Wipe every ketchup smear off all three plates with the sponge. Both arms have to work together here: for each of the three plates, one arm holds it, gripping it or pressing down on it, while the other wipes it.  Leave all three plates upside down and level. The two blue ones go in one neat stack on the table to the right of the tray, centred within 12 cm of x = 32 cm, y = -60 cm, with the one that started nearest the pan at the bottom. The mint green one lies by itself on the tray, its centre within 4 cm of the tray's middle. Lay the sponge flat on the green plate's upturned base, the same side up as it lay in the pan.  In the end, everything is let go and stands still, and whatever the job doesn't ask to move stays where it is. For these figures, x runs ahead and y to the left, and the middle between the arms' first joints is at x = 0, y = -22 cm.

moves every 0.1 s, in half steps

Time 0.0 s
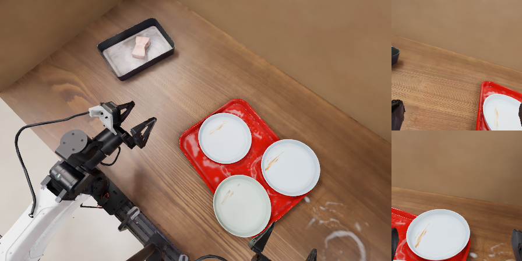C571 R556635236559499581581491442094 L465641315566509574573471438094

L495502515497498503500
L490504533496498504500
L483506556491496508500
L485506564489500512500
L489500566491504514500
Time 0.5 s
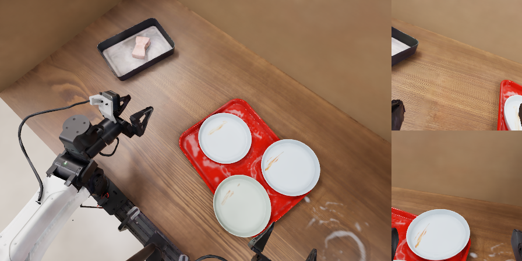C571 R556635236559499581581491442094 L460647325559520578579469448094

L491480570497504511495
L490470576499504511495
L487472581501502513500
L492468563505504512500
L489468566505502512500
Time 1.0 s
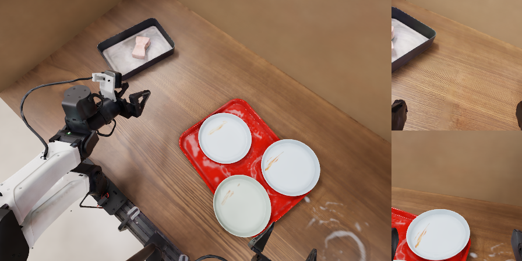C571 R556635236559499581581491442094 L456650339555534576583469454090

L488470576504500513500
L482474591501496516500
L485478570501498513500
L482480573501496516495
L477486582498492518495
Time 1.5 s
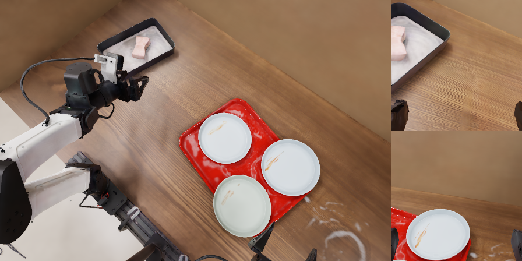C571 R556635236559499581581491442094 L454652351551545574586471458087

L472488598496490520495
L475484579502490517500
L475488579499490520494
L474496585493488522500
L472498598493486525500
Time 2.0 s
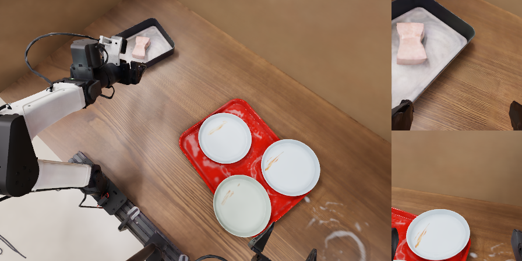C571 R556635236559499581581491442094 L451655363542557570591476465079

L472502598492484526500
L475504589490484528500
L479504581492486526500
L485502570494488527495
L491500559496490522495
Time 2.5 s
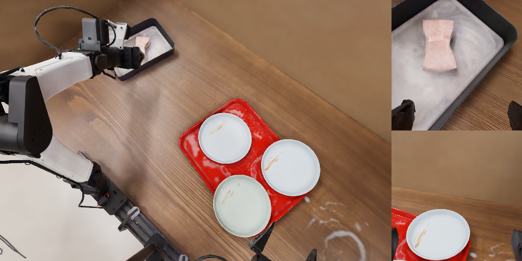C571 R556635236559499581581491442094 L446662378524573564597487478076

L494500551496492520495
L493496544499492517500
L496494541499494514500
L498490534502496511500
L500490533501496510500
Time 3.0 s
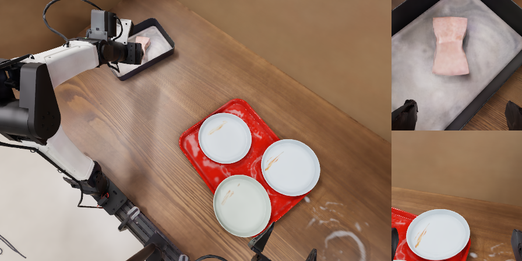C571 R556635236559499581581491442094 L444664382515579560598494483072

L501494531501496510500
L503496533501496510500
L503496530500496508500
L503492527501496507500
L504486526504498504500
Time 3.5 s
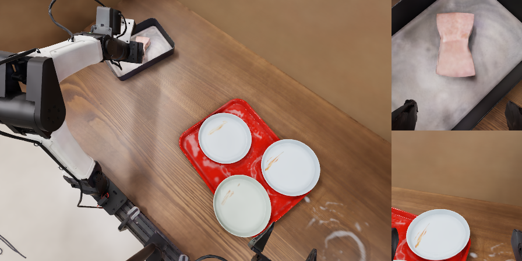C571 R556635236559499581581491442094 L444667383510582557599498484072

L504484523506498503500
L505484520507498502500
L505486520
L506486519
L506486519
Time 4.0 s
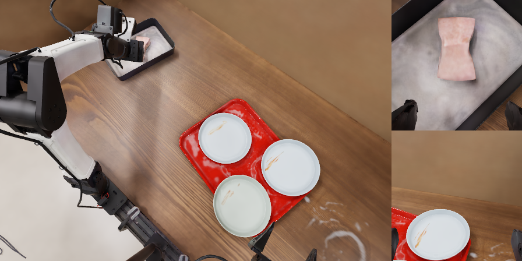C571 R556635236559499581581491442094 L444666385509581558599500485072

L504490513
L501494507
L501498504
hold
hold
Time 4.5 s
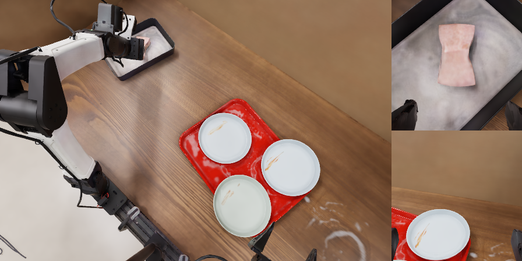C571 R556635236559499581581491442094 L444665386509580559599500485072

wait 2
L500508508
L500518518
L500538535
L499554547497498500500
L497544535
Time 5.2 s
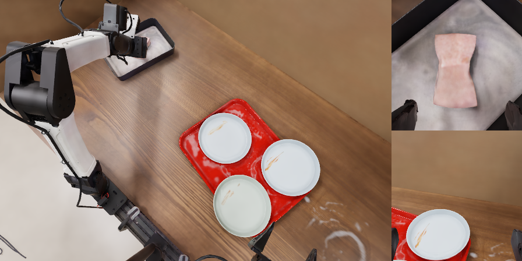C571 R556635236559499581581491442094 L445669392509580560599500485072

L495544537
L496544547
L497548548500498500500
L495554537
L494546529
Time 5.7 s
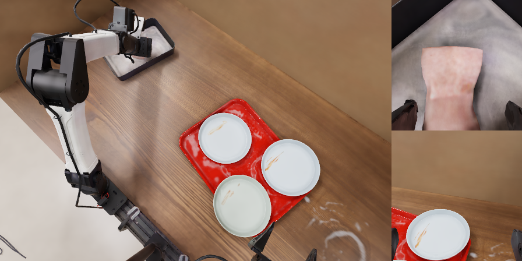C571 R556635236559499581581491442094 L447681401508580559599500485072

L494536529
L492526521
L491522514
L491512508
L488506505
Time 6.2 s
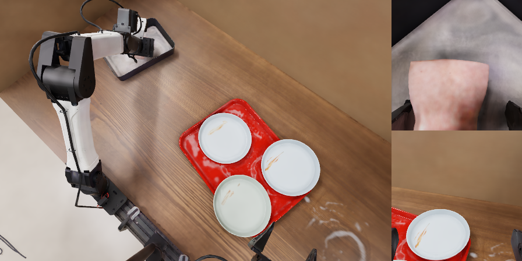C571 R556635236559499581581491442094 L448685405508580559599500486072

L489504502
L487504501
L489506499499498499495
L489506499499498499495
L489504499499498499494
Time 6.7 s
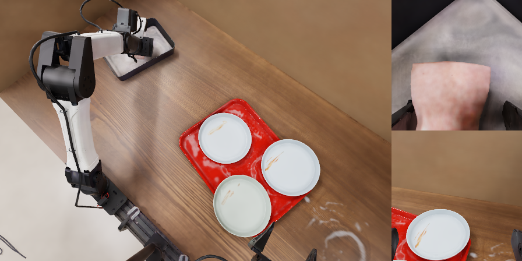C571 R556635236559499581581491442094 L447685405508580559599500486067

L490504498499498499494
L496504498500498500494
L499504499500500500494
L502504496497500500494
L500506494497500500494
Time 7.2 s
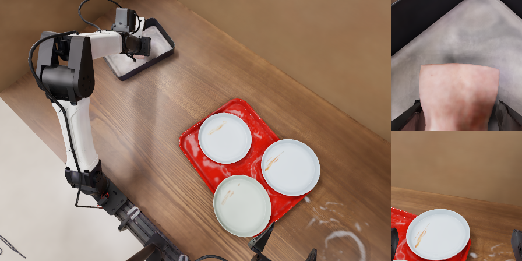C571 R556635236559499581581491442094 L446685406508580560599500487056

L500504494497500500494
L499504496499500501494
L499504496499500501494
L499504496499500501494
L502504496497500500494
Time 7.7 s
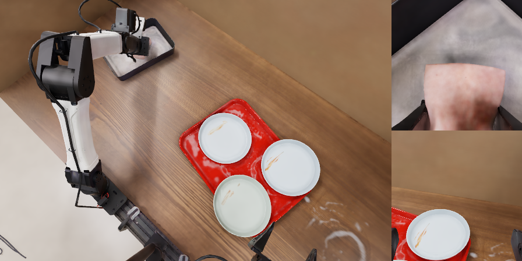C571 R556635236559499581581491442094 L446685406508580560599500487047

L502504496497500500494
L500502497500500500494
L501502499500500500494
L501502499500500500494
L501502499500500500494
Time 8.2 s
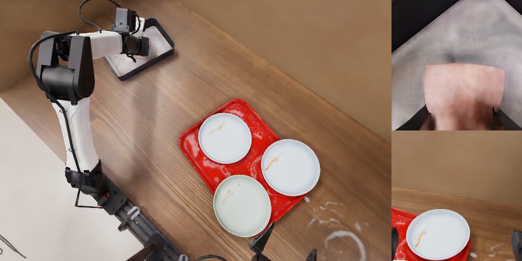C571 R556635236559499581581491442094 L446686405508580559599500487040

L501502499500500500495
L501502499500500500495
R500500503497500506500 L501494499500500500507
R500502503494500511500 L501484499
R498502510488502522492 L500456494
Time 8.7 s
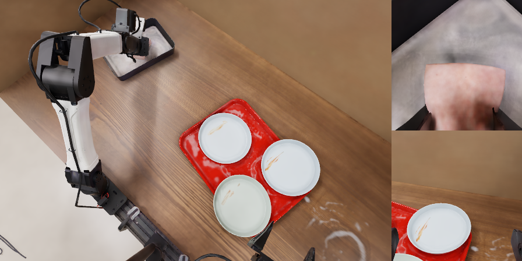C571 R557637236559504581581491442094 L446686405508580559599500487040

R493490517486504529492 L500426492
R493484522487506533490 L505398485504504499500
R499488523487510533493 L511378485510508499500
R505488517493512528500 L515374492516510497500
R502490523493512528494 L527386476516518497500
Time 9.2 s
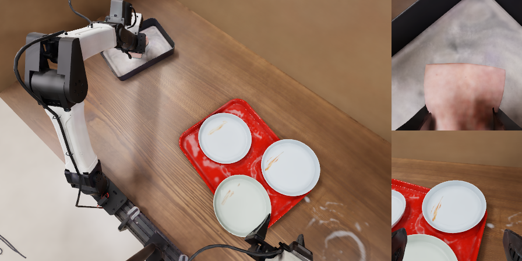C571 R554640241554530579582501443079 L445675400508583556599500487040

R498490531491512529494 L543412456511530498500
R497490532492512526500 L550436445507534499500
R500490533493512525494 L563446438507538499500
R498492534494512527494 L567450434507540499500
R495492539493510528500 L572450430509540498500
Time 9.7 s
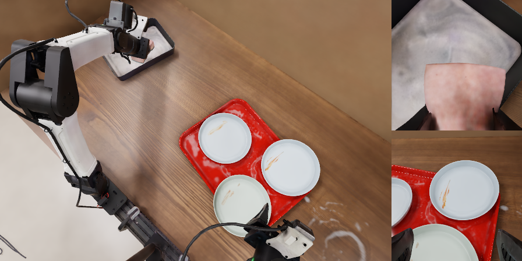C571 R552643248548550572579510440069 L453670388517583553595499470040

R497488530499510520500 L556450452510532499500
R497488532499510520494 L554452452511530498500
R494490538497508521494 L557456446511532498500
R490494546493508525500 L566458433510534496500
R491492538496506520500 L558456451510530496500
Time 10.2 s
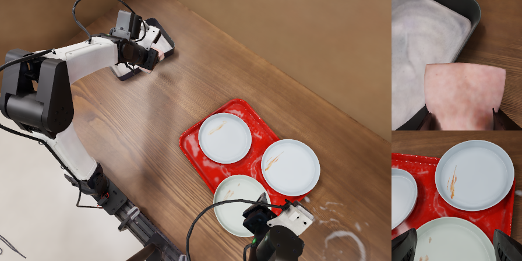C571 R551647254542564565575516436064 L463668377526583549589499455040

R491492541498506518494 L555456450510528496500
R486494545496506522494 L557460444510528496500
R483498553494504527500 L565464431510530496500
R485494543497504521500 L555462448510526496500
R483496544499504523494 L554464449512524495500
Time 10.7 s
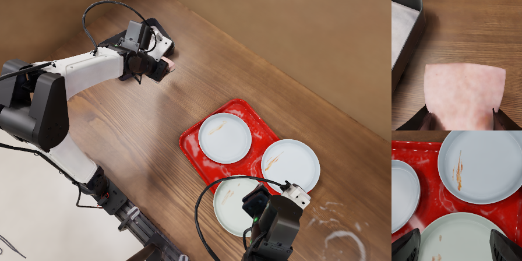C571 R550651260535574557571519432058 L472667366533583545582498443040

R481498547497502524494 L554466443510524496500
R479504554494502529500 L563468430510528496500
R479500546497502524500 L551466449510524496500
R478500547497502524494 L548468449509522495500
R478502547496502525494 L552470445509522495500
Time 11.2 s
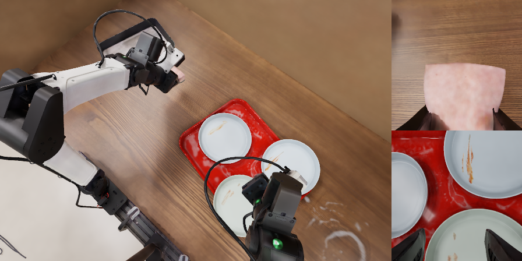C571 R548654267525583550566524428050 L481667356538583541575499434040

R477508553493502528500 L562472431509524495500
R478504541496500522500 L550470447509520495500
R478506541497502524494 L545472449509516495500
R478508541494502527494 L548474446509516495500
R478514547491502529500 L557476432507518493500
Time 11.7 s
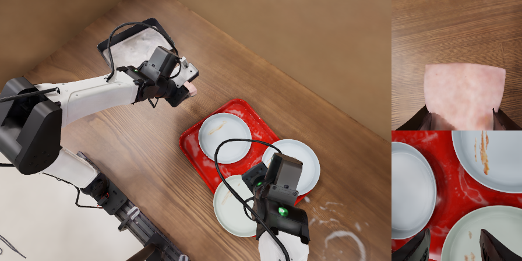C571 R545660274511590542560527425041 L493667342544583535564499423040

R481508539494502524500 L542474451507512493500
R483506534496502525494 L541474453507512493500
R484508533494504527494 L545476449509512495500
R485516537491504529500 L554478435509516495500
R489512529494504524500 L542476451506510495500
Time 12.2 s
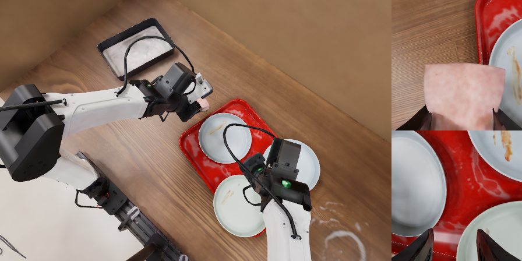C571 R541665279497594534555530422036 L503668329548582530554499416040

R493510525496504522495 L539476454506508495500
R495506521495504521495 L542476451507508493500
R496508522495504521500 L550478445507512493500
R495508521496504520500 L541480453506510495500
R496502517498504515500 L532482463504506496500
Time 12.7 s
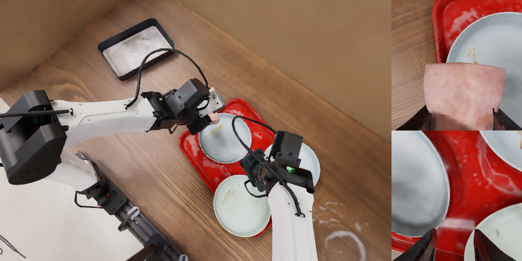C571 R540668281486595528550531419031 L511667319551582526547499412040

R499498514501504510500 L527482470504504496500
R501496513501504507500 L525484474504504496500
R502496511501504507500 L524484481506504495500
R502496511500504506500 L522484486506504495500
R502496509 L521486487504502496500
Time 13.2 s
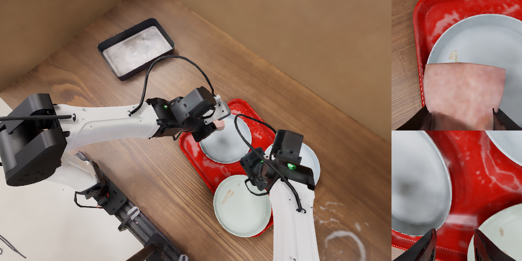C571 R540669282483595528549532419031 L514667314552581525545499410040

R504496510 L519488488503502497500
R504496510 L517486492
R502496509 L519484494503502494500
R501498504 L520480493505502493500
L519480494505502493500
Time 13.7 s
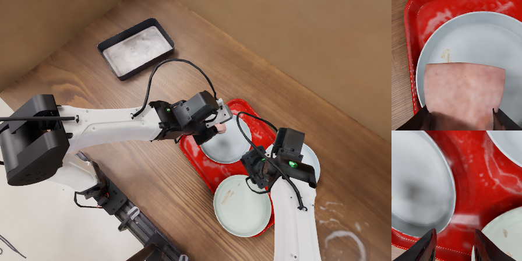C571 R540668283482594528547533418031 L516668312552582524543499410040

L517480498504502496500
L514482501504502496500
L513482502504502496500
L513480502506502495500
L515478502506502495500
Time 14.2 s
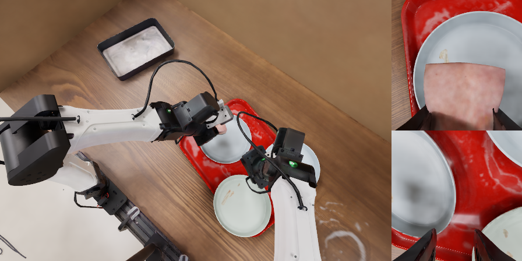C571 R540668283482594528547533418031 L516668311552582524543499410040

L513480502504502496500
L512480505503500494500
L510484505
L504490502
L504492502
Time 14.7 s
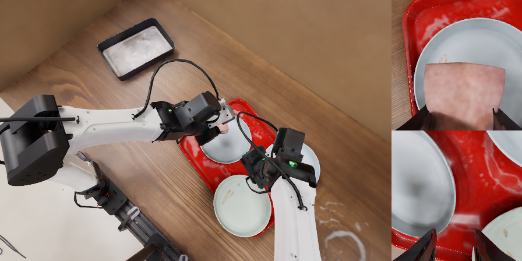C571 R540668283482594528547533418031 L517667311553581525543500410040

L503492500
L501492501
L501494501
L501494501
L500494500
L500494500
L500496500
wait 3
R500508503
R501518507501498501500
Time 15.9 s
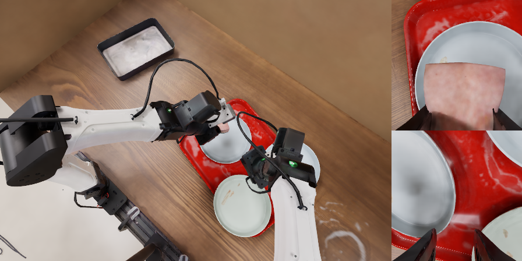C571 R540668283482594528547533418031 L518666312554580525543500410040

R499538517504498502500
R499554525507498502500
R492564518
R483572505
R480564502
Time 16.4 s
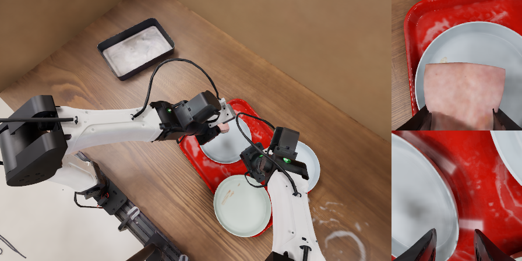C571 R542677289483593532547536420031 L518666312554580525543500410040

R480556499
R479540497
R476530494
R476522494 L504506502
R478518493 L508512503500500503500
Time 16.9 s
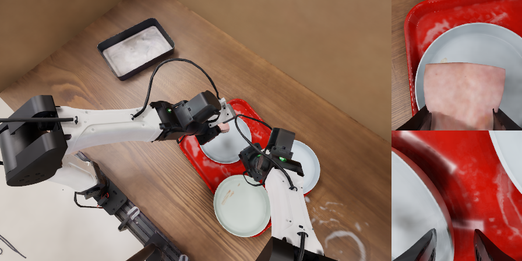C571 R542683290483593532546536419031 L518666312554580526543500410040

R479516492499498501485 L524530508500500506500
R479514492499498501485 L539550513499500511500
R478514490497498503493 L543572515498500515500
R483508493 L539580513498500515500
R490504498500498500483 L528580510499500511500
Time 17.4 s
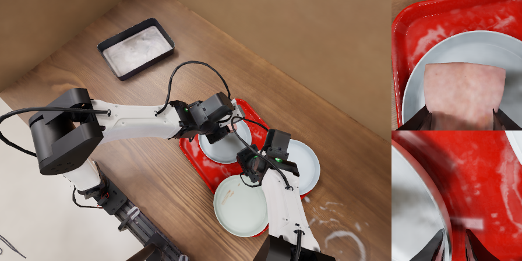C571 R539684289482593531547536419010 L526673314552582525543501410040

R494502500500500500483 L518580508500500508500
L508582506500500508500
R499500499 L502584509498500510500
L498574518498500510500
L496562531497500511500
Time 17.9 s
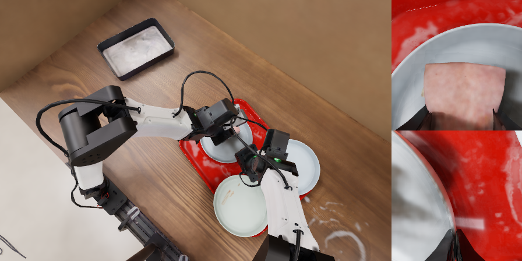C571 R539684290481593531546536419003 L529683316552582525543501410040

L489542529498500510500
L473538527498500510500
L447540504498502510500
L427540488498502510500
L413542463495502512500
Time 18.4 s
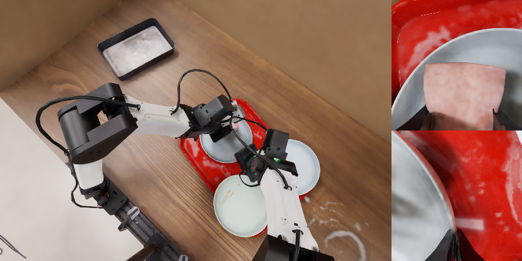C571 R539684290482593531546536419003 L527683319554580527543502410040

L409542444495502515500
L430544434495502515500
L443546428493500517500
R504500499 L466544453493498517500
R504500499 L477542480494496514500
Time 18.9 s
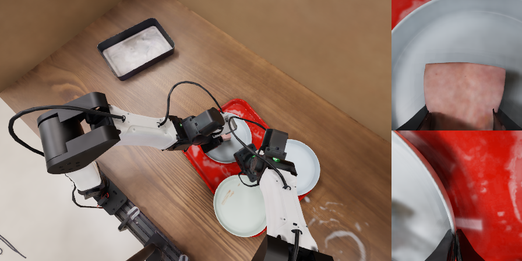C571 R538684290482593531548536420003 L521683310554580527542503409040

L490540519494496514500
L503540543494498514500
L524536554495500512500
L528538555495500512500
L528540537495504512500
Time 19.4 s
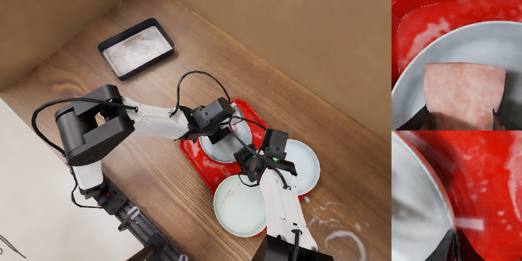C571 R538684290482593531546536419003 L528683318552581528544503410040

L524540521495504510500
L508540509495504510500
L497538503495504510500
L485532492497504511500
R500500500501494499497 L475526482497502511500
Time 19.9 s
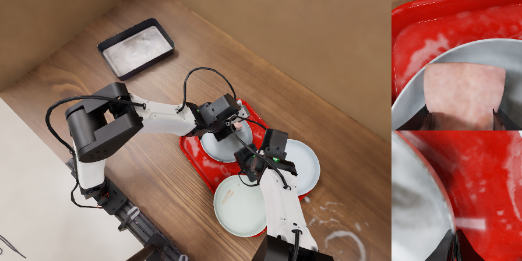C571 R538684290482593531545536418003 L531684320552581527544502410040

R500500500501494499497 L467506473497502511500
L458484465497502511500
L452458473497498508500
L455440489500492503500
L463456501500490503500
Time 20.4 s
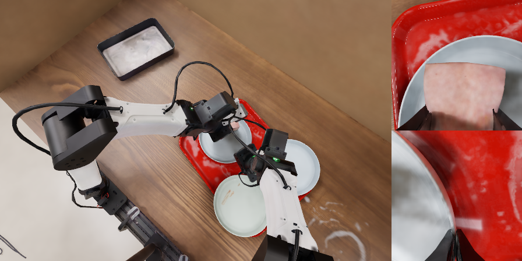C571 R538684290482593531548536420003 L527673317552581527544502410040

L446474511498482504500
L427486520497476506500
L416482527498472504500
R499498499 L409482536500470503500
R499494501 L405488535498472504500
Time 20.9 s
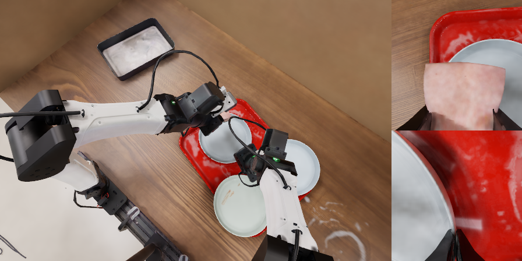C571 R538684290482593531548536420003 L517664321551579534555501417040

R500492500 L396498531497474506500
R500492503 L418508523495480507500
R500480503 L426510516495482507500
R500470503 L430516512495486507500
R501464504 L427516512495486507500
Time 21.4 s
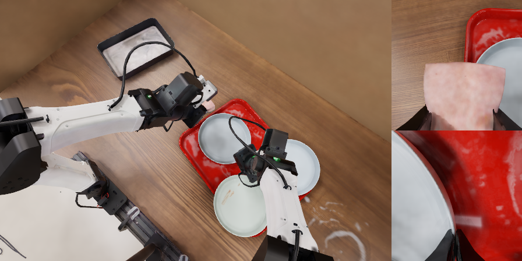C571 R538684289480594529547535419003 L504659326548578541565500424040

R505458509 L434516511495488507500
R506458513506502497497 L450522504494492508500
R508452515507502496497 L460526498494494508500
R509446519509502495497 L466530495492496510500
R510442520512502495497 L466530495492498510500
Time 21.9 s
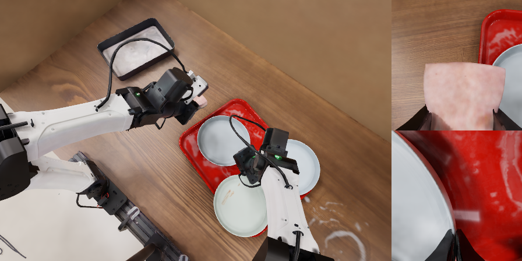C571 R537683287478595524547532418003 L499657328546577543569500427040

R511438525515502492497 L468528497494498508500
R513436526516502494497 L469528496494498508500
R513436529516502494497 L472528493494498508500
R513436529517502492497 L475530493494498508500
R513436529517502492497 L476530492492500510500
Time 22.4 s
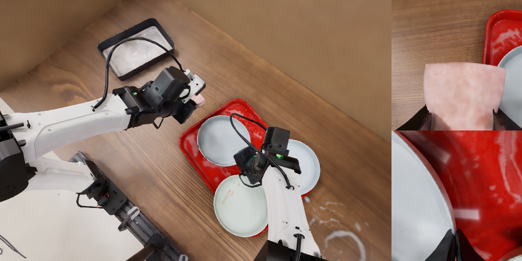C571 R537681286478595524547532417003 L498657328546577544570499428040

R513438526516502494497 L478530493492500510500
R513442526516502494497 L478530493494500508500
R511446528516502494497 L481528493494500508500
R511448528516502494497 L483524493495500507500
R513448526516502494497 L490516495
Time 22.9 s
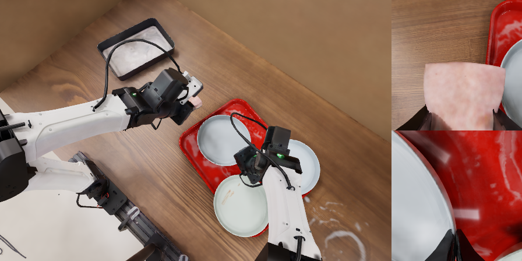C571 R537679287478595524547532418003 L495659328543579543571500429040

R513448526516502494497 L494510497
R510456523513502494497 L499506499
R506474513509502495497
R504494504
R503504500
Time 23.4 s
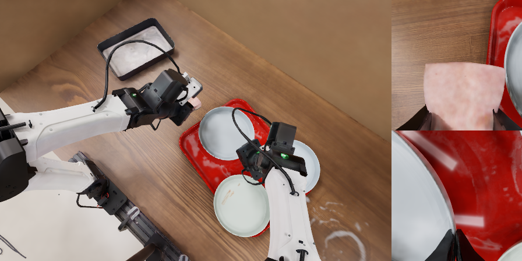C571 R538673290480593531547536420003 L495660327543580542570500429040

R501506499
R501506499
R501504499
R500504497
R499506499
R499504499
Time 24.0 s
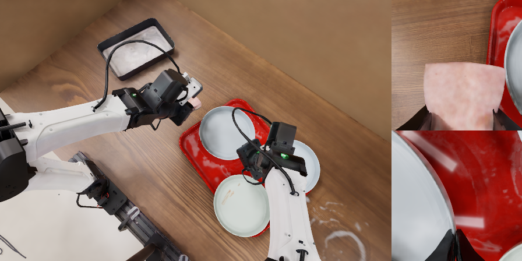C571 R538673290481593531547536420003 L495660327543580542570500429040

R499504496
R499504496
R499504496
R497504497
R497504497
R497504497
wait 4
R506492497496498496497
R510484496495496491497
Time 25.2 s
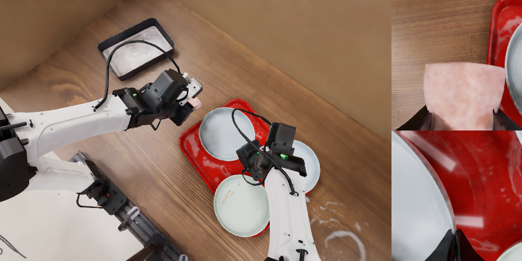C571 R538673289482594529547534419003 L495660327543580542570500429040

R523460490491490478497
R536432495492486467497
R556414490491480457497
R567402485491476451497
R579406477489474448497
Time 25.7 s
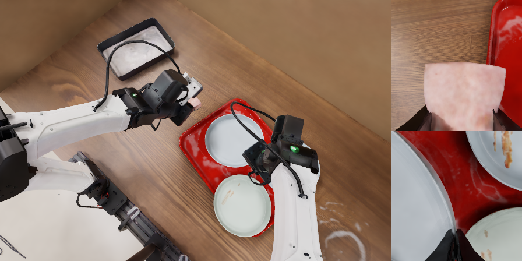C571 R545663283497599516558515420003 L495660327543580542570500429040

R591414469487474447497
R598422463484474447497
R604424455483476445497
R602426454483476448497
R596428457483476451497
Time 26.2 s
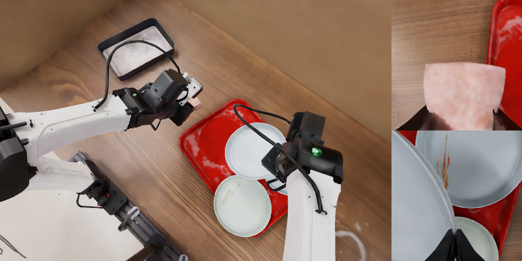C571 R559653276521597508569490429003 L495660327543580542570500429040

R575438467485480460497
R574442466485482460497
R577440460484482458497
R569446463485484462497
R572448460484484461497
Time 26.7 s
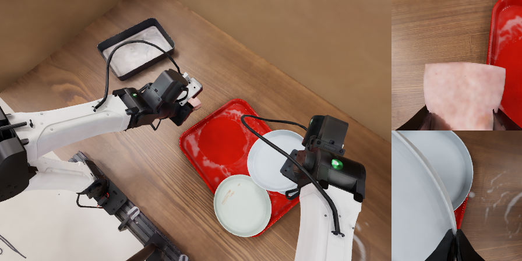C571 R574643269545589504572467439003 L495660327543580542570500429040

R575456454478484461497
R563466457479486468497
R568466453476486465497
R571462450477484462497
R559466455478486466497
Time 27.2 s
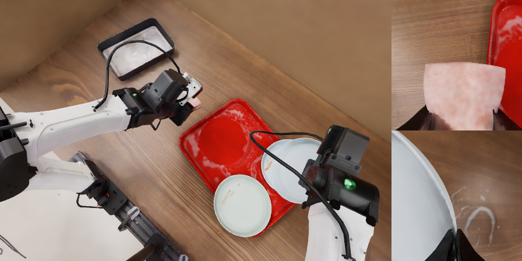C571 R586637263562578503568448448003 L495660327543580542570500429040

R564466448474486465497
R568466447472484463497
R556474452473488470497
R557472446469488469497
R564472448471486464497
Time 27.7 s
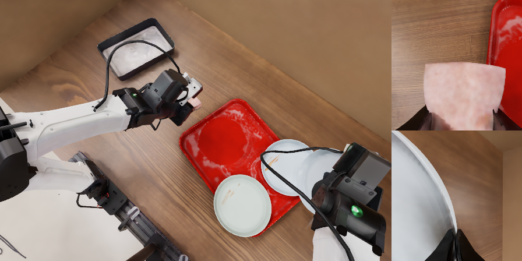C571 R597633258576565503560432457003 L495660327543580542570500429040

R551478452472488472497
R552484445466488471497
R561486448466486466497
R549492453469490474497
R548506449463488477497
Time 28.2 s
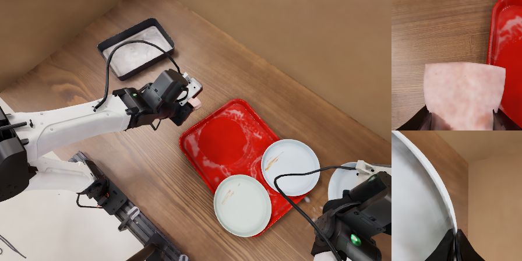C571 R610629249589545504544416468003 L495660327543580542570500429040

R555510453468486470497
R542512460470488479497
R536528465464484481497
R541528477467480473497
R542542475465478467497
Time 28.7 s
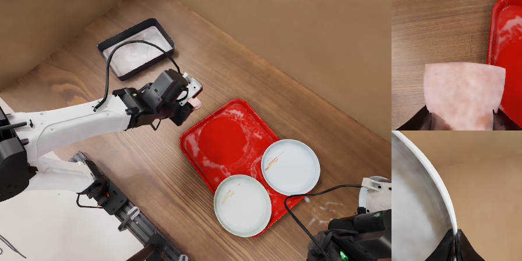C571 R621627240598517507519404477003 L495660327543580542570500429040

R538570479456478472497
R529592493454480482497
R521586503460482488497
R514572506468484491497
R510560508478488496497
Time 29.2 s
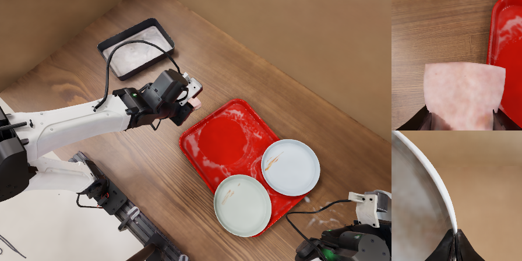C571 R626637237599501513502400495003 L495660327543580542570500429040

R508554506483490502497
R507548507487492504497
R505542506491494502497
R504540504491496502497
R506540503493496504497
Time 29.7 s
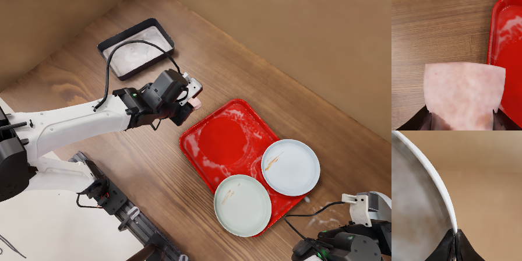C571 R626641237599500515500400499003 L495660327543580542570500429040

R504536502494498505497
R504536502496498504497
R504530502496498504497
R504530502494498505497
R504526502494498505497
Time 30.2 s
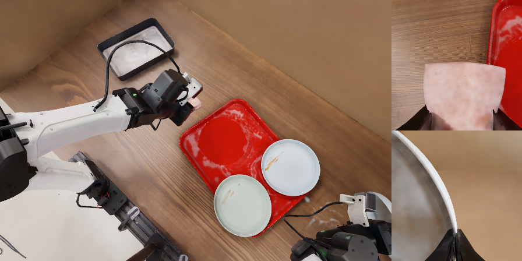C571 R627643237599500516500400499003 L495660327543580542570500429040

R504524502496498504497
R504524502496498504497
R504526502496498504497
R504520502496498504497
R501514501
R501512501
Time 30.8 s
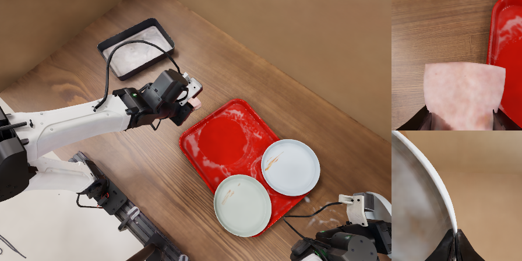C571 R627644238599501517501400500003 L495660327543580542570500429040

R501512501
R501512501
R501512501
R500512500
R500510500
R500508500498500504514
R500506500
R497498500499502501507
R494484497501504499500
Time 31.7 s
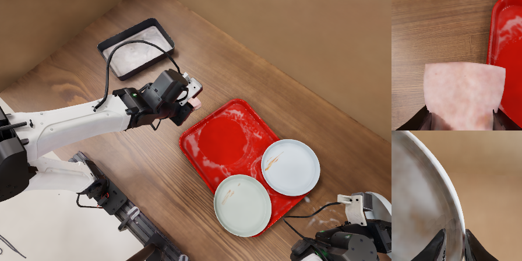C571 R627646238599503517502400502015 L495660327543580542570500429040

R492480497501506499508
R487478498501506499509
R481476493503508497506
R472474493504508496500
R461480492504506496500
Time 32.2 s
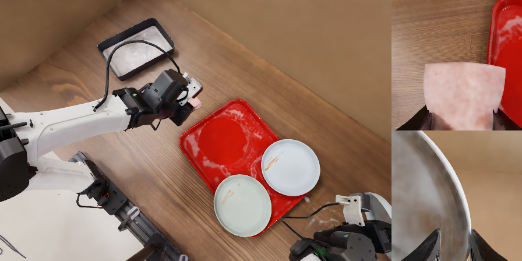C571 R625648237599505515505400503024 L495660327543580542570500429040

R454486493504504496500
R451492493506504497500
R449496492506504500500
R449494492507504502500
R449488494510504502500
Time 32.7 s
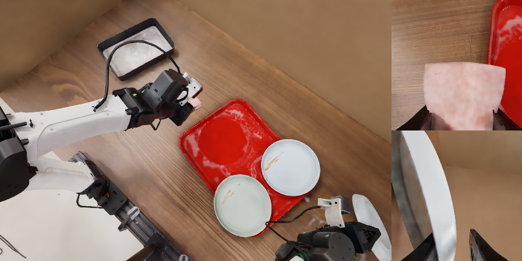C571 R616656235598513515512401508024 L495660327543580542570500429040

R451490496511504503505
R452496495512506508505
R455504495512506511505
R456504496514506509500
R462510497514506512500
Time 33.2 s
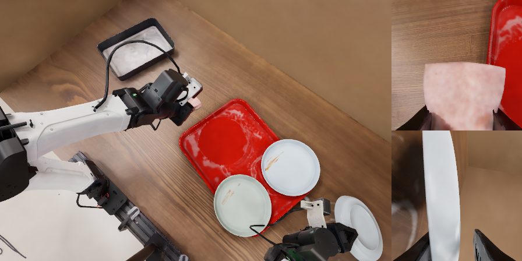C571 R607666234595528513527404512031 L495660327543580542570500429040

R466518498512506519500
R473518500513508523511
R480514507514508522511
R489504518519506521517
R496494528520504519512
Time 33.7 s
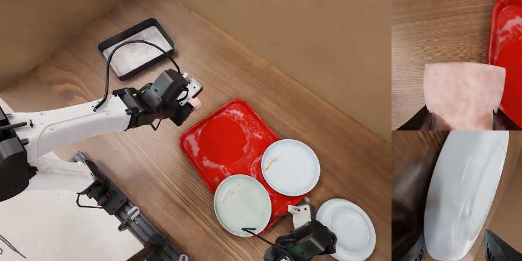C571 R599681229585553506551416517048 L495660327543580542570500429040

R494478532522502510505
R484476528521500505500
R468468524520498501500
R458462522517496498500
R465462521516498494500
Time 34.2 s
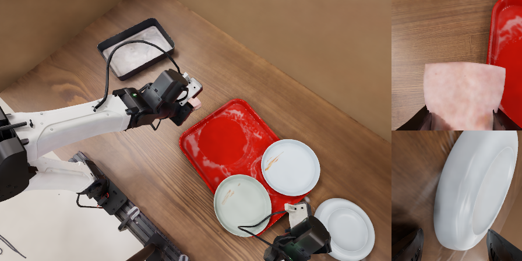C571 R594681230579561507559421513053 L495660327543580542570500429040

R470446514515500492500
R466432510512502492500
R474424510513502488500
R488430511515504484500
R497450506512506486500
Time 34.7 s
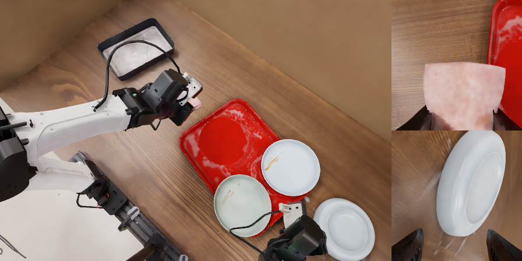C571 R588675231578561510560421512053 L495660327543580542570500429040

R498464504509504489500
R500466506509504489500
R501466507509504489500
R501466507509504489500
R502466509509502489500
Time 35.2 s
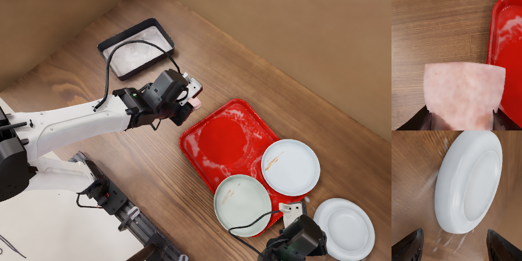C571 R588673231579560510559420511053 L495660327543580542570500429040

R503474506508502490500
R501484501503502494500
R500494500
R501496501
hold
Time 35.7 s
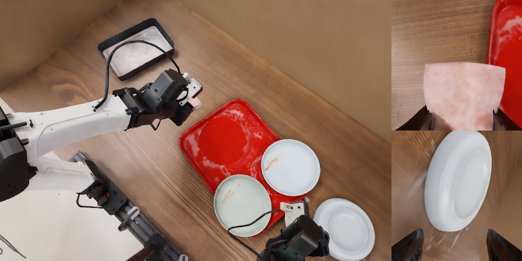C571 R588671231581557510557418508053 L495660327543580542570500429040

hold
R499494501504504502500
R499486501507508505500
R498474504517516509500
R504458513526526511500
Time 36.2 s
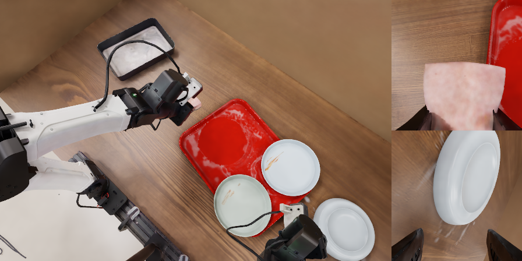C571 R586672229579561507561421507053 L495660327543580542570500429040

R506448524538532512500
R504450526542538514500
R500454527543540515500
R497458530544540517500
R494462532547542517494
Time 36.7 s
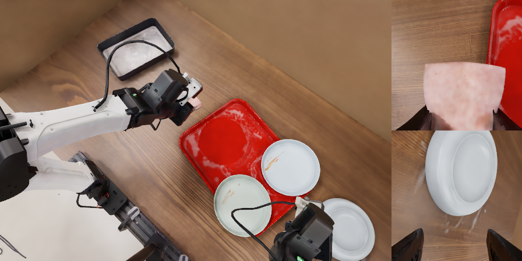C571 R585664231572570499568430477051 L495660327543580542570500429040

R491468535546540518494
R487474536546540521500
R485480537544540522500
R482488540544540525500
R481492541544540525500 L501500499
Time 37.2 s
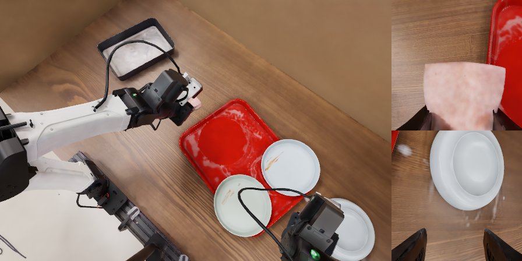C571 R582659235563578499565447445047 L495660327543580542570500429040

R479494543544540525500 L516500491500506500500
R477494543541540525500 L532502482501510499500
R478498541540538526494 L555502472504516499500
R478500541537538526494 L576498462506522497500
R483502534530528521500 L565496468503518497500
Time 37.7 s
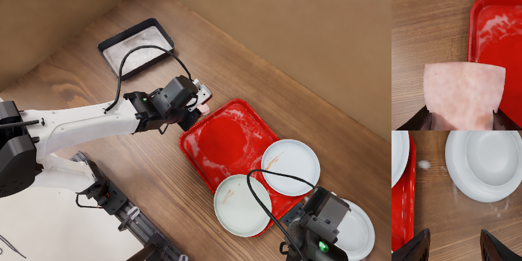C571 R578658240552585503553469421042 L503662323546580538563500423040

R483502534529528520500 L565496471504518496500
R481504533529528523500 L571496468504518496500
R483502532524524521500 L565498468506518497500
R483504532526526523500 L567498467506518497500
R481506533527526521500 L571498466507520496500
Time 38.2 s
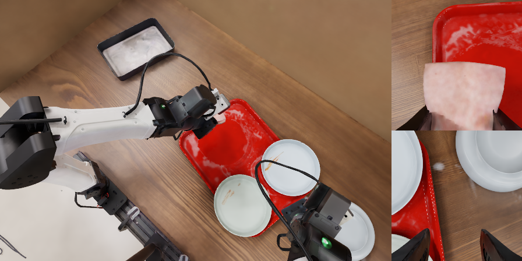C571 R575658243546589507542485411042 L514662317552579534555500416040

R483506532524524521500 L565496468506518497500
R483508532524524521500 L566498465507520499500
R483510532526526523500 L571498466509522498500
R484508530524524521500 L564498467509522498500
R486510532526524523494 L567500464507522499500
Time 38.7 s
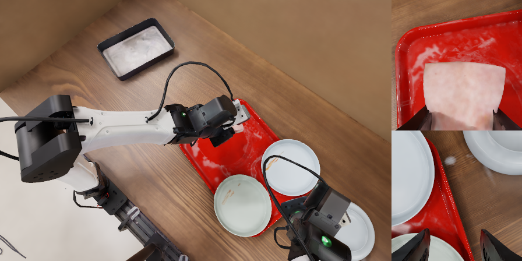C571 R572659247538592513526504403040 L529663310558577529543502410040

R485514535529526523494 L573498461507524499500
R489514529524524521500 L567498464506522497500
R486522523523526522500 L566500460506524497500
R485528519523528525500 L572500457506526497500
R485530513519524524500 L567500458506524497500
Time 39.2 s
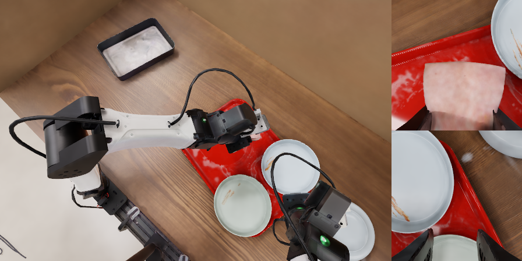C571 R570660252533591524509522403036 L542663304561575524532504405040

R487534512518526526500 L570500456504526496500
R488536514521528527500 L573502453504526496500
R488534511519524524500 L566500457504524496500
R490534507517524525500 L563502454506524497500
R495532507516522523500 L559502458506524497500
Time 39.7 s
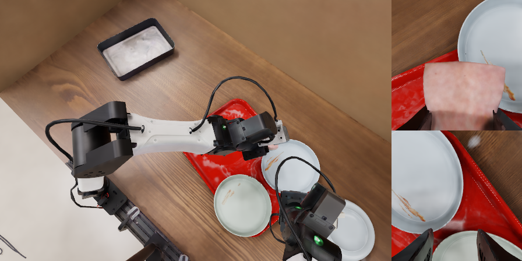C571 R569664255528590532492535407036 L555664298566573518520506402040

R497532506516522523500 L554502462504522499500
R497530503513518521500 L543506464503520500500
R496526498508512517500 L528506472501516501500
R497524497506510516495 L524506473501514501500
R499522499505508514495 L523506474501512501500
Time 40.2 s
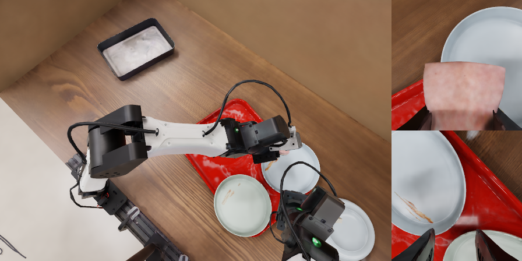C571 R568666256525590537481542411033 L563664295568572514512507401040

R499522499504508513500 L521506473501512501500
R500522500505508512500 L521506473501512501500
R501522499505508512500 L520506474501512501500
R500524497504508513500 L520506474501512501500
R499522496502506511500 L514506477501512501500
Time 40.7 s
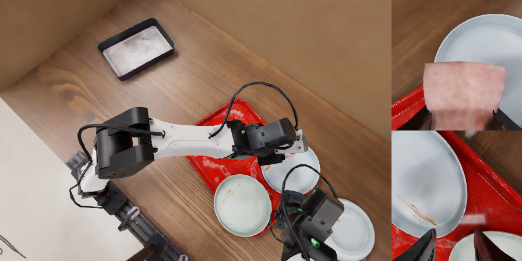C571 R568667257525589539475545414032 L566664293568572512509508401040

R499520496501504510500 L512508478501510501500
R500518494501502510500 L511508479501510501500
R502516496500502508500 L510506481501508501500
R502516496500502508500 L505506482501508501500
R502516496498500507500 L504506483501508501500
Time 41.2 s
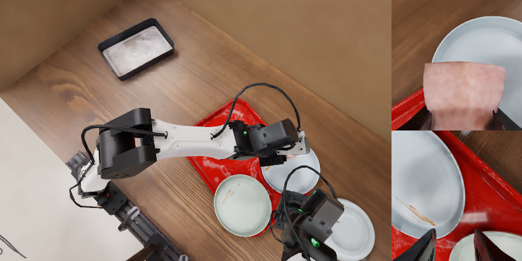C571 R568668257523589539472544415032 L567664292569572511507508401040

R500512497 L504506483499506501500
R500506500 L504506483499506501500
L504506486
L502504490
L502502496
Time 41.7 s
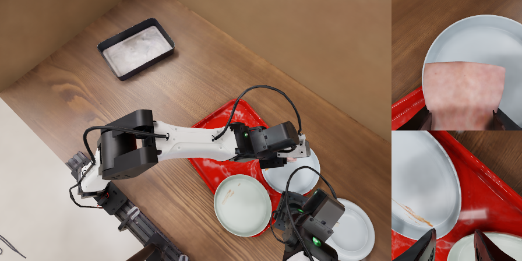C571 R568670256521590539471544415032 L568665290569572509505508400040

hold
hold
hold
hold
R504508502501500499500
R507518502
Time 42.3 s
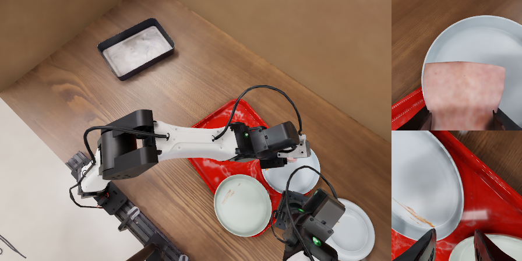C571 R569670257522589540472545415032 L568665290569572509504508400040

R510540502504500499500
R510558502
R507564505500498503500
R505560509
R504548513
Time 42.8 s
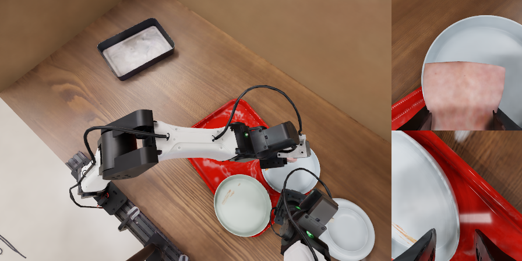C571 R573680260523588542472547416032 L568665290569572509504508400040

R502540511
R500526508
R498516504
R497506503 L506506497
R496506501 L513512496501500501500
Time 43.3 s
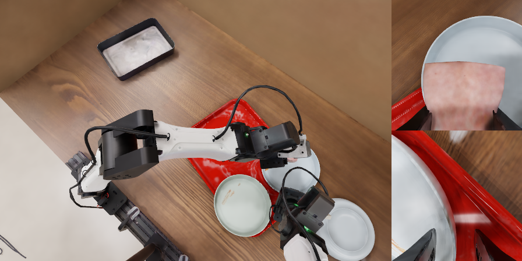C571 R573684261523588542472547416032 L569665290569572509504508400040

R494506500501500501485 L530528492503500506500
R494506500501500501485 L543542488505498509500
R494504500499500501492 L546550491507498507500
R496502501 L540552496505496506500
R499500501500500500483 L528552507504494504500
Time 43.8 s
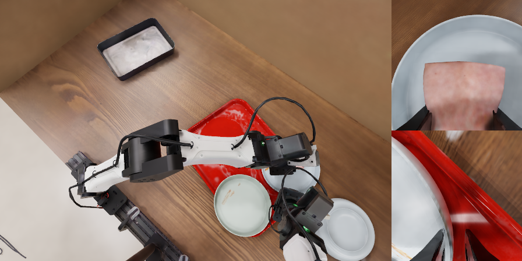C571 R573685261522588542472547416010 L577675286565576508501509400040

R501498501500502500483 L521552514504494502500
L517552522503494500500
R501496501 L518548529504494499500
L516530542503494497500
R501496501 L509530549
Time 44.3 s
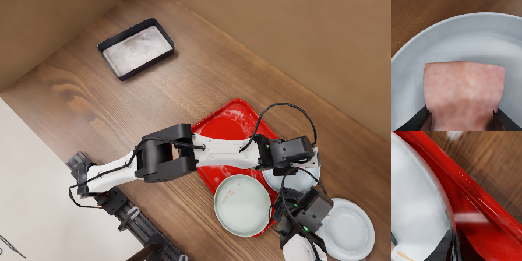C571 R573685261522588542472547416004 L582681287566575508502510400039

L488532546501496504500
L468534545503496506500
L443540527503496506500
R501496501 L419546508502494509500
R503496503 L408548491501494516500
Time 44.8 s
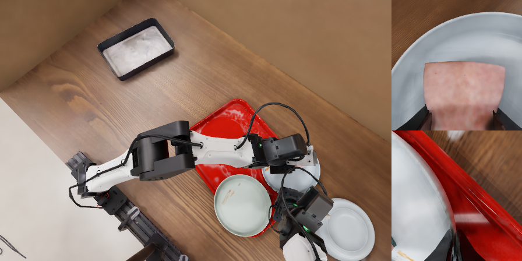C571 R573685261522588542473547416003 L580680288570571508501510401039

R501496504 L411554473499492517500
L431552471501492516500
L445550472499492517500
L469544493498492515500
L485538511495494512500
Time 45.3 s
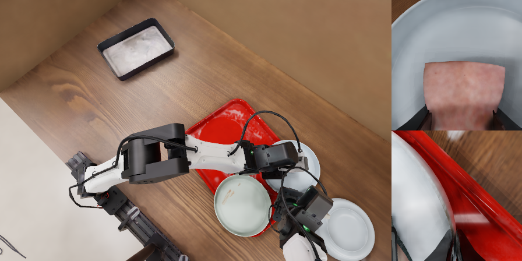C571 R573685261523588541473546416003 L574682285569572511502513401039

L504530531495494512500
L517526549495494510500
L531524553495496507500
L534522558497496506500
R497502497 L524526551498496507500
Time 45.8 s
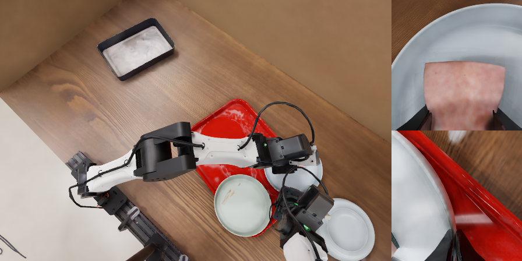C571 R574684261523588541470547417003 L582680289567574509502511401039

R497502497 L514528539500496506500
L497530524501496507500
R497502497 L485530516501496507500
R497502497 L472520501501496507500
R497502497 L461512489501496507500
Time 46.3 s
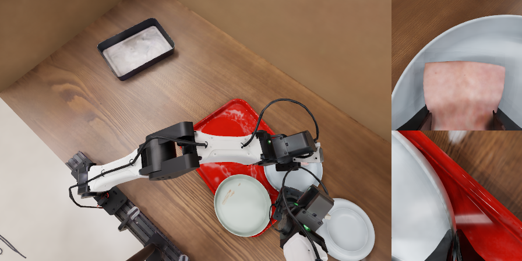C571 R574684261523588541471547417003 L584681291567573510502511401039

R496502498 L450484483500494508500
L444456483500494508500
L439434495495486507500
L440416514493480501500
L450412526494476497500
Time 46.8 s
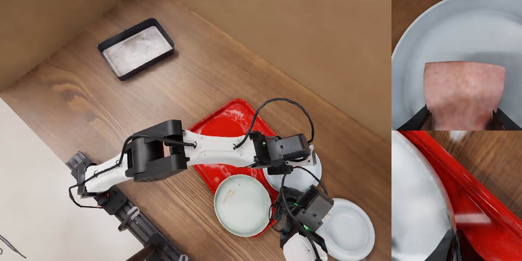C571 R573684261523588542472547416003 L575677287561579509503509400039

L443418535495474494500
L427436544493470498500
L412448555491466502500
L432456553494470500500
R501494499 L431458552494472497500
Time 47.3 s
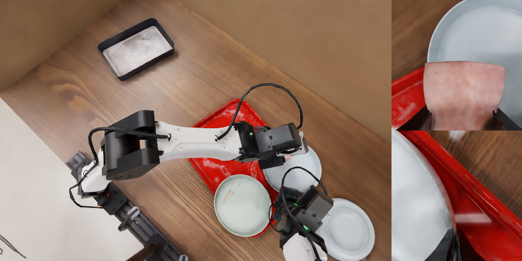C571 R573685261523588542472547416003 L565667291559579513516504401039

R501486499 L424464544496474498500
R501482499 L421466544494474500500
R504480502 L435464542497476497500
R507468505 L444468537497480497500
R510458508 L449478533499484499500
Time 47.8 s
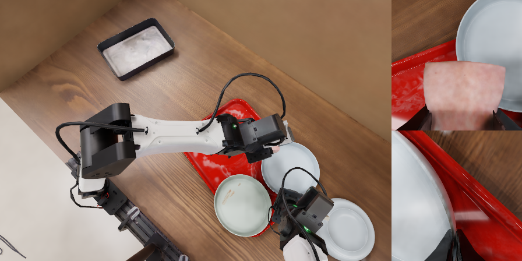C571 R571684259520590540471544415003 L554663296557580516526501403039

R514450512504500496497 L453482529499486499500
R519446521507500493497 L456482526499486499500
R523446525510500491497 L463482522499488499500
R523448525509500489497 L472480520500490497500
R522450521508500490497 L475484517500490497500
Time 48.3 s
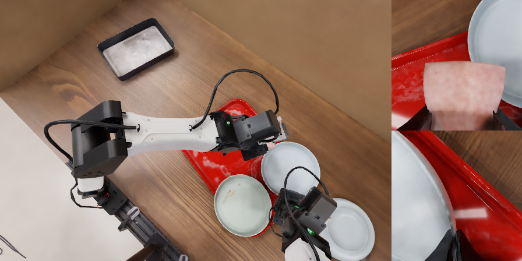C571 R570680259519590539470543415003 L550663298556581517528500404039

R522450521508500490497 L475486517500490497500
R523448522508500490497 L477486516500490497500
R523452522508500490497 L478484517500490497500
R523458522508500490497 L485482516500492497500
R522462521508500490497 L491490511
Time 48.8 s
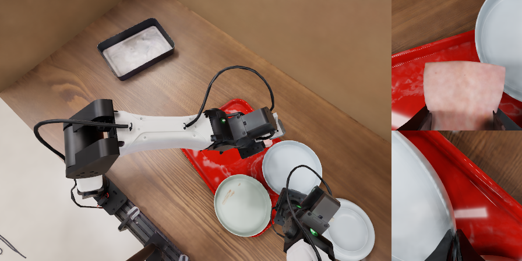C571 R570678259519590539470543415003 L548661299557580518531500405039

R520464519508500490497 L494500505
R520464519508500490497 L496506501
R520464519508500490497 L497504500
R518470517506500492497
R511484509
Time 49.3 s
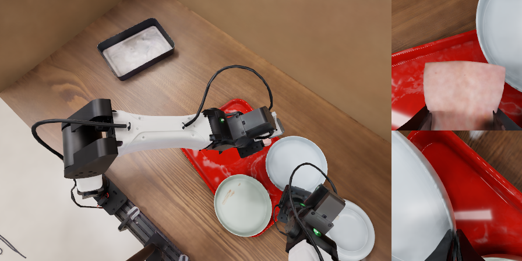C571 R572674261521588542472547416003 L547661300556580519532500405039

R506496503
hold
hold
R504496499494498497497
R506492497490494492497
R514480495481488485497
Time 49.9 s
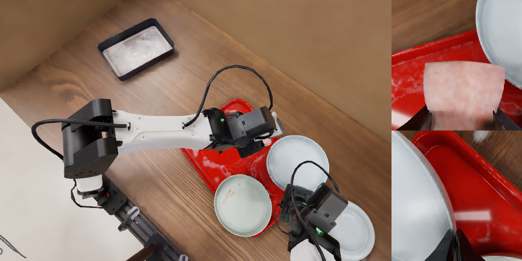C571 R573673261522588541472546416003 L547661300556580519532500405039

R520470490473484476497
R529460490468480470497
R533454489464476466497
R543454485462474464497
R549456483459472464497
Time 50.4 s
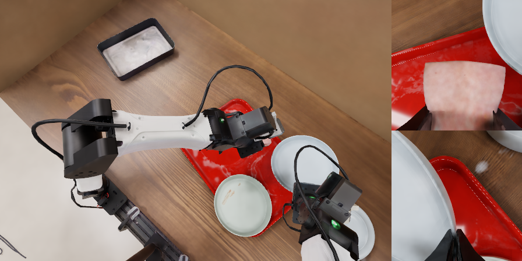C571 R579662259532591526490531405003 L547661300556580519532500405039

R551462479458472465497
R552468477455472465497
R552474474452474468497
R554476473449474468497
R557474473451474466497
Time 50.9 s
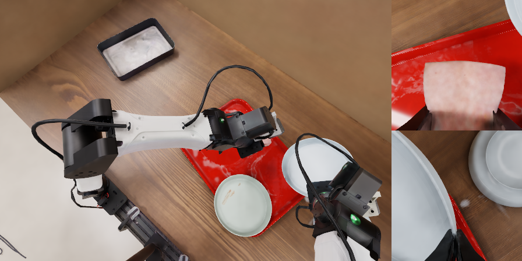C571 R588652256548587512511508401003 L547661300556580519532500405039

R557474470451474466497
R555474469449476468497
R555476469448476469497
R557478468448476469497
R558478466448478469497
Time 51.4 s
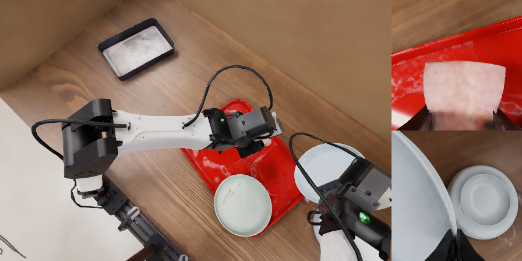C571 R597644252564577502528479406003 L547661300556580519532500405039

R561476466448478469497
R560476468448480469497
R560478468448480469497
R557482465446480470497
R552490459445480472497
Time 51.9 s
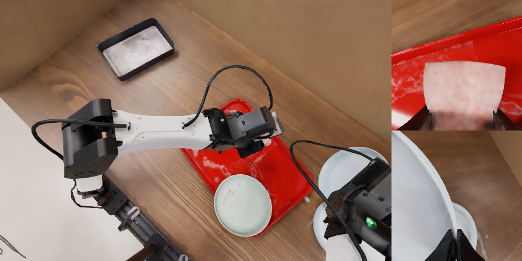C571 R609635250580560497532452418003 L547661300556580519532500405039

R545498454440480476497
R542496454440480476497
R541490455442480474497
R539494454442480474497
R536502454440480476497
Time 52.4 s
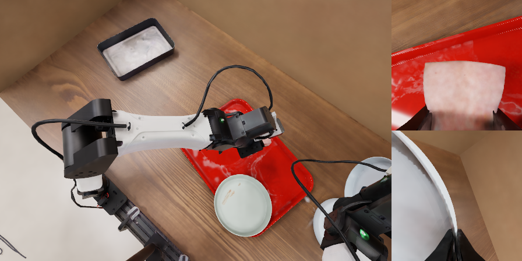C571 R620630246592538497528427438003 L547661300556580519532500405039

R536512457439480480497
R535520461439480480497
R533526468440478481497
R530540476440476484497
R523554484438474485497
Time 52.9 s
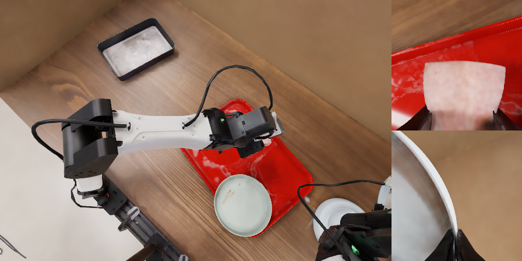C571 R628625239599514498512408462003 L547661300556580519532500405039

R520566493438474488497
R516576499437474490497
R514574501441474488497
R510586502448476493497
R507598505456480496497
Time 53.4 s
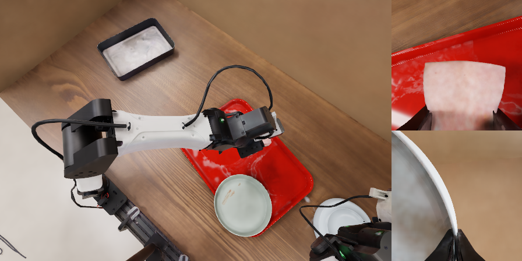C571 R632629237600499508499401489003 L547661300556580519532500405039

R495600507469484504497
R488594505477490507497
R484576501485492508497
R480562499491496508497
R477556499492496510497
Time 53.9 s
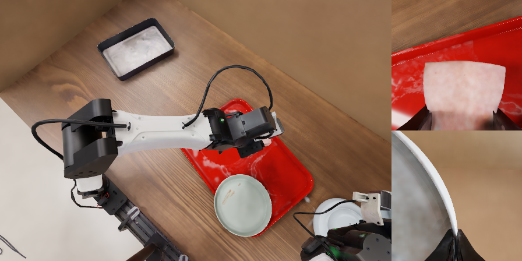C571 R631638237599499513499400499003 L547661300556580519532500405039

R478550496494496508497
R478548496495498507497
R477546499495498507497
R476548500495498507497
R479546503495496507497
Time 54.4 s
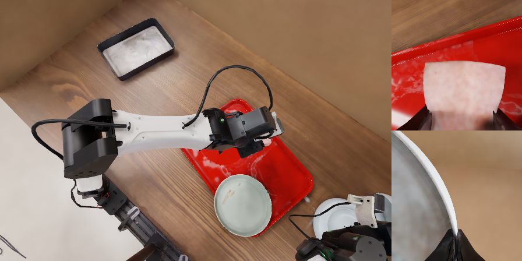C571 R629640236599498513499400499003 L547661300556580519532500405039

R483544505494498508497
R486544505494498508497
R486542505494498508497
R487542504495498510497
R487542504497498508497
R490534501497498506497
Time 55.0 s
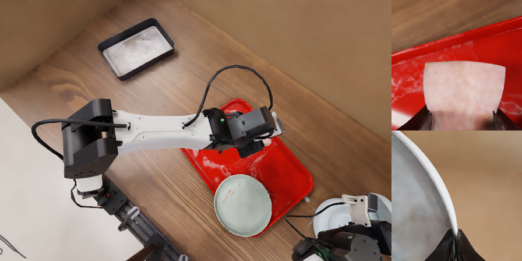C571 R627644237599501514501400501003 L547661300556580519532500405039

R494520500
R497510500
R499506501
R500504500
R500504500
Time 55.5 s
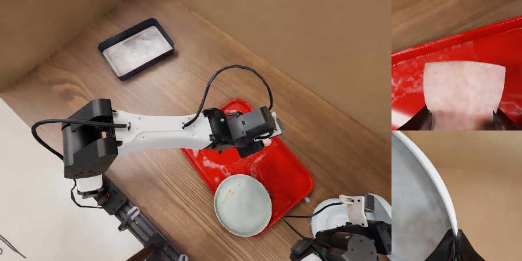C571 R627645237599501514501400501003 L547661300556580519532500405039

R499504501
R499504501
R500504500
R500504500
R500504500
R500504500
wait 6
R500502500500500503514
R499498499
R497492500500502500507
R499476501
R496470501502502496508
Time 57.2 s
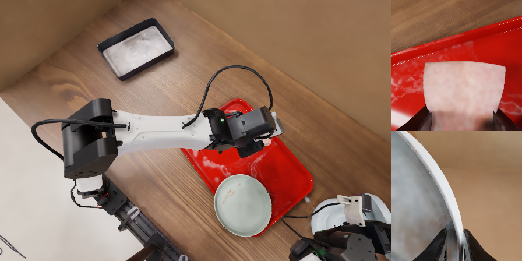C571 R626647237599504514504400502016 L547661300556580519532500405039

R496464498502502496509
R489462497503504494507
R481458493505504490500
R472464493505504490500
R467470490506504492500
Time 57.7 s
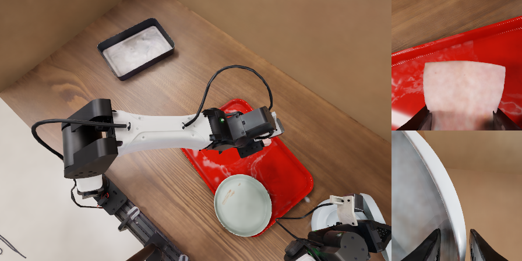C571 R622650237599508515507400505024 L547661300556580519532500405039

R465476488506504495500
R464478490507504496500
R464482490507504499500
R465484491507506499500
R467490490507506502505
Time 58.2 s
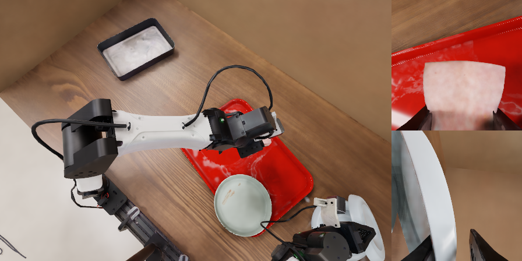C571 R613656236598514515513401506025 L547661300556580519532500405039

R467500490505506506505
R468506488505506509500
R469506490507506507500
R472508493507506507500
R473512494507506507500
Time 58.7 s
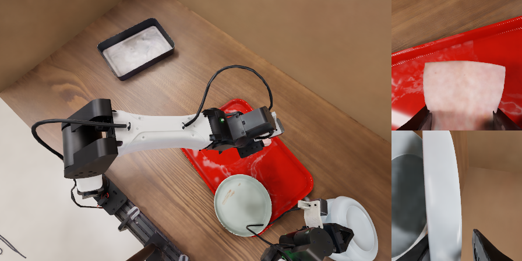C571 R605666234595527514526404509029 L547661300556580519532500405039

R478516496507506507500
R482522495507506507500
R479524495505506506500
R475528493504504504500
R468510494
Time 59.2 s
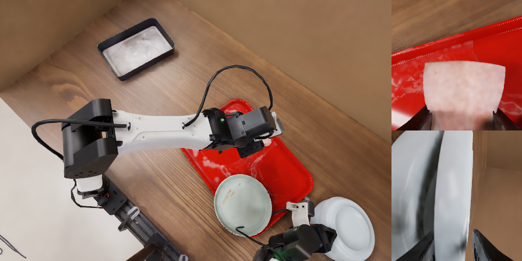C571 R598675233593535514535406508029 L547661300556580519532500405039

R462494494504506499500
R462480494503506500500
R468466494504508502500
R479452497510508499500
R487452501513508496500
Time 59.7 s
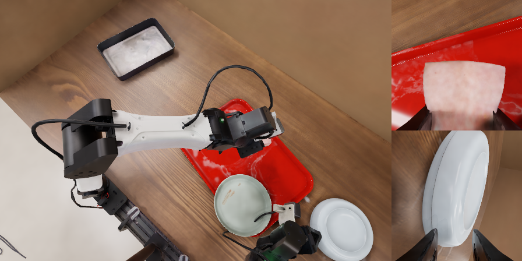C571 R590677231590543512541410512029 L547661300556580519532500405039

R496460501512506495500
R496466501509506495500
R494468500506504497500
R493464501507504499500
R494460503509504498500
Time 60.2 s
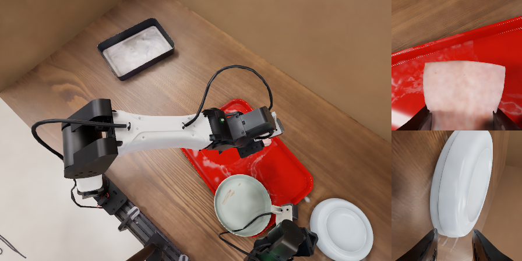C571 R586676230587547511546412511029 L547661300556580519532500405039

R495460507510504496500
R501462510509504495500
R507464510510504493500
R511462512510504491500
R514462512509504489500
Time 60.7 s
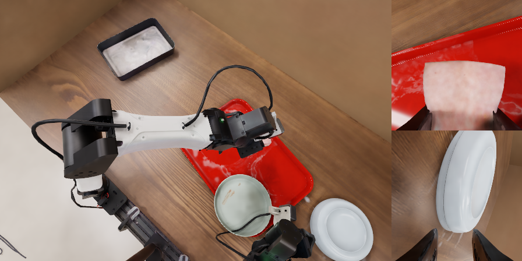C571 R584676229586549511549413510029 L547661300556580519532500405039

R512462511508502490500
R512462511508502490500
R512468511506502492500
R510480508503502494500
R504490504
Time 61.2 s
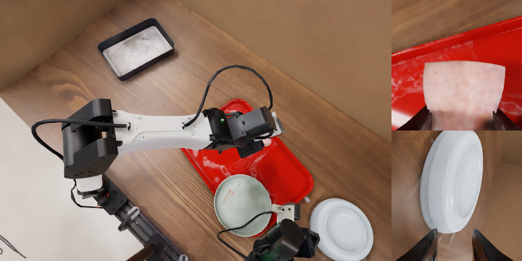C571 R585671231588546511545411507029 L547661300556580519532500405039

R501496501
hold
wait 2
R499492501503504503500
R499486501505508506500
R496472501517518509500
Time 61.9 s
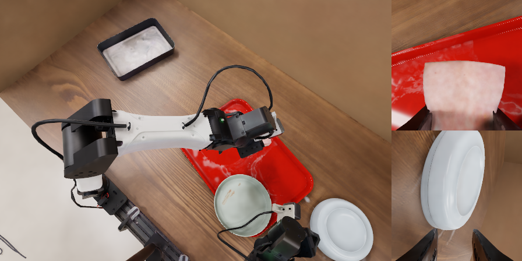C571 R585671230587549508548413508029 L547661300556580519532500405039

R493464501526528514500
R489460502534536517500
R486456505542542516500
R481460506544546517500
R477464504544548517500
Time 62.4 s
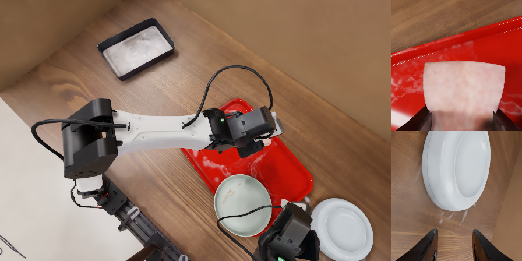C571 R580664229579562496561421490029 L547661300556580519532500405039

R473468506546550518500
R470470505547550517500
R464476508549550518500
R457482509546548521500
R453486510545548524500
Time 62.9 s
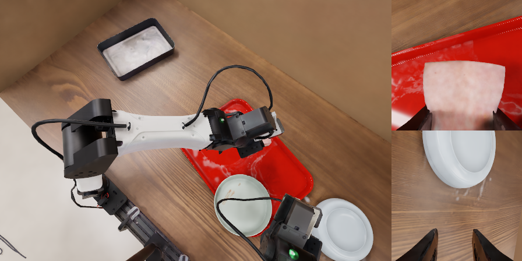C571 R573657227567572486563434459029 L547661300556580519532500405039

R451488512545548524500
R447494510544548525500
R443498511543548526500
R441498510541548528500
R439498510540548529500
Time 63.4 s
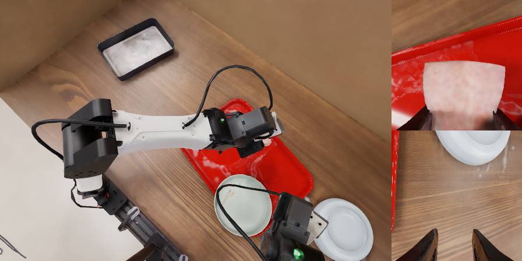C571 R563654227552584485556453431029 L547661300556580519532500405039

R439502510538548530500
R437504508538548530500
R437506508537548532500
R437508508534548532500
R439510510532548533500 L499500493500502500500
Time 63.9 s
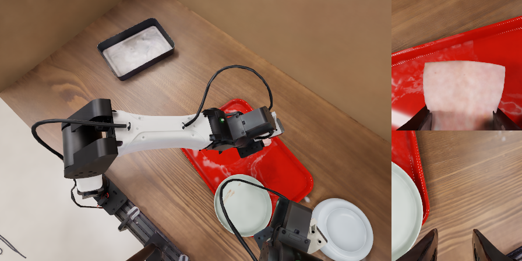C571 R553653227535593492540477411029 L547661300556580519532500405039

R437512508532546533500 L496502487500504500500
R439516507531546534500 L485504462497512503500
R439522501529546536500 L475506436496518504500
R444532497522544537500 L463508417495524507500
R448536493519542536500 L461504400493530507500
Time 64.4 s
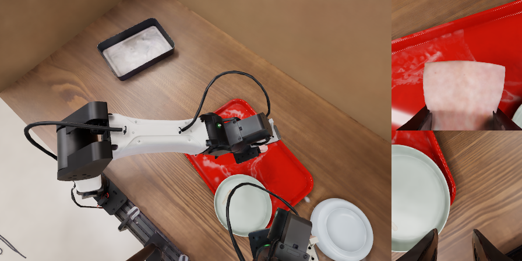C571 R543653228519598504518501402029 L544662293555582515527499404039

R459532496515534532500 L466502412494528505500
R465532500517534531500 L463504415494528505500
R469534501518536529500 L461508412493528507500
R472532499514532528500 L462510419494526505500
R476532497513530526500 L466508423494524505500
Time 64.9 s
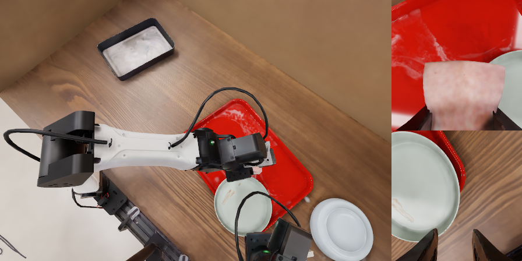C571 R539657228507599514499514401029 L539663279554584503513495401039

R480532499511526525500 L468506432494522505500
R482532498510524523500 L469504436496522504500
R482528498509520522500 L470504443496520504500
R485526498506518519500 L473506452496516504500
R487524498505516517500 L474506459497514503500
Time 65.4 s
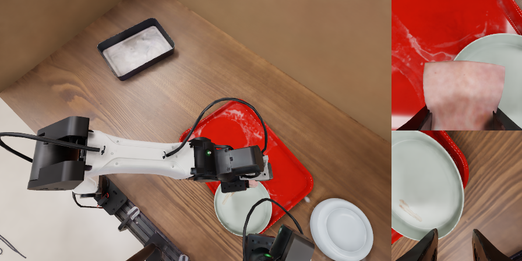C571 R537659229502598521487521403029 L536664271552585497505493400039

R487524498503514516500 L475506463498514504500
R489522497503512516500 L476504465498514504500
R489522497503512516500 L479504465497512503500
R492522497503512516500 L479502465499512501500
R490522495502510514500 L479502468499512501500
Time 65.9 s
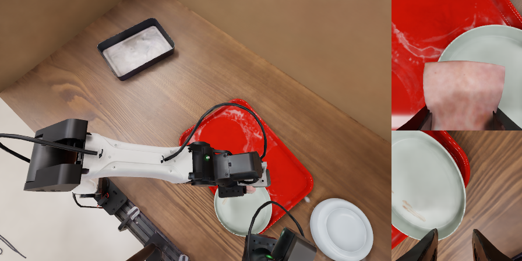C571 R537661229499597524481523405029 L534664267551586494501492400039

R490520495501508513500 L480502472499510501500
R490518495501506510500 L483502478499508501500
R492516497500506508500 L483504481499508501500
R492516497500506508500 L483504481499508501500
R493518495498506510500 L483504481499508501500
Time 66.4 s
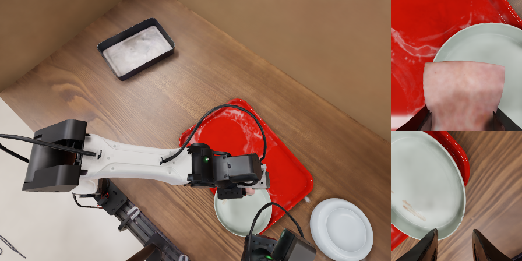C571 R536661229498597525478524405029 L534664266550586493500492400039

R493514495498504507500 L484502482499508501500
R496510498500502506500 L489500485499506501500
R497506500 L495500491
L496502496
L496504498
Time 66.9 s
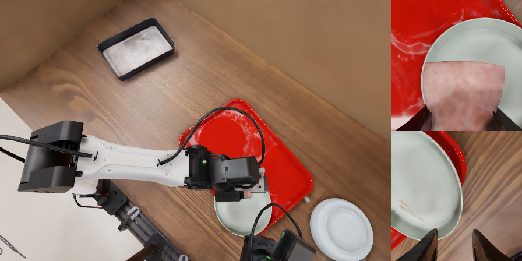C571 R536663229495597525476523406029 L533664264550586491498491400039

hold
hold
hold
hold
R500510500
R499520501
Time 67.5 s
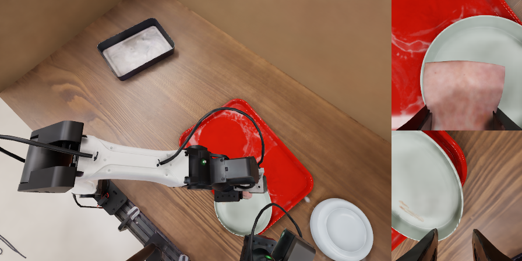C571 R536664229495597525476523406029 L532665264550586491497491400039

R496540501501500499500
R493554501504500499500
R492560500
R490558504
R490548509
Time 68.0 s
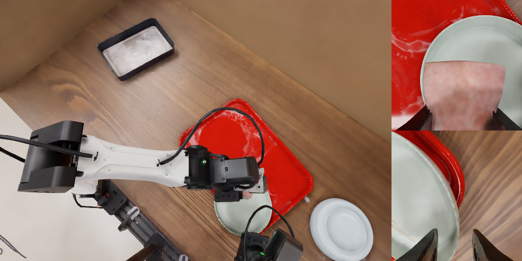C571 R536674230497596529475527407029 L532665264550586491497491400039

R488544508
R490530504
R491518502
R494508503 L504504499
R494502503 L507508496
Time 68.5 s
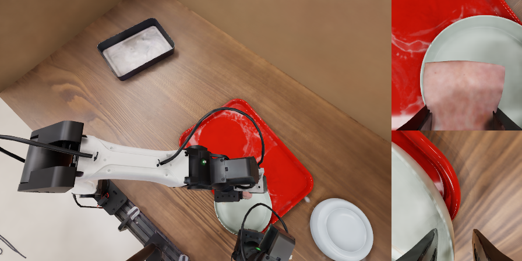C571 R535680231496596528474526407029 L532665264550586491497491400039

R496500501500498500487 L519526488504500504500
R496500501500498500487 L532544482504500507500
R496500501500498500493 L542562481505498509500
R496500501 L547564487507496507500
R494500503500498500483 L541558495506494503500
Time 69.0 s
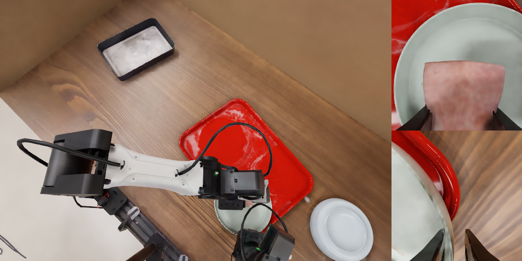C571 R535681231496596527475526407016 L534673259544589490494492401039

R497500503500498500483 L534556499504494499500
L525560507504494499500
R500500500 L515570511504494502500
L504572526503494506500
L498570540502494509500
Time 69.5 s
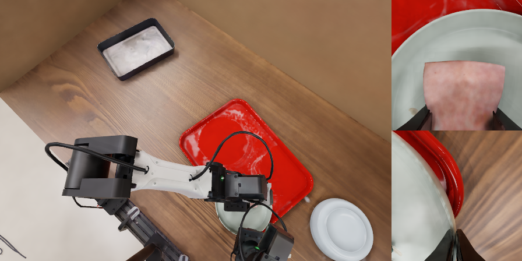C571 R535680232496596528476526407003 L540681258547588491494493400039

L491552538502494509500
L482544543502494509500
L458542525502496509500
L436536509502498509500
L421532487502498511500
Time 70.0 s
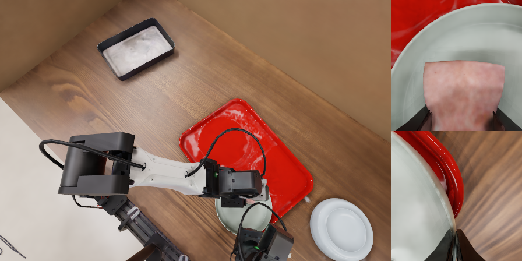C571 R534680232496596528477526406003 L537681260550586491494493400039

L419532470502496514500
R504498499 L431534460502496514500
R508498500500508497497 L442532453501494516500
R508498500500508497497 L466538477498492515500
R507498499499508499497 L485540498498490515500
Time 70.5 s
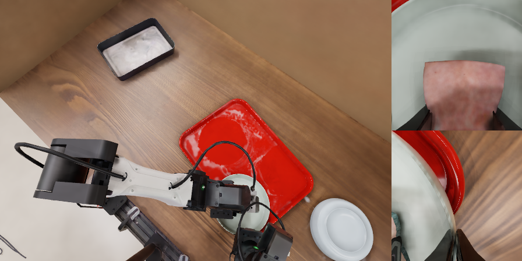C571 R534680232494596528478526406003 L531680254550586493493496400039

R507500499499508499497 L504542526496492514500
R507500499499506499497 L520544546498494513500
R506500500 L535546554498496513500
L542548565501496513500
L538548557502496511500
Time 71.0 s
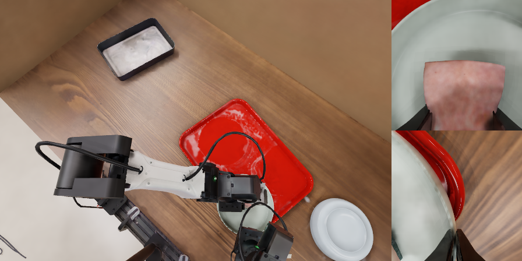C571 R535680232497596528474526407003 L537681257548587490494492401039

R494500500501494501497 L534546547504496510500
R493500501501494501497 L517544533504498510500
R493500501501494501497 L509540525505498509500
R496500501501494501497 L494530511505498509500
L486520502505496509500
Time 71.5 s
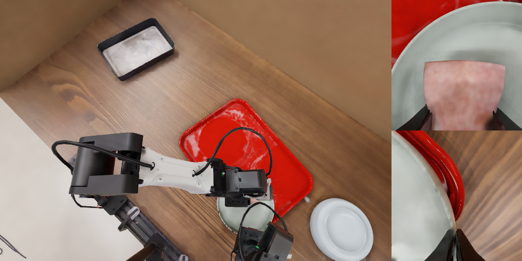C571 R535680232498596528474526407003 L541683261548587491494492400039

R496500501 L481494493502496509500
R494500500 L475470490504494507500
R496500501 L480444499503488503500
L491428511504482496500
L492428542506468489500
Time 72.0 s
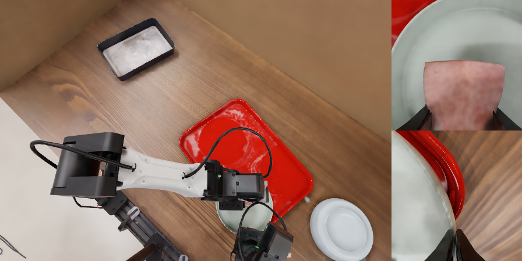C571 R535680232497596528476526407003 L535678259542590492496493400039

L487432560508458485500
L470454578508452488500
L460476590509452492500
L461486597509454495500
L464486600509458492500
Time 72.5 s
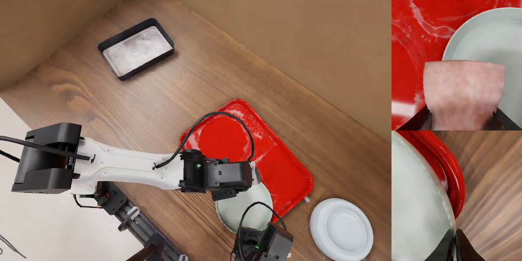C571 R535680232496596528476526407003 L528667270549587507519497402039

L464482597508460490500
L461484600507462493500
L470488578506470495500
R499498499 L470490578506474495500
R499496499 L466492582506474495500
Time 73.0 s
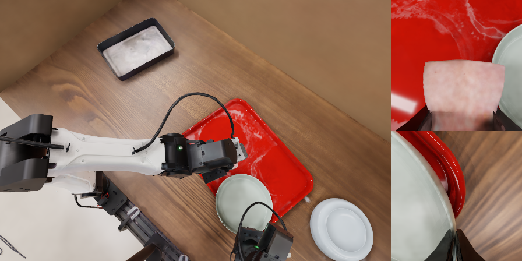C571 R535680232496596528476526407003 L521664283550585516534498406039

R503494500 L461490594506472495500
R503494500 L471492575506478495500
R501482501 L469494573507480496500
R501472501 L465496577507482496500
R504464504 L458494591507480496500
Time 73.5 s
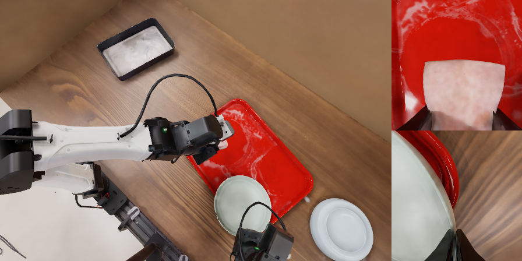C571 R534679231494596526476524406003 L514662297550583525547498412039

R509466510504502496497 L469494571506486497500
R513462515507502493497 L474496561506490497500
R513458518509502492497 L476498554504492499500
R515456519509502492497 L474500555504490499500
R516458521509502492497 L478500547504492499500
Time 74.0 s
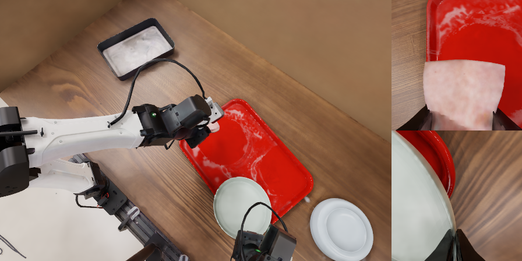C571 R533675229493597524475521405003 L508661310548581532555500417039

R517462519509502492497 L482500537503494497500
R516466518509502492497 L485500535
R515472516509502492497 L490500525
R515474516509502492497 L492500524501496499500
R513472515507502493497 L492500524
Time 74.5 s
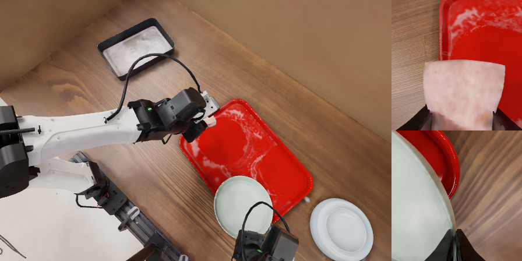C571 R533673230493597524476522405003 L506661314548581534557500418039

R513472515507502493497 L490500528501494499500
R515470516509502492497 L490500528501494499500
R515472516509502492497 L490500525
R515474516509502492497 L495500521
R515476516509502492497 L496498517
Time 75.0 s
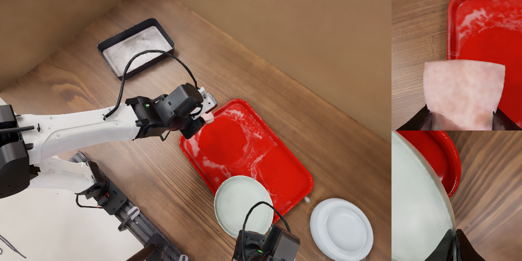C571 R533672230493597524476522406003 L504661316548581534559500419039

R513478515507502493497 L498500513
R513478515507502493497 L499500514
R511482512506502495497 L498498515
R508490506 L498498515
R506496503 L499500511
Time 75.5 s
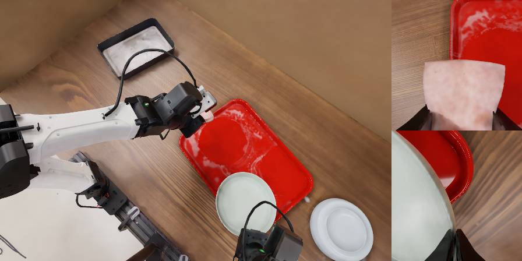C571 R534669232495596528476526406003 L504660318548580535559500419039

L500500506
hold
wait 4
R503504500499496493497
R503504503498494489497
R504504507497486479497
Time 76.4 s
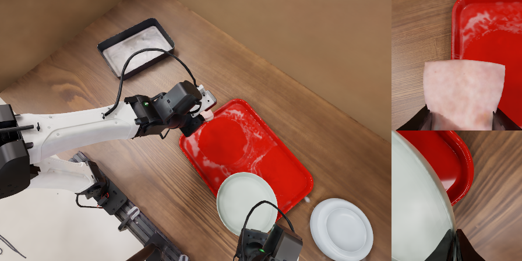C571 R535669232497596527478526406003 L504660318548580536559500419039

R504504513497476470497
R506498516496472463497
R509492516494470457497
R513482521494468454497
R518474529497468452497
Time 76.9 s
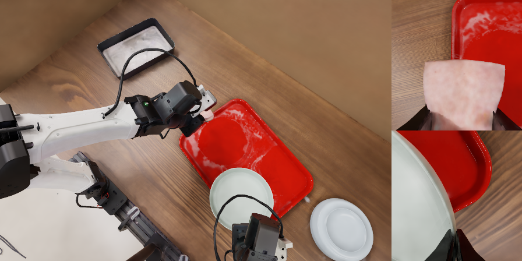C571 R534668235511596525499526403003 L504660318548580536559500419039

R521470538496466450497
R521472538494466449497
R522470539494466449497
R522468539494466449497
R521466541494466449497
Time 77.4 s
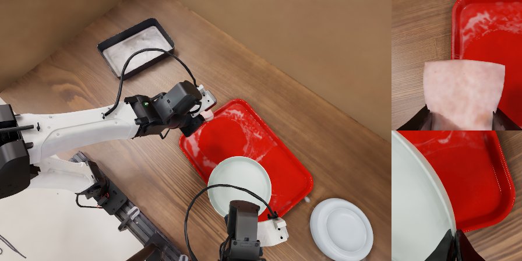C571 R536662243532590529526521406003 L504660318548580536559500419039

R519466542494466449497
R518466541493466447497
R518466541491466449497
R518464541491466449497
R518464541491466449497
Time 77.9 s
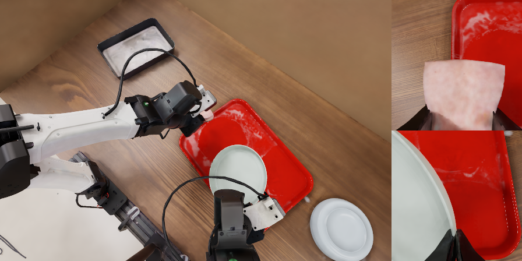C571 R539656253550578537552507415003 L504660318548580536559500419039

R515464540490466447497
R514466539489464446497
R512466537489464446497
R512468535487466447497
R513478529483466445497
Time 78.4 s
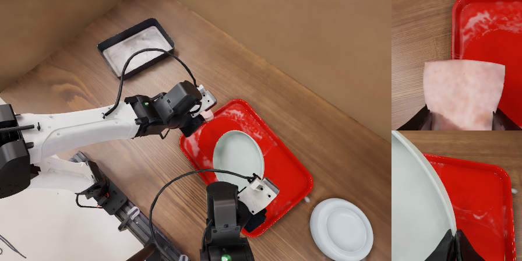C571 R541646263561560551569492428003 L504660318548580535559500419039

R510488526480466445497
R507496520476466444497
R506500519473466443497
R505502520472466445497
R505506520472466445497
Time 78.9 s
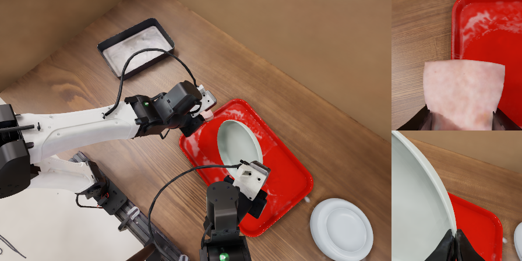C571 R542639271565542563576472441003 L504660318548580535559500419039

R506510522472468445497
R506514522472468445497
R506516524470466446497
R503520527469466447497
R501522531470464449497
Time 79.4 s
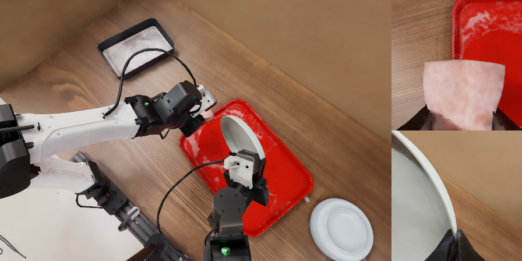C571 R544634280563522574571444457003 L504660318548580535559500419039

R498524534472462448497
R495526534473460449497
R491528535473460449497
R488530538476460449497
R487530539477458451497
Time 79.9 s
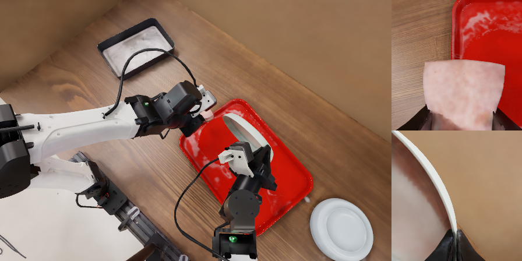C571 R546632288553509584556422473003 L504660318548580535559500419039

R485534537477458451497
R484534536480458451497
R481530533483458451497
R480530529483456451497
R478524523483456451497
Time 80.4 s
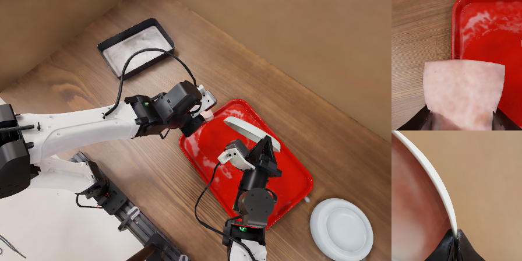C571 R547635294537504593535407490003 L504660318548580535559500419039

R476520521486456451497
R475516520488456451497
R476514521491456451497
R476520519494460457497
R475524517498464464497
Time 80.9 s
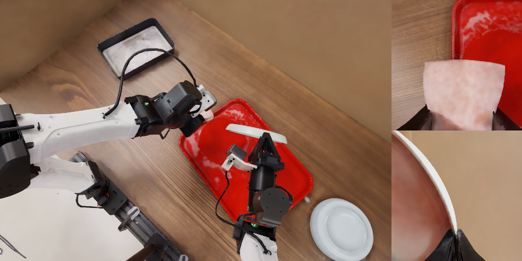C571 R547637297519502598512401500003 L504660318548580535559500419039

R475526511496472474497
R478526506497480484497
R483518502501486489497
R487522501499490493497
R492528500499494496497
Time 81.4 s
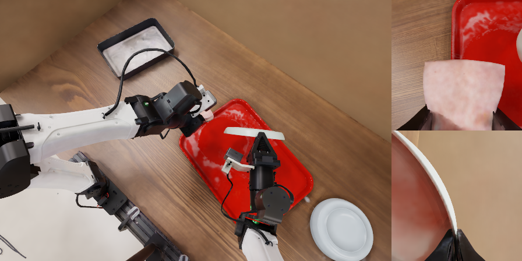C571 R545641298509501600502400501003 L504660318548580535559500419039

R493528498497494497497
R492528497497494497497
R492526497496494498497
R492522494
R492520494
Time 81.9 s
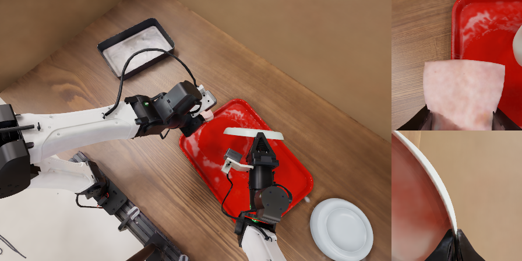C571 R545643299508501600501400501003 L504660318548580535559500419039

R492518494
R492518494
R492516494
R492516494
R493516493
R496516493
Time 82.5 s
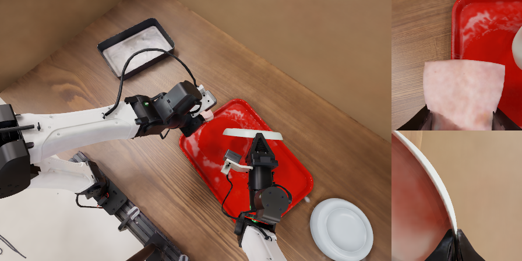C571 R545644299507501600501400501003 L504660318548580535559500419039

R496512496
R497508497
R499508499
R499508499
R499508499
R499508499
R499508499
R499508499
R499508499
R500506500
R500506500
R500506500
R500506500
R500506500
R500506500
R500504500
R500504500
R500504500499502501514
R500502497
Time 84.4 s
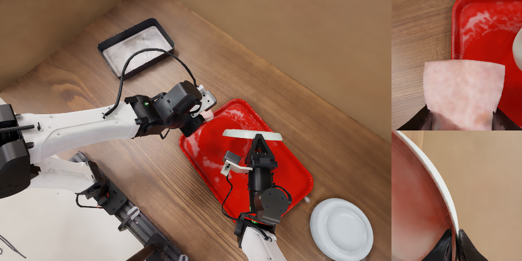C571 R544644298506502600500400502006 L504660318548580535559500419039

R500496497500502500507
R501480499
R502476496504504499507
R502472493504504499508
R502474485504506499506
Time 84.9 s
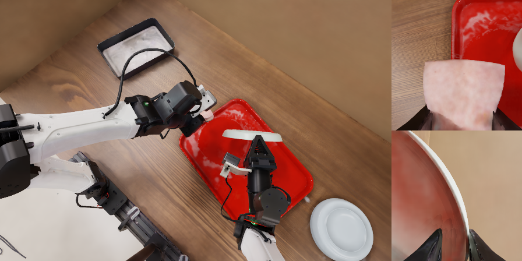C571 R544646297506505600501400505022 L504660318548580535559500419039

R504472480509506498500
R504476472509504498500
R503480468507504496500
R502482463506504497500
R503470465509504495500
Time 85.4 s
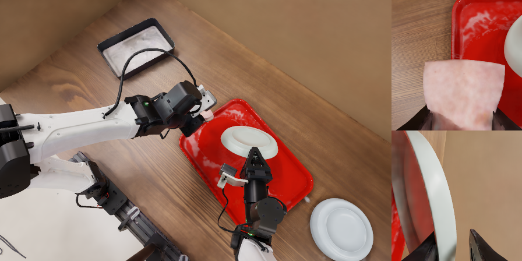C571 R542654289507514599504401513024 L504660318548580535559500419039

R506466465509502492500
R506470465507502493500
R503480465502500493506
R500490467499498493506
R500496470496498493505
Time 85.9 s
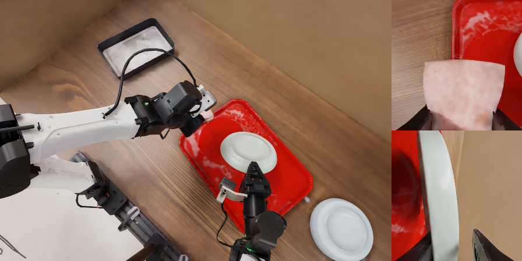C571 R542662279509524597506403524030 L504660318548580535559500419039

R500502473493498493500
R500506479490498492500
R504508486488498492500
R505510493485498492512
R507510499482498492512
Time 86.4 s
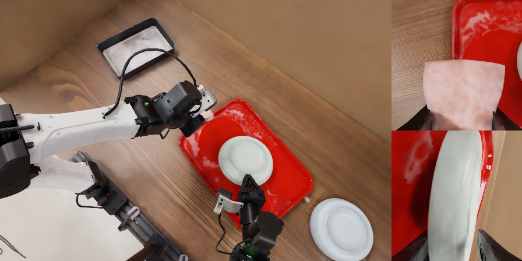C571 R540674272506544589509411544037 L504660318548580535559500419039

R511500506483498491516
R519484518489498488510
R522466515501500486505
R517474498502500487500
R515466481503502489500
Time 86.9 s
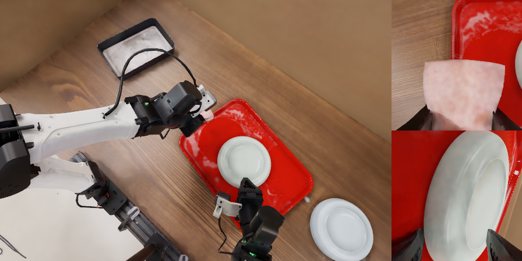C571 R539681268503559581508419559052 L504660318548580535559500419039

R513458472506502489500
R512456481510502491500
R513438488515502489500
R511424488513500491500
R510422496518498490500
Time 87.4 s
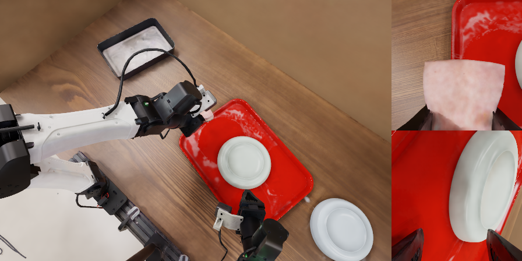C571 R540677258506563577510423563053 L504660318548580535559500419039

R511428509520496490500
R508450515516496491500
R506458516515496492500
R506460519515498492500
R506460519513498494500
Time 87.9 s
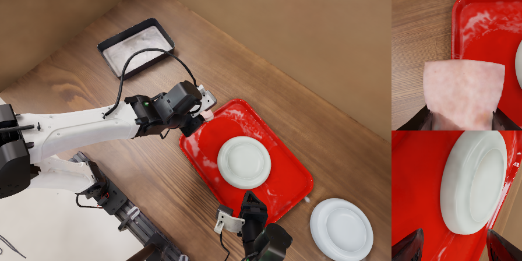C571 R540675257506562578508421561053 L504660318548580535559500419039

R508460517513498494500
R506460519515498492500
R506464519513498494500
R506474516509498495500
R505478514507498496500
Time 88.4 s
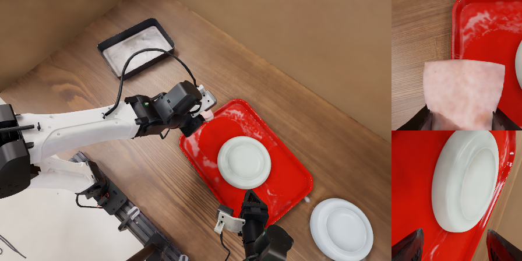C571 R540672258507559580507419559053 L504660318548580535559500419039

R505482512506498497500
R504486507
R503494503
hold
hold
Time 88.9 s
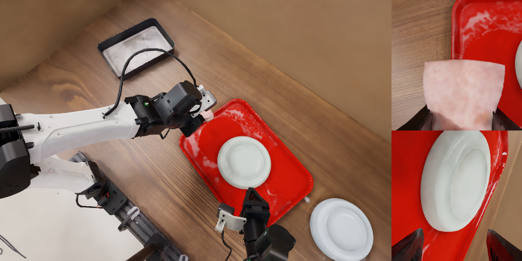C571 R541670259506557582505418557053 L504660318548580535559500419039

hold
R500496500503506503500 L515500489
R501492499504510507500 L528498480500504500500
R503486497508518512500 L549498464500506500500
R504488496508524517500 L570490453503510497500
R506492492507528520500 L579480453503508494500
R505498488506530522500 L580476457505508493500
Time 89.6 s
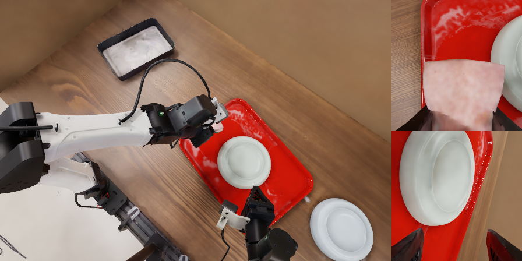C571 R542665260510551585514414550053 L511663310548582531553500416039

R502500485506530522500 L583478458505506493500
R502504482506532524500 L585480453503508494500
R501512483502526520500 L566480465503504494500
R502514482500526521500 L564484467503506494500
R503514479502528523500 L567490461503510494500
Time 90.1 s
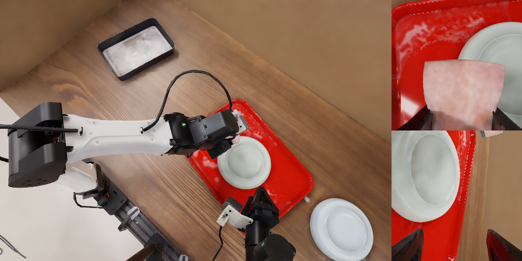C571 R544659260518546587529413540053 L524663302551582528548500412039

R506512476503530524500 L579494450504514496500
R503520476500526521500 L564492461503510494500
R506522476499526523500 L564498464503514494500
R508522474500528524500 L567508464503518494500
R510516472503530524500 L573516453503524494500
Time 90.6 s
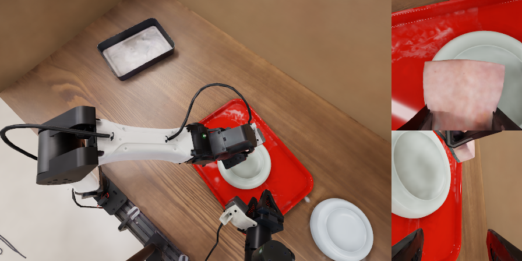C571 R545656259526542587543414529053 L536667294553581523540500408039

R514512468507536529500 L562532452502530496500
R520510466508542533500 L555542456502532496500
R526510460511546536500 L540538470500526497500
R532506461512548537500 L525534474501520499500
R538504458515548538500 L519516480502514496500
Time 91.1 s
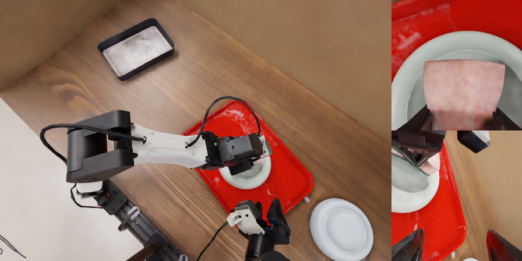C571 R549652254537539584561421510053 L543677290556581517528500404039

R543502456515550538500 L514510482500510497500
R549496453516550536500 L505512482501508501500
R552490453518550535500 L501512483500508503500
R556480455521550532500 L502508485501508501500
R558480453521550532500 L502506485501506501500
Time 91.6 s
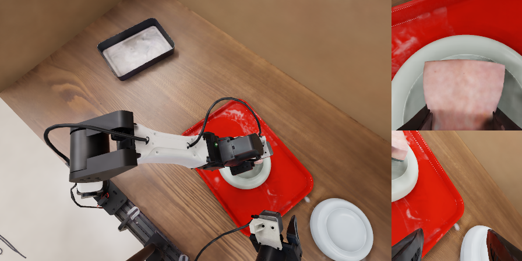C571 R558649245553541574575437480053 L545677289558580516526500404039

R556482452521546532500 L502506485501506501500
R554484452521544529500 L501506483501506501500
R540488464517534525500 L501506486
R525492477515522519500 L500504492
R512498489511512515500 L500504497499502501535
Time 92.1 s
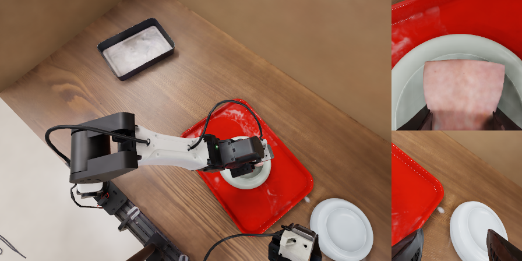C571 R568646237564541564575451456053 L545678288558580515524501403047

R503504494507506510500 L499504499499500501535
R499506499502504509500 L499502499500500500518
R499504499501504507500
R499504499
hold
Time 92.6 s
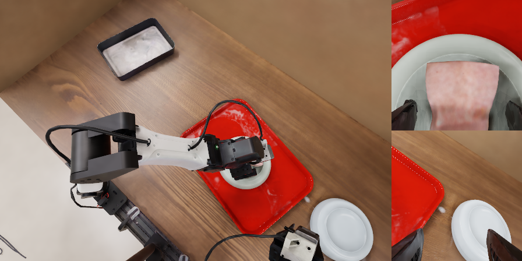C571 R568646237564542564576454454053 L545678288558580515524501403073

R501504499 L493494498
R503504497 L486486496
R501504499 L472462493
L461436492
L457404491499500493500
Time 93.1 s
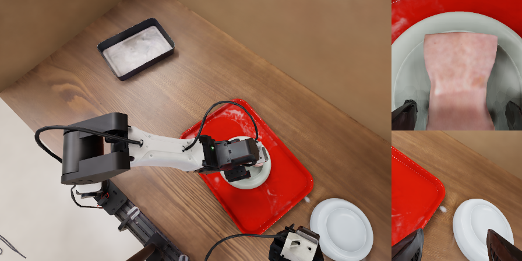C571 R568646237564543564577456453053 L540678286554583514523501403073

L461392492501498489500
L461404492500498492500
L473434494500498494500
L475446496500498494500
L475454496
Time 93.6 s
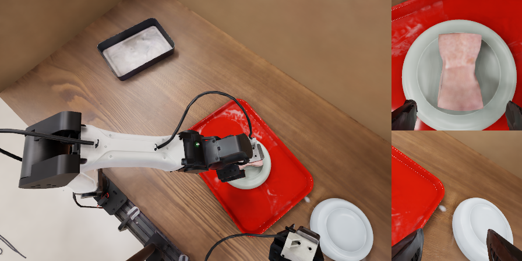C571 R568646236564543563576456453053 L533664284556582514522501403073

L475450496
L482448498499498493500
L483456499500496494500
L483460499500496494500
L483464499
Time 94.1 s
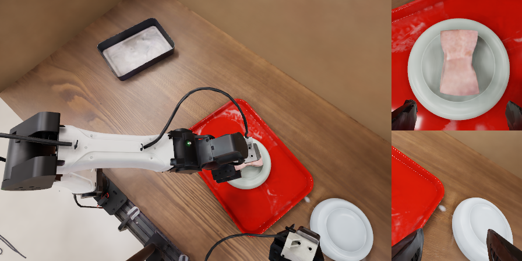C571 R569646236564543563576456453053 L530659283557581513522501402073

L486468499
L487468501
L486468499
L487470501
L492470500500496494500
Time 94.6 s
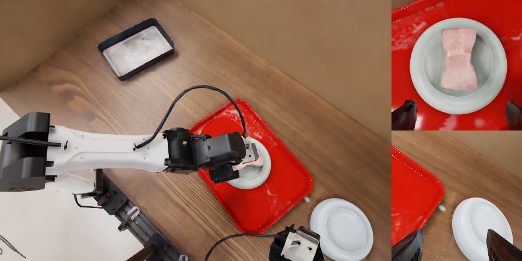C571 R569646236564543563576456453053 L528657283557581513522501402073

L493476501
L493478501
L493478504
L493478504
L496480504
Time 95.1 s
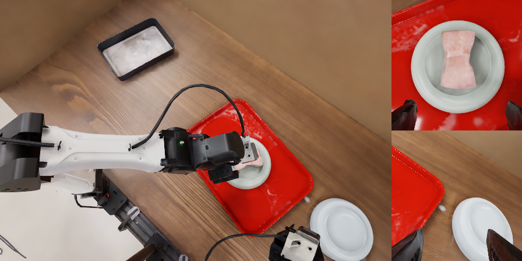C571 R569646236564543563576456453053 L528655283558580513522500402073

L497490503
hold
hold
hold
hold
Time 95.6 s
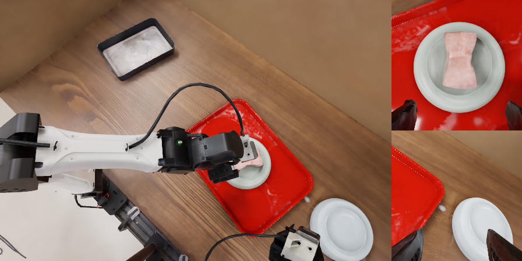C571 R569646236564543563576456453053 L527654283558580514524500403073

hold
hold
hold
hold
hold
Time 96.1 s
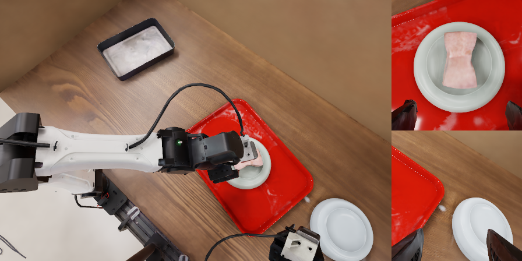C571 R569646236564543563576456453053 L527654283558580514524500403073

hold
hold
hold
hold
hold
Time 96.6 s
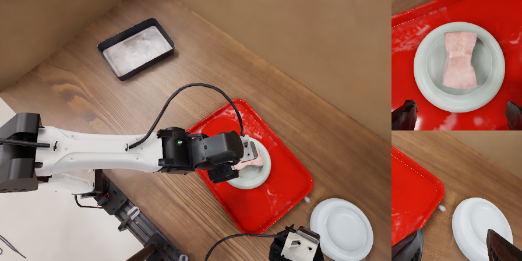C571 R569646236564543563576455453053 L527654283558580514524500403073

done
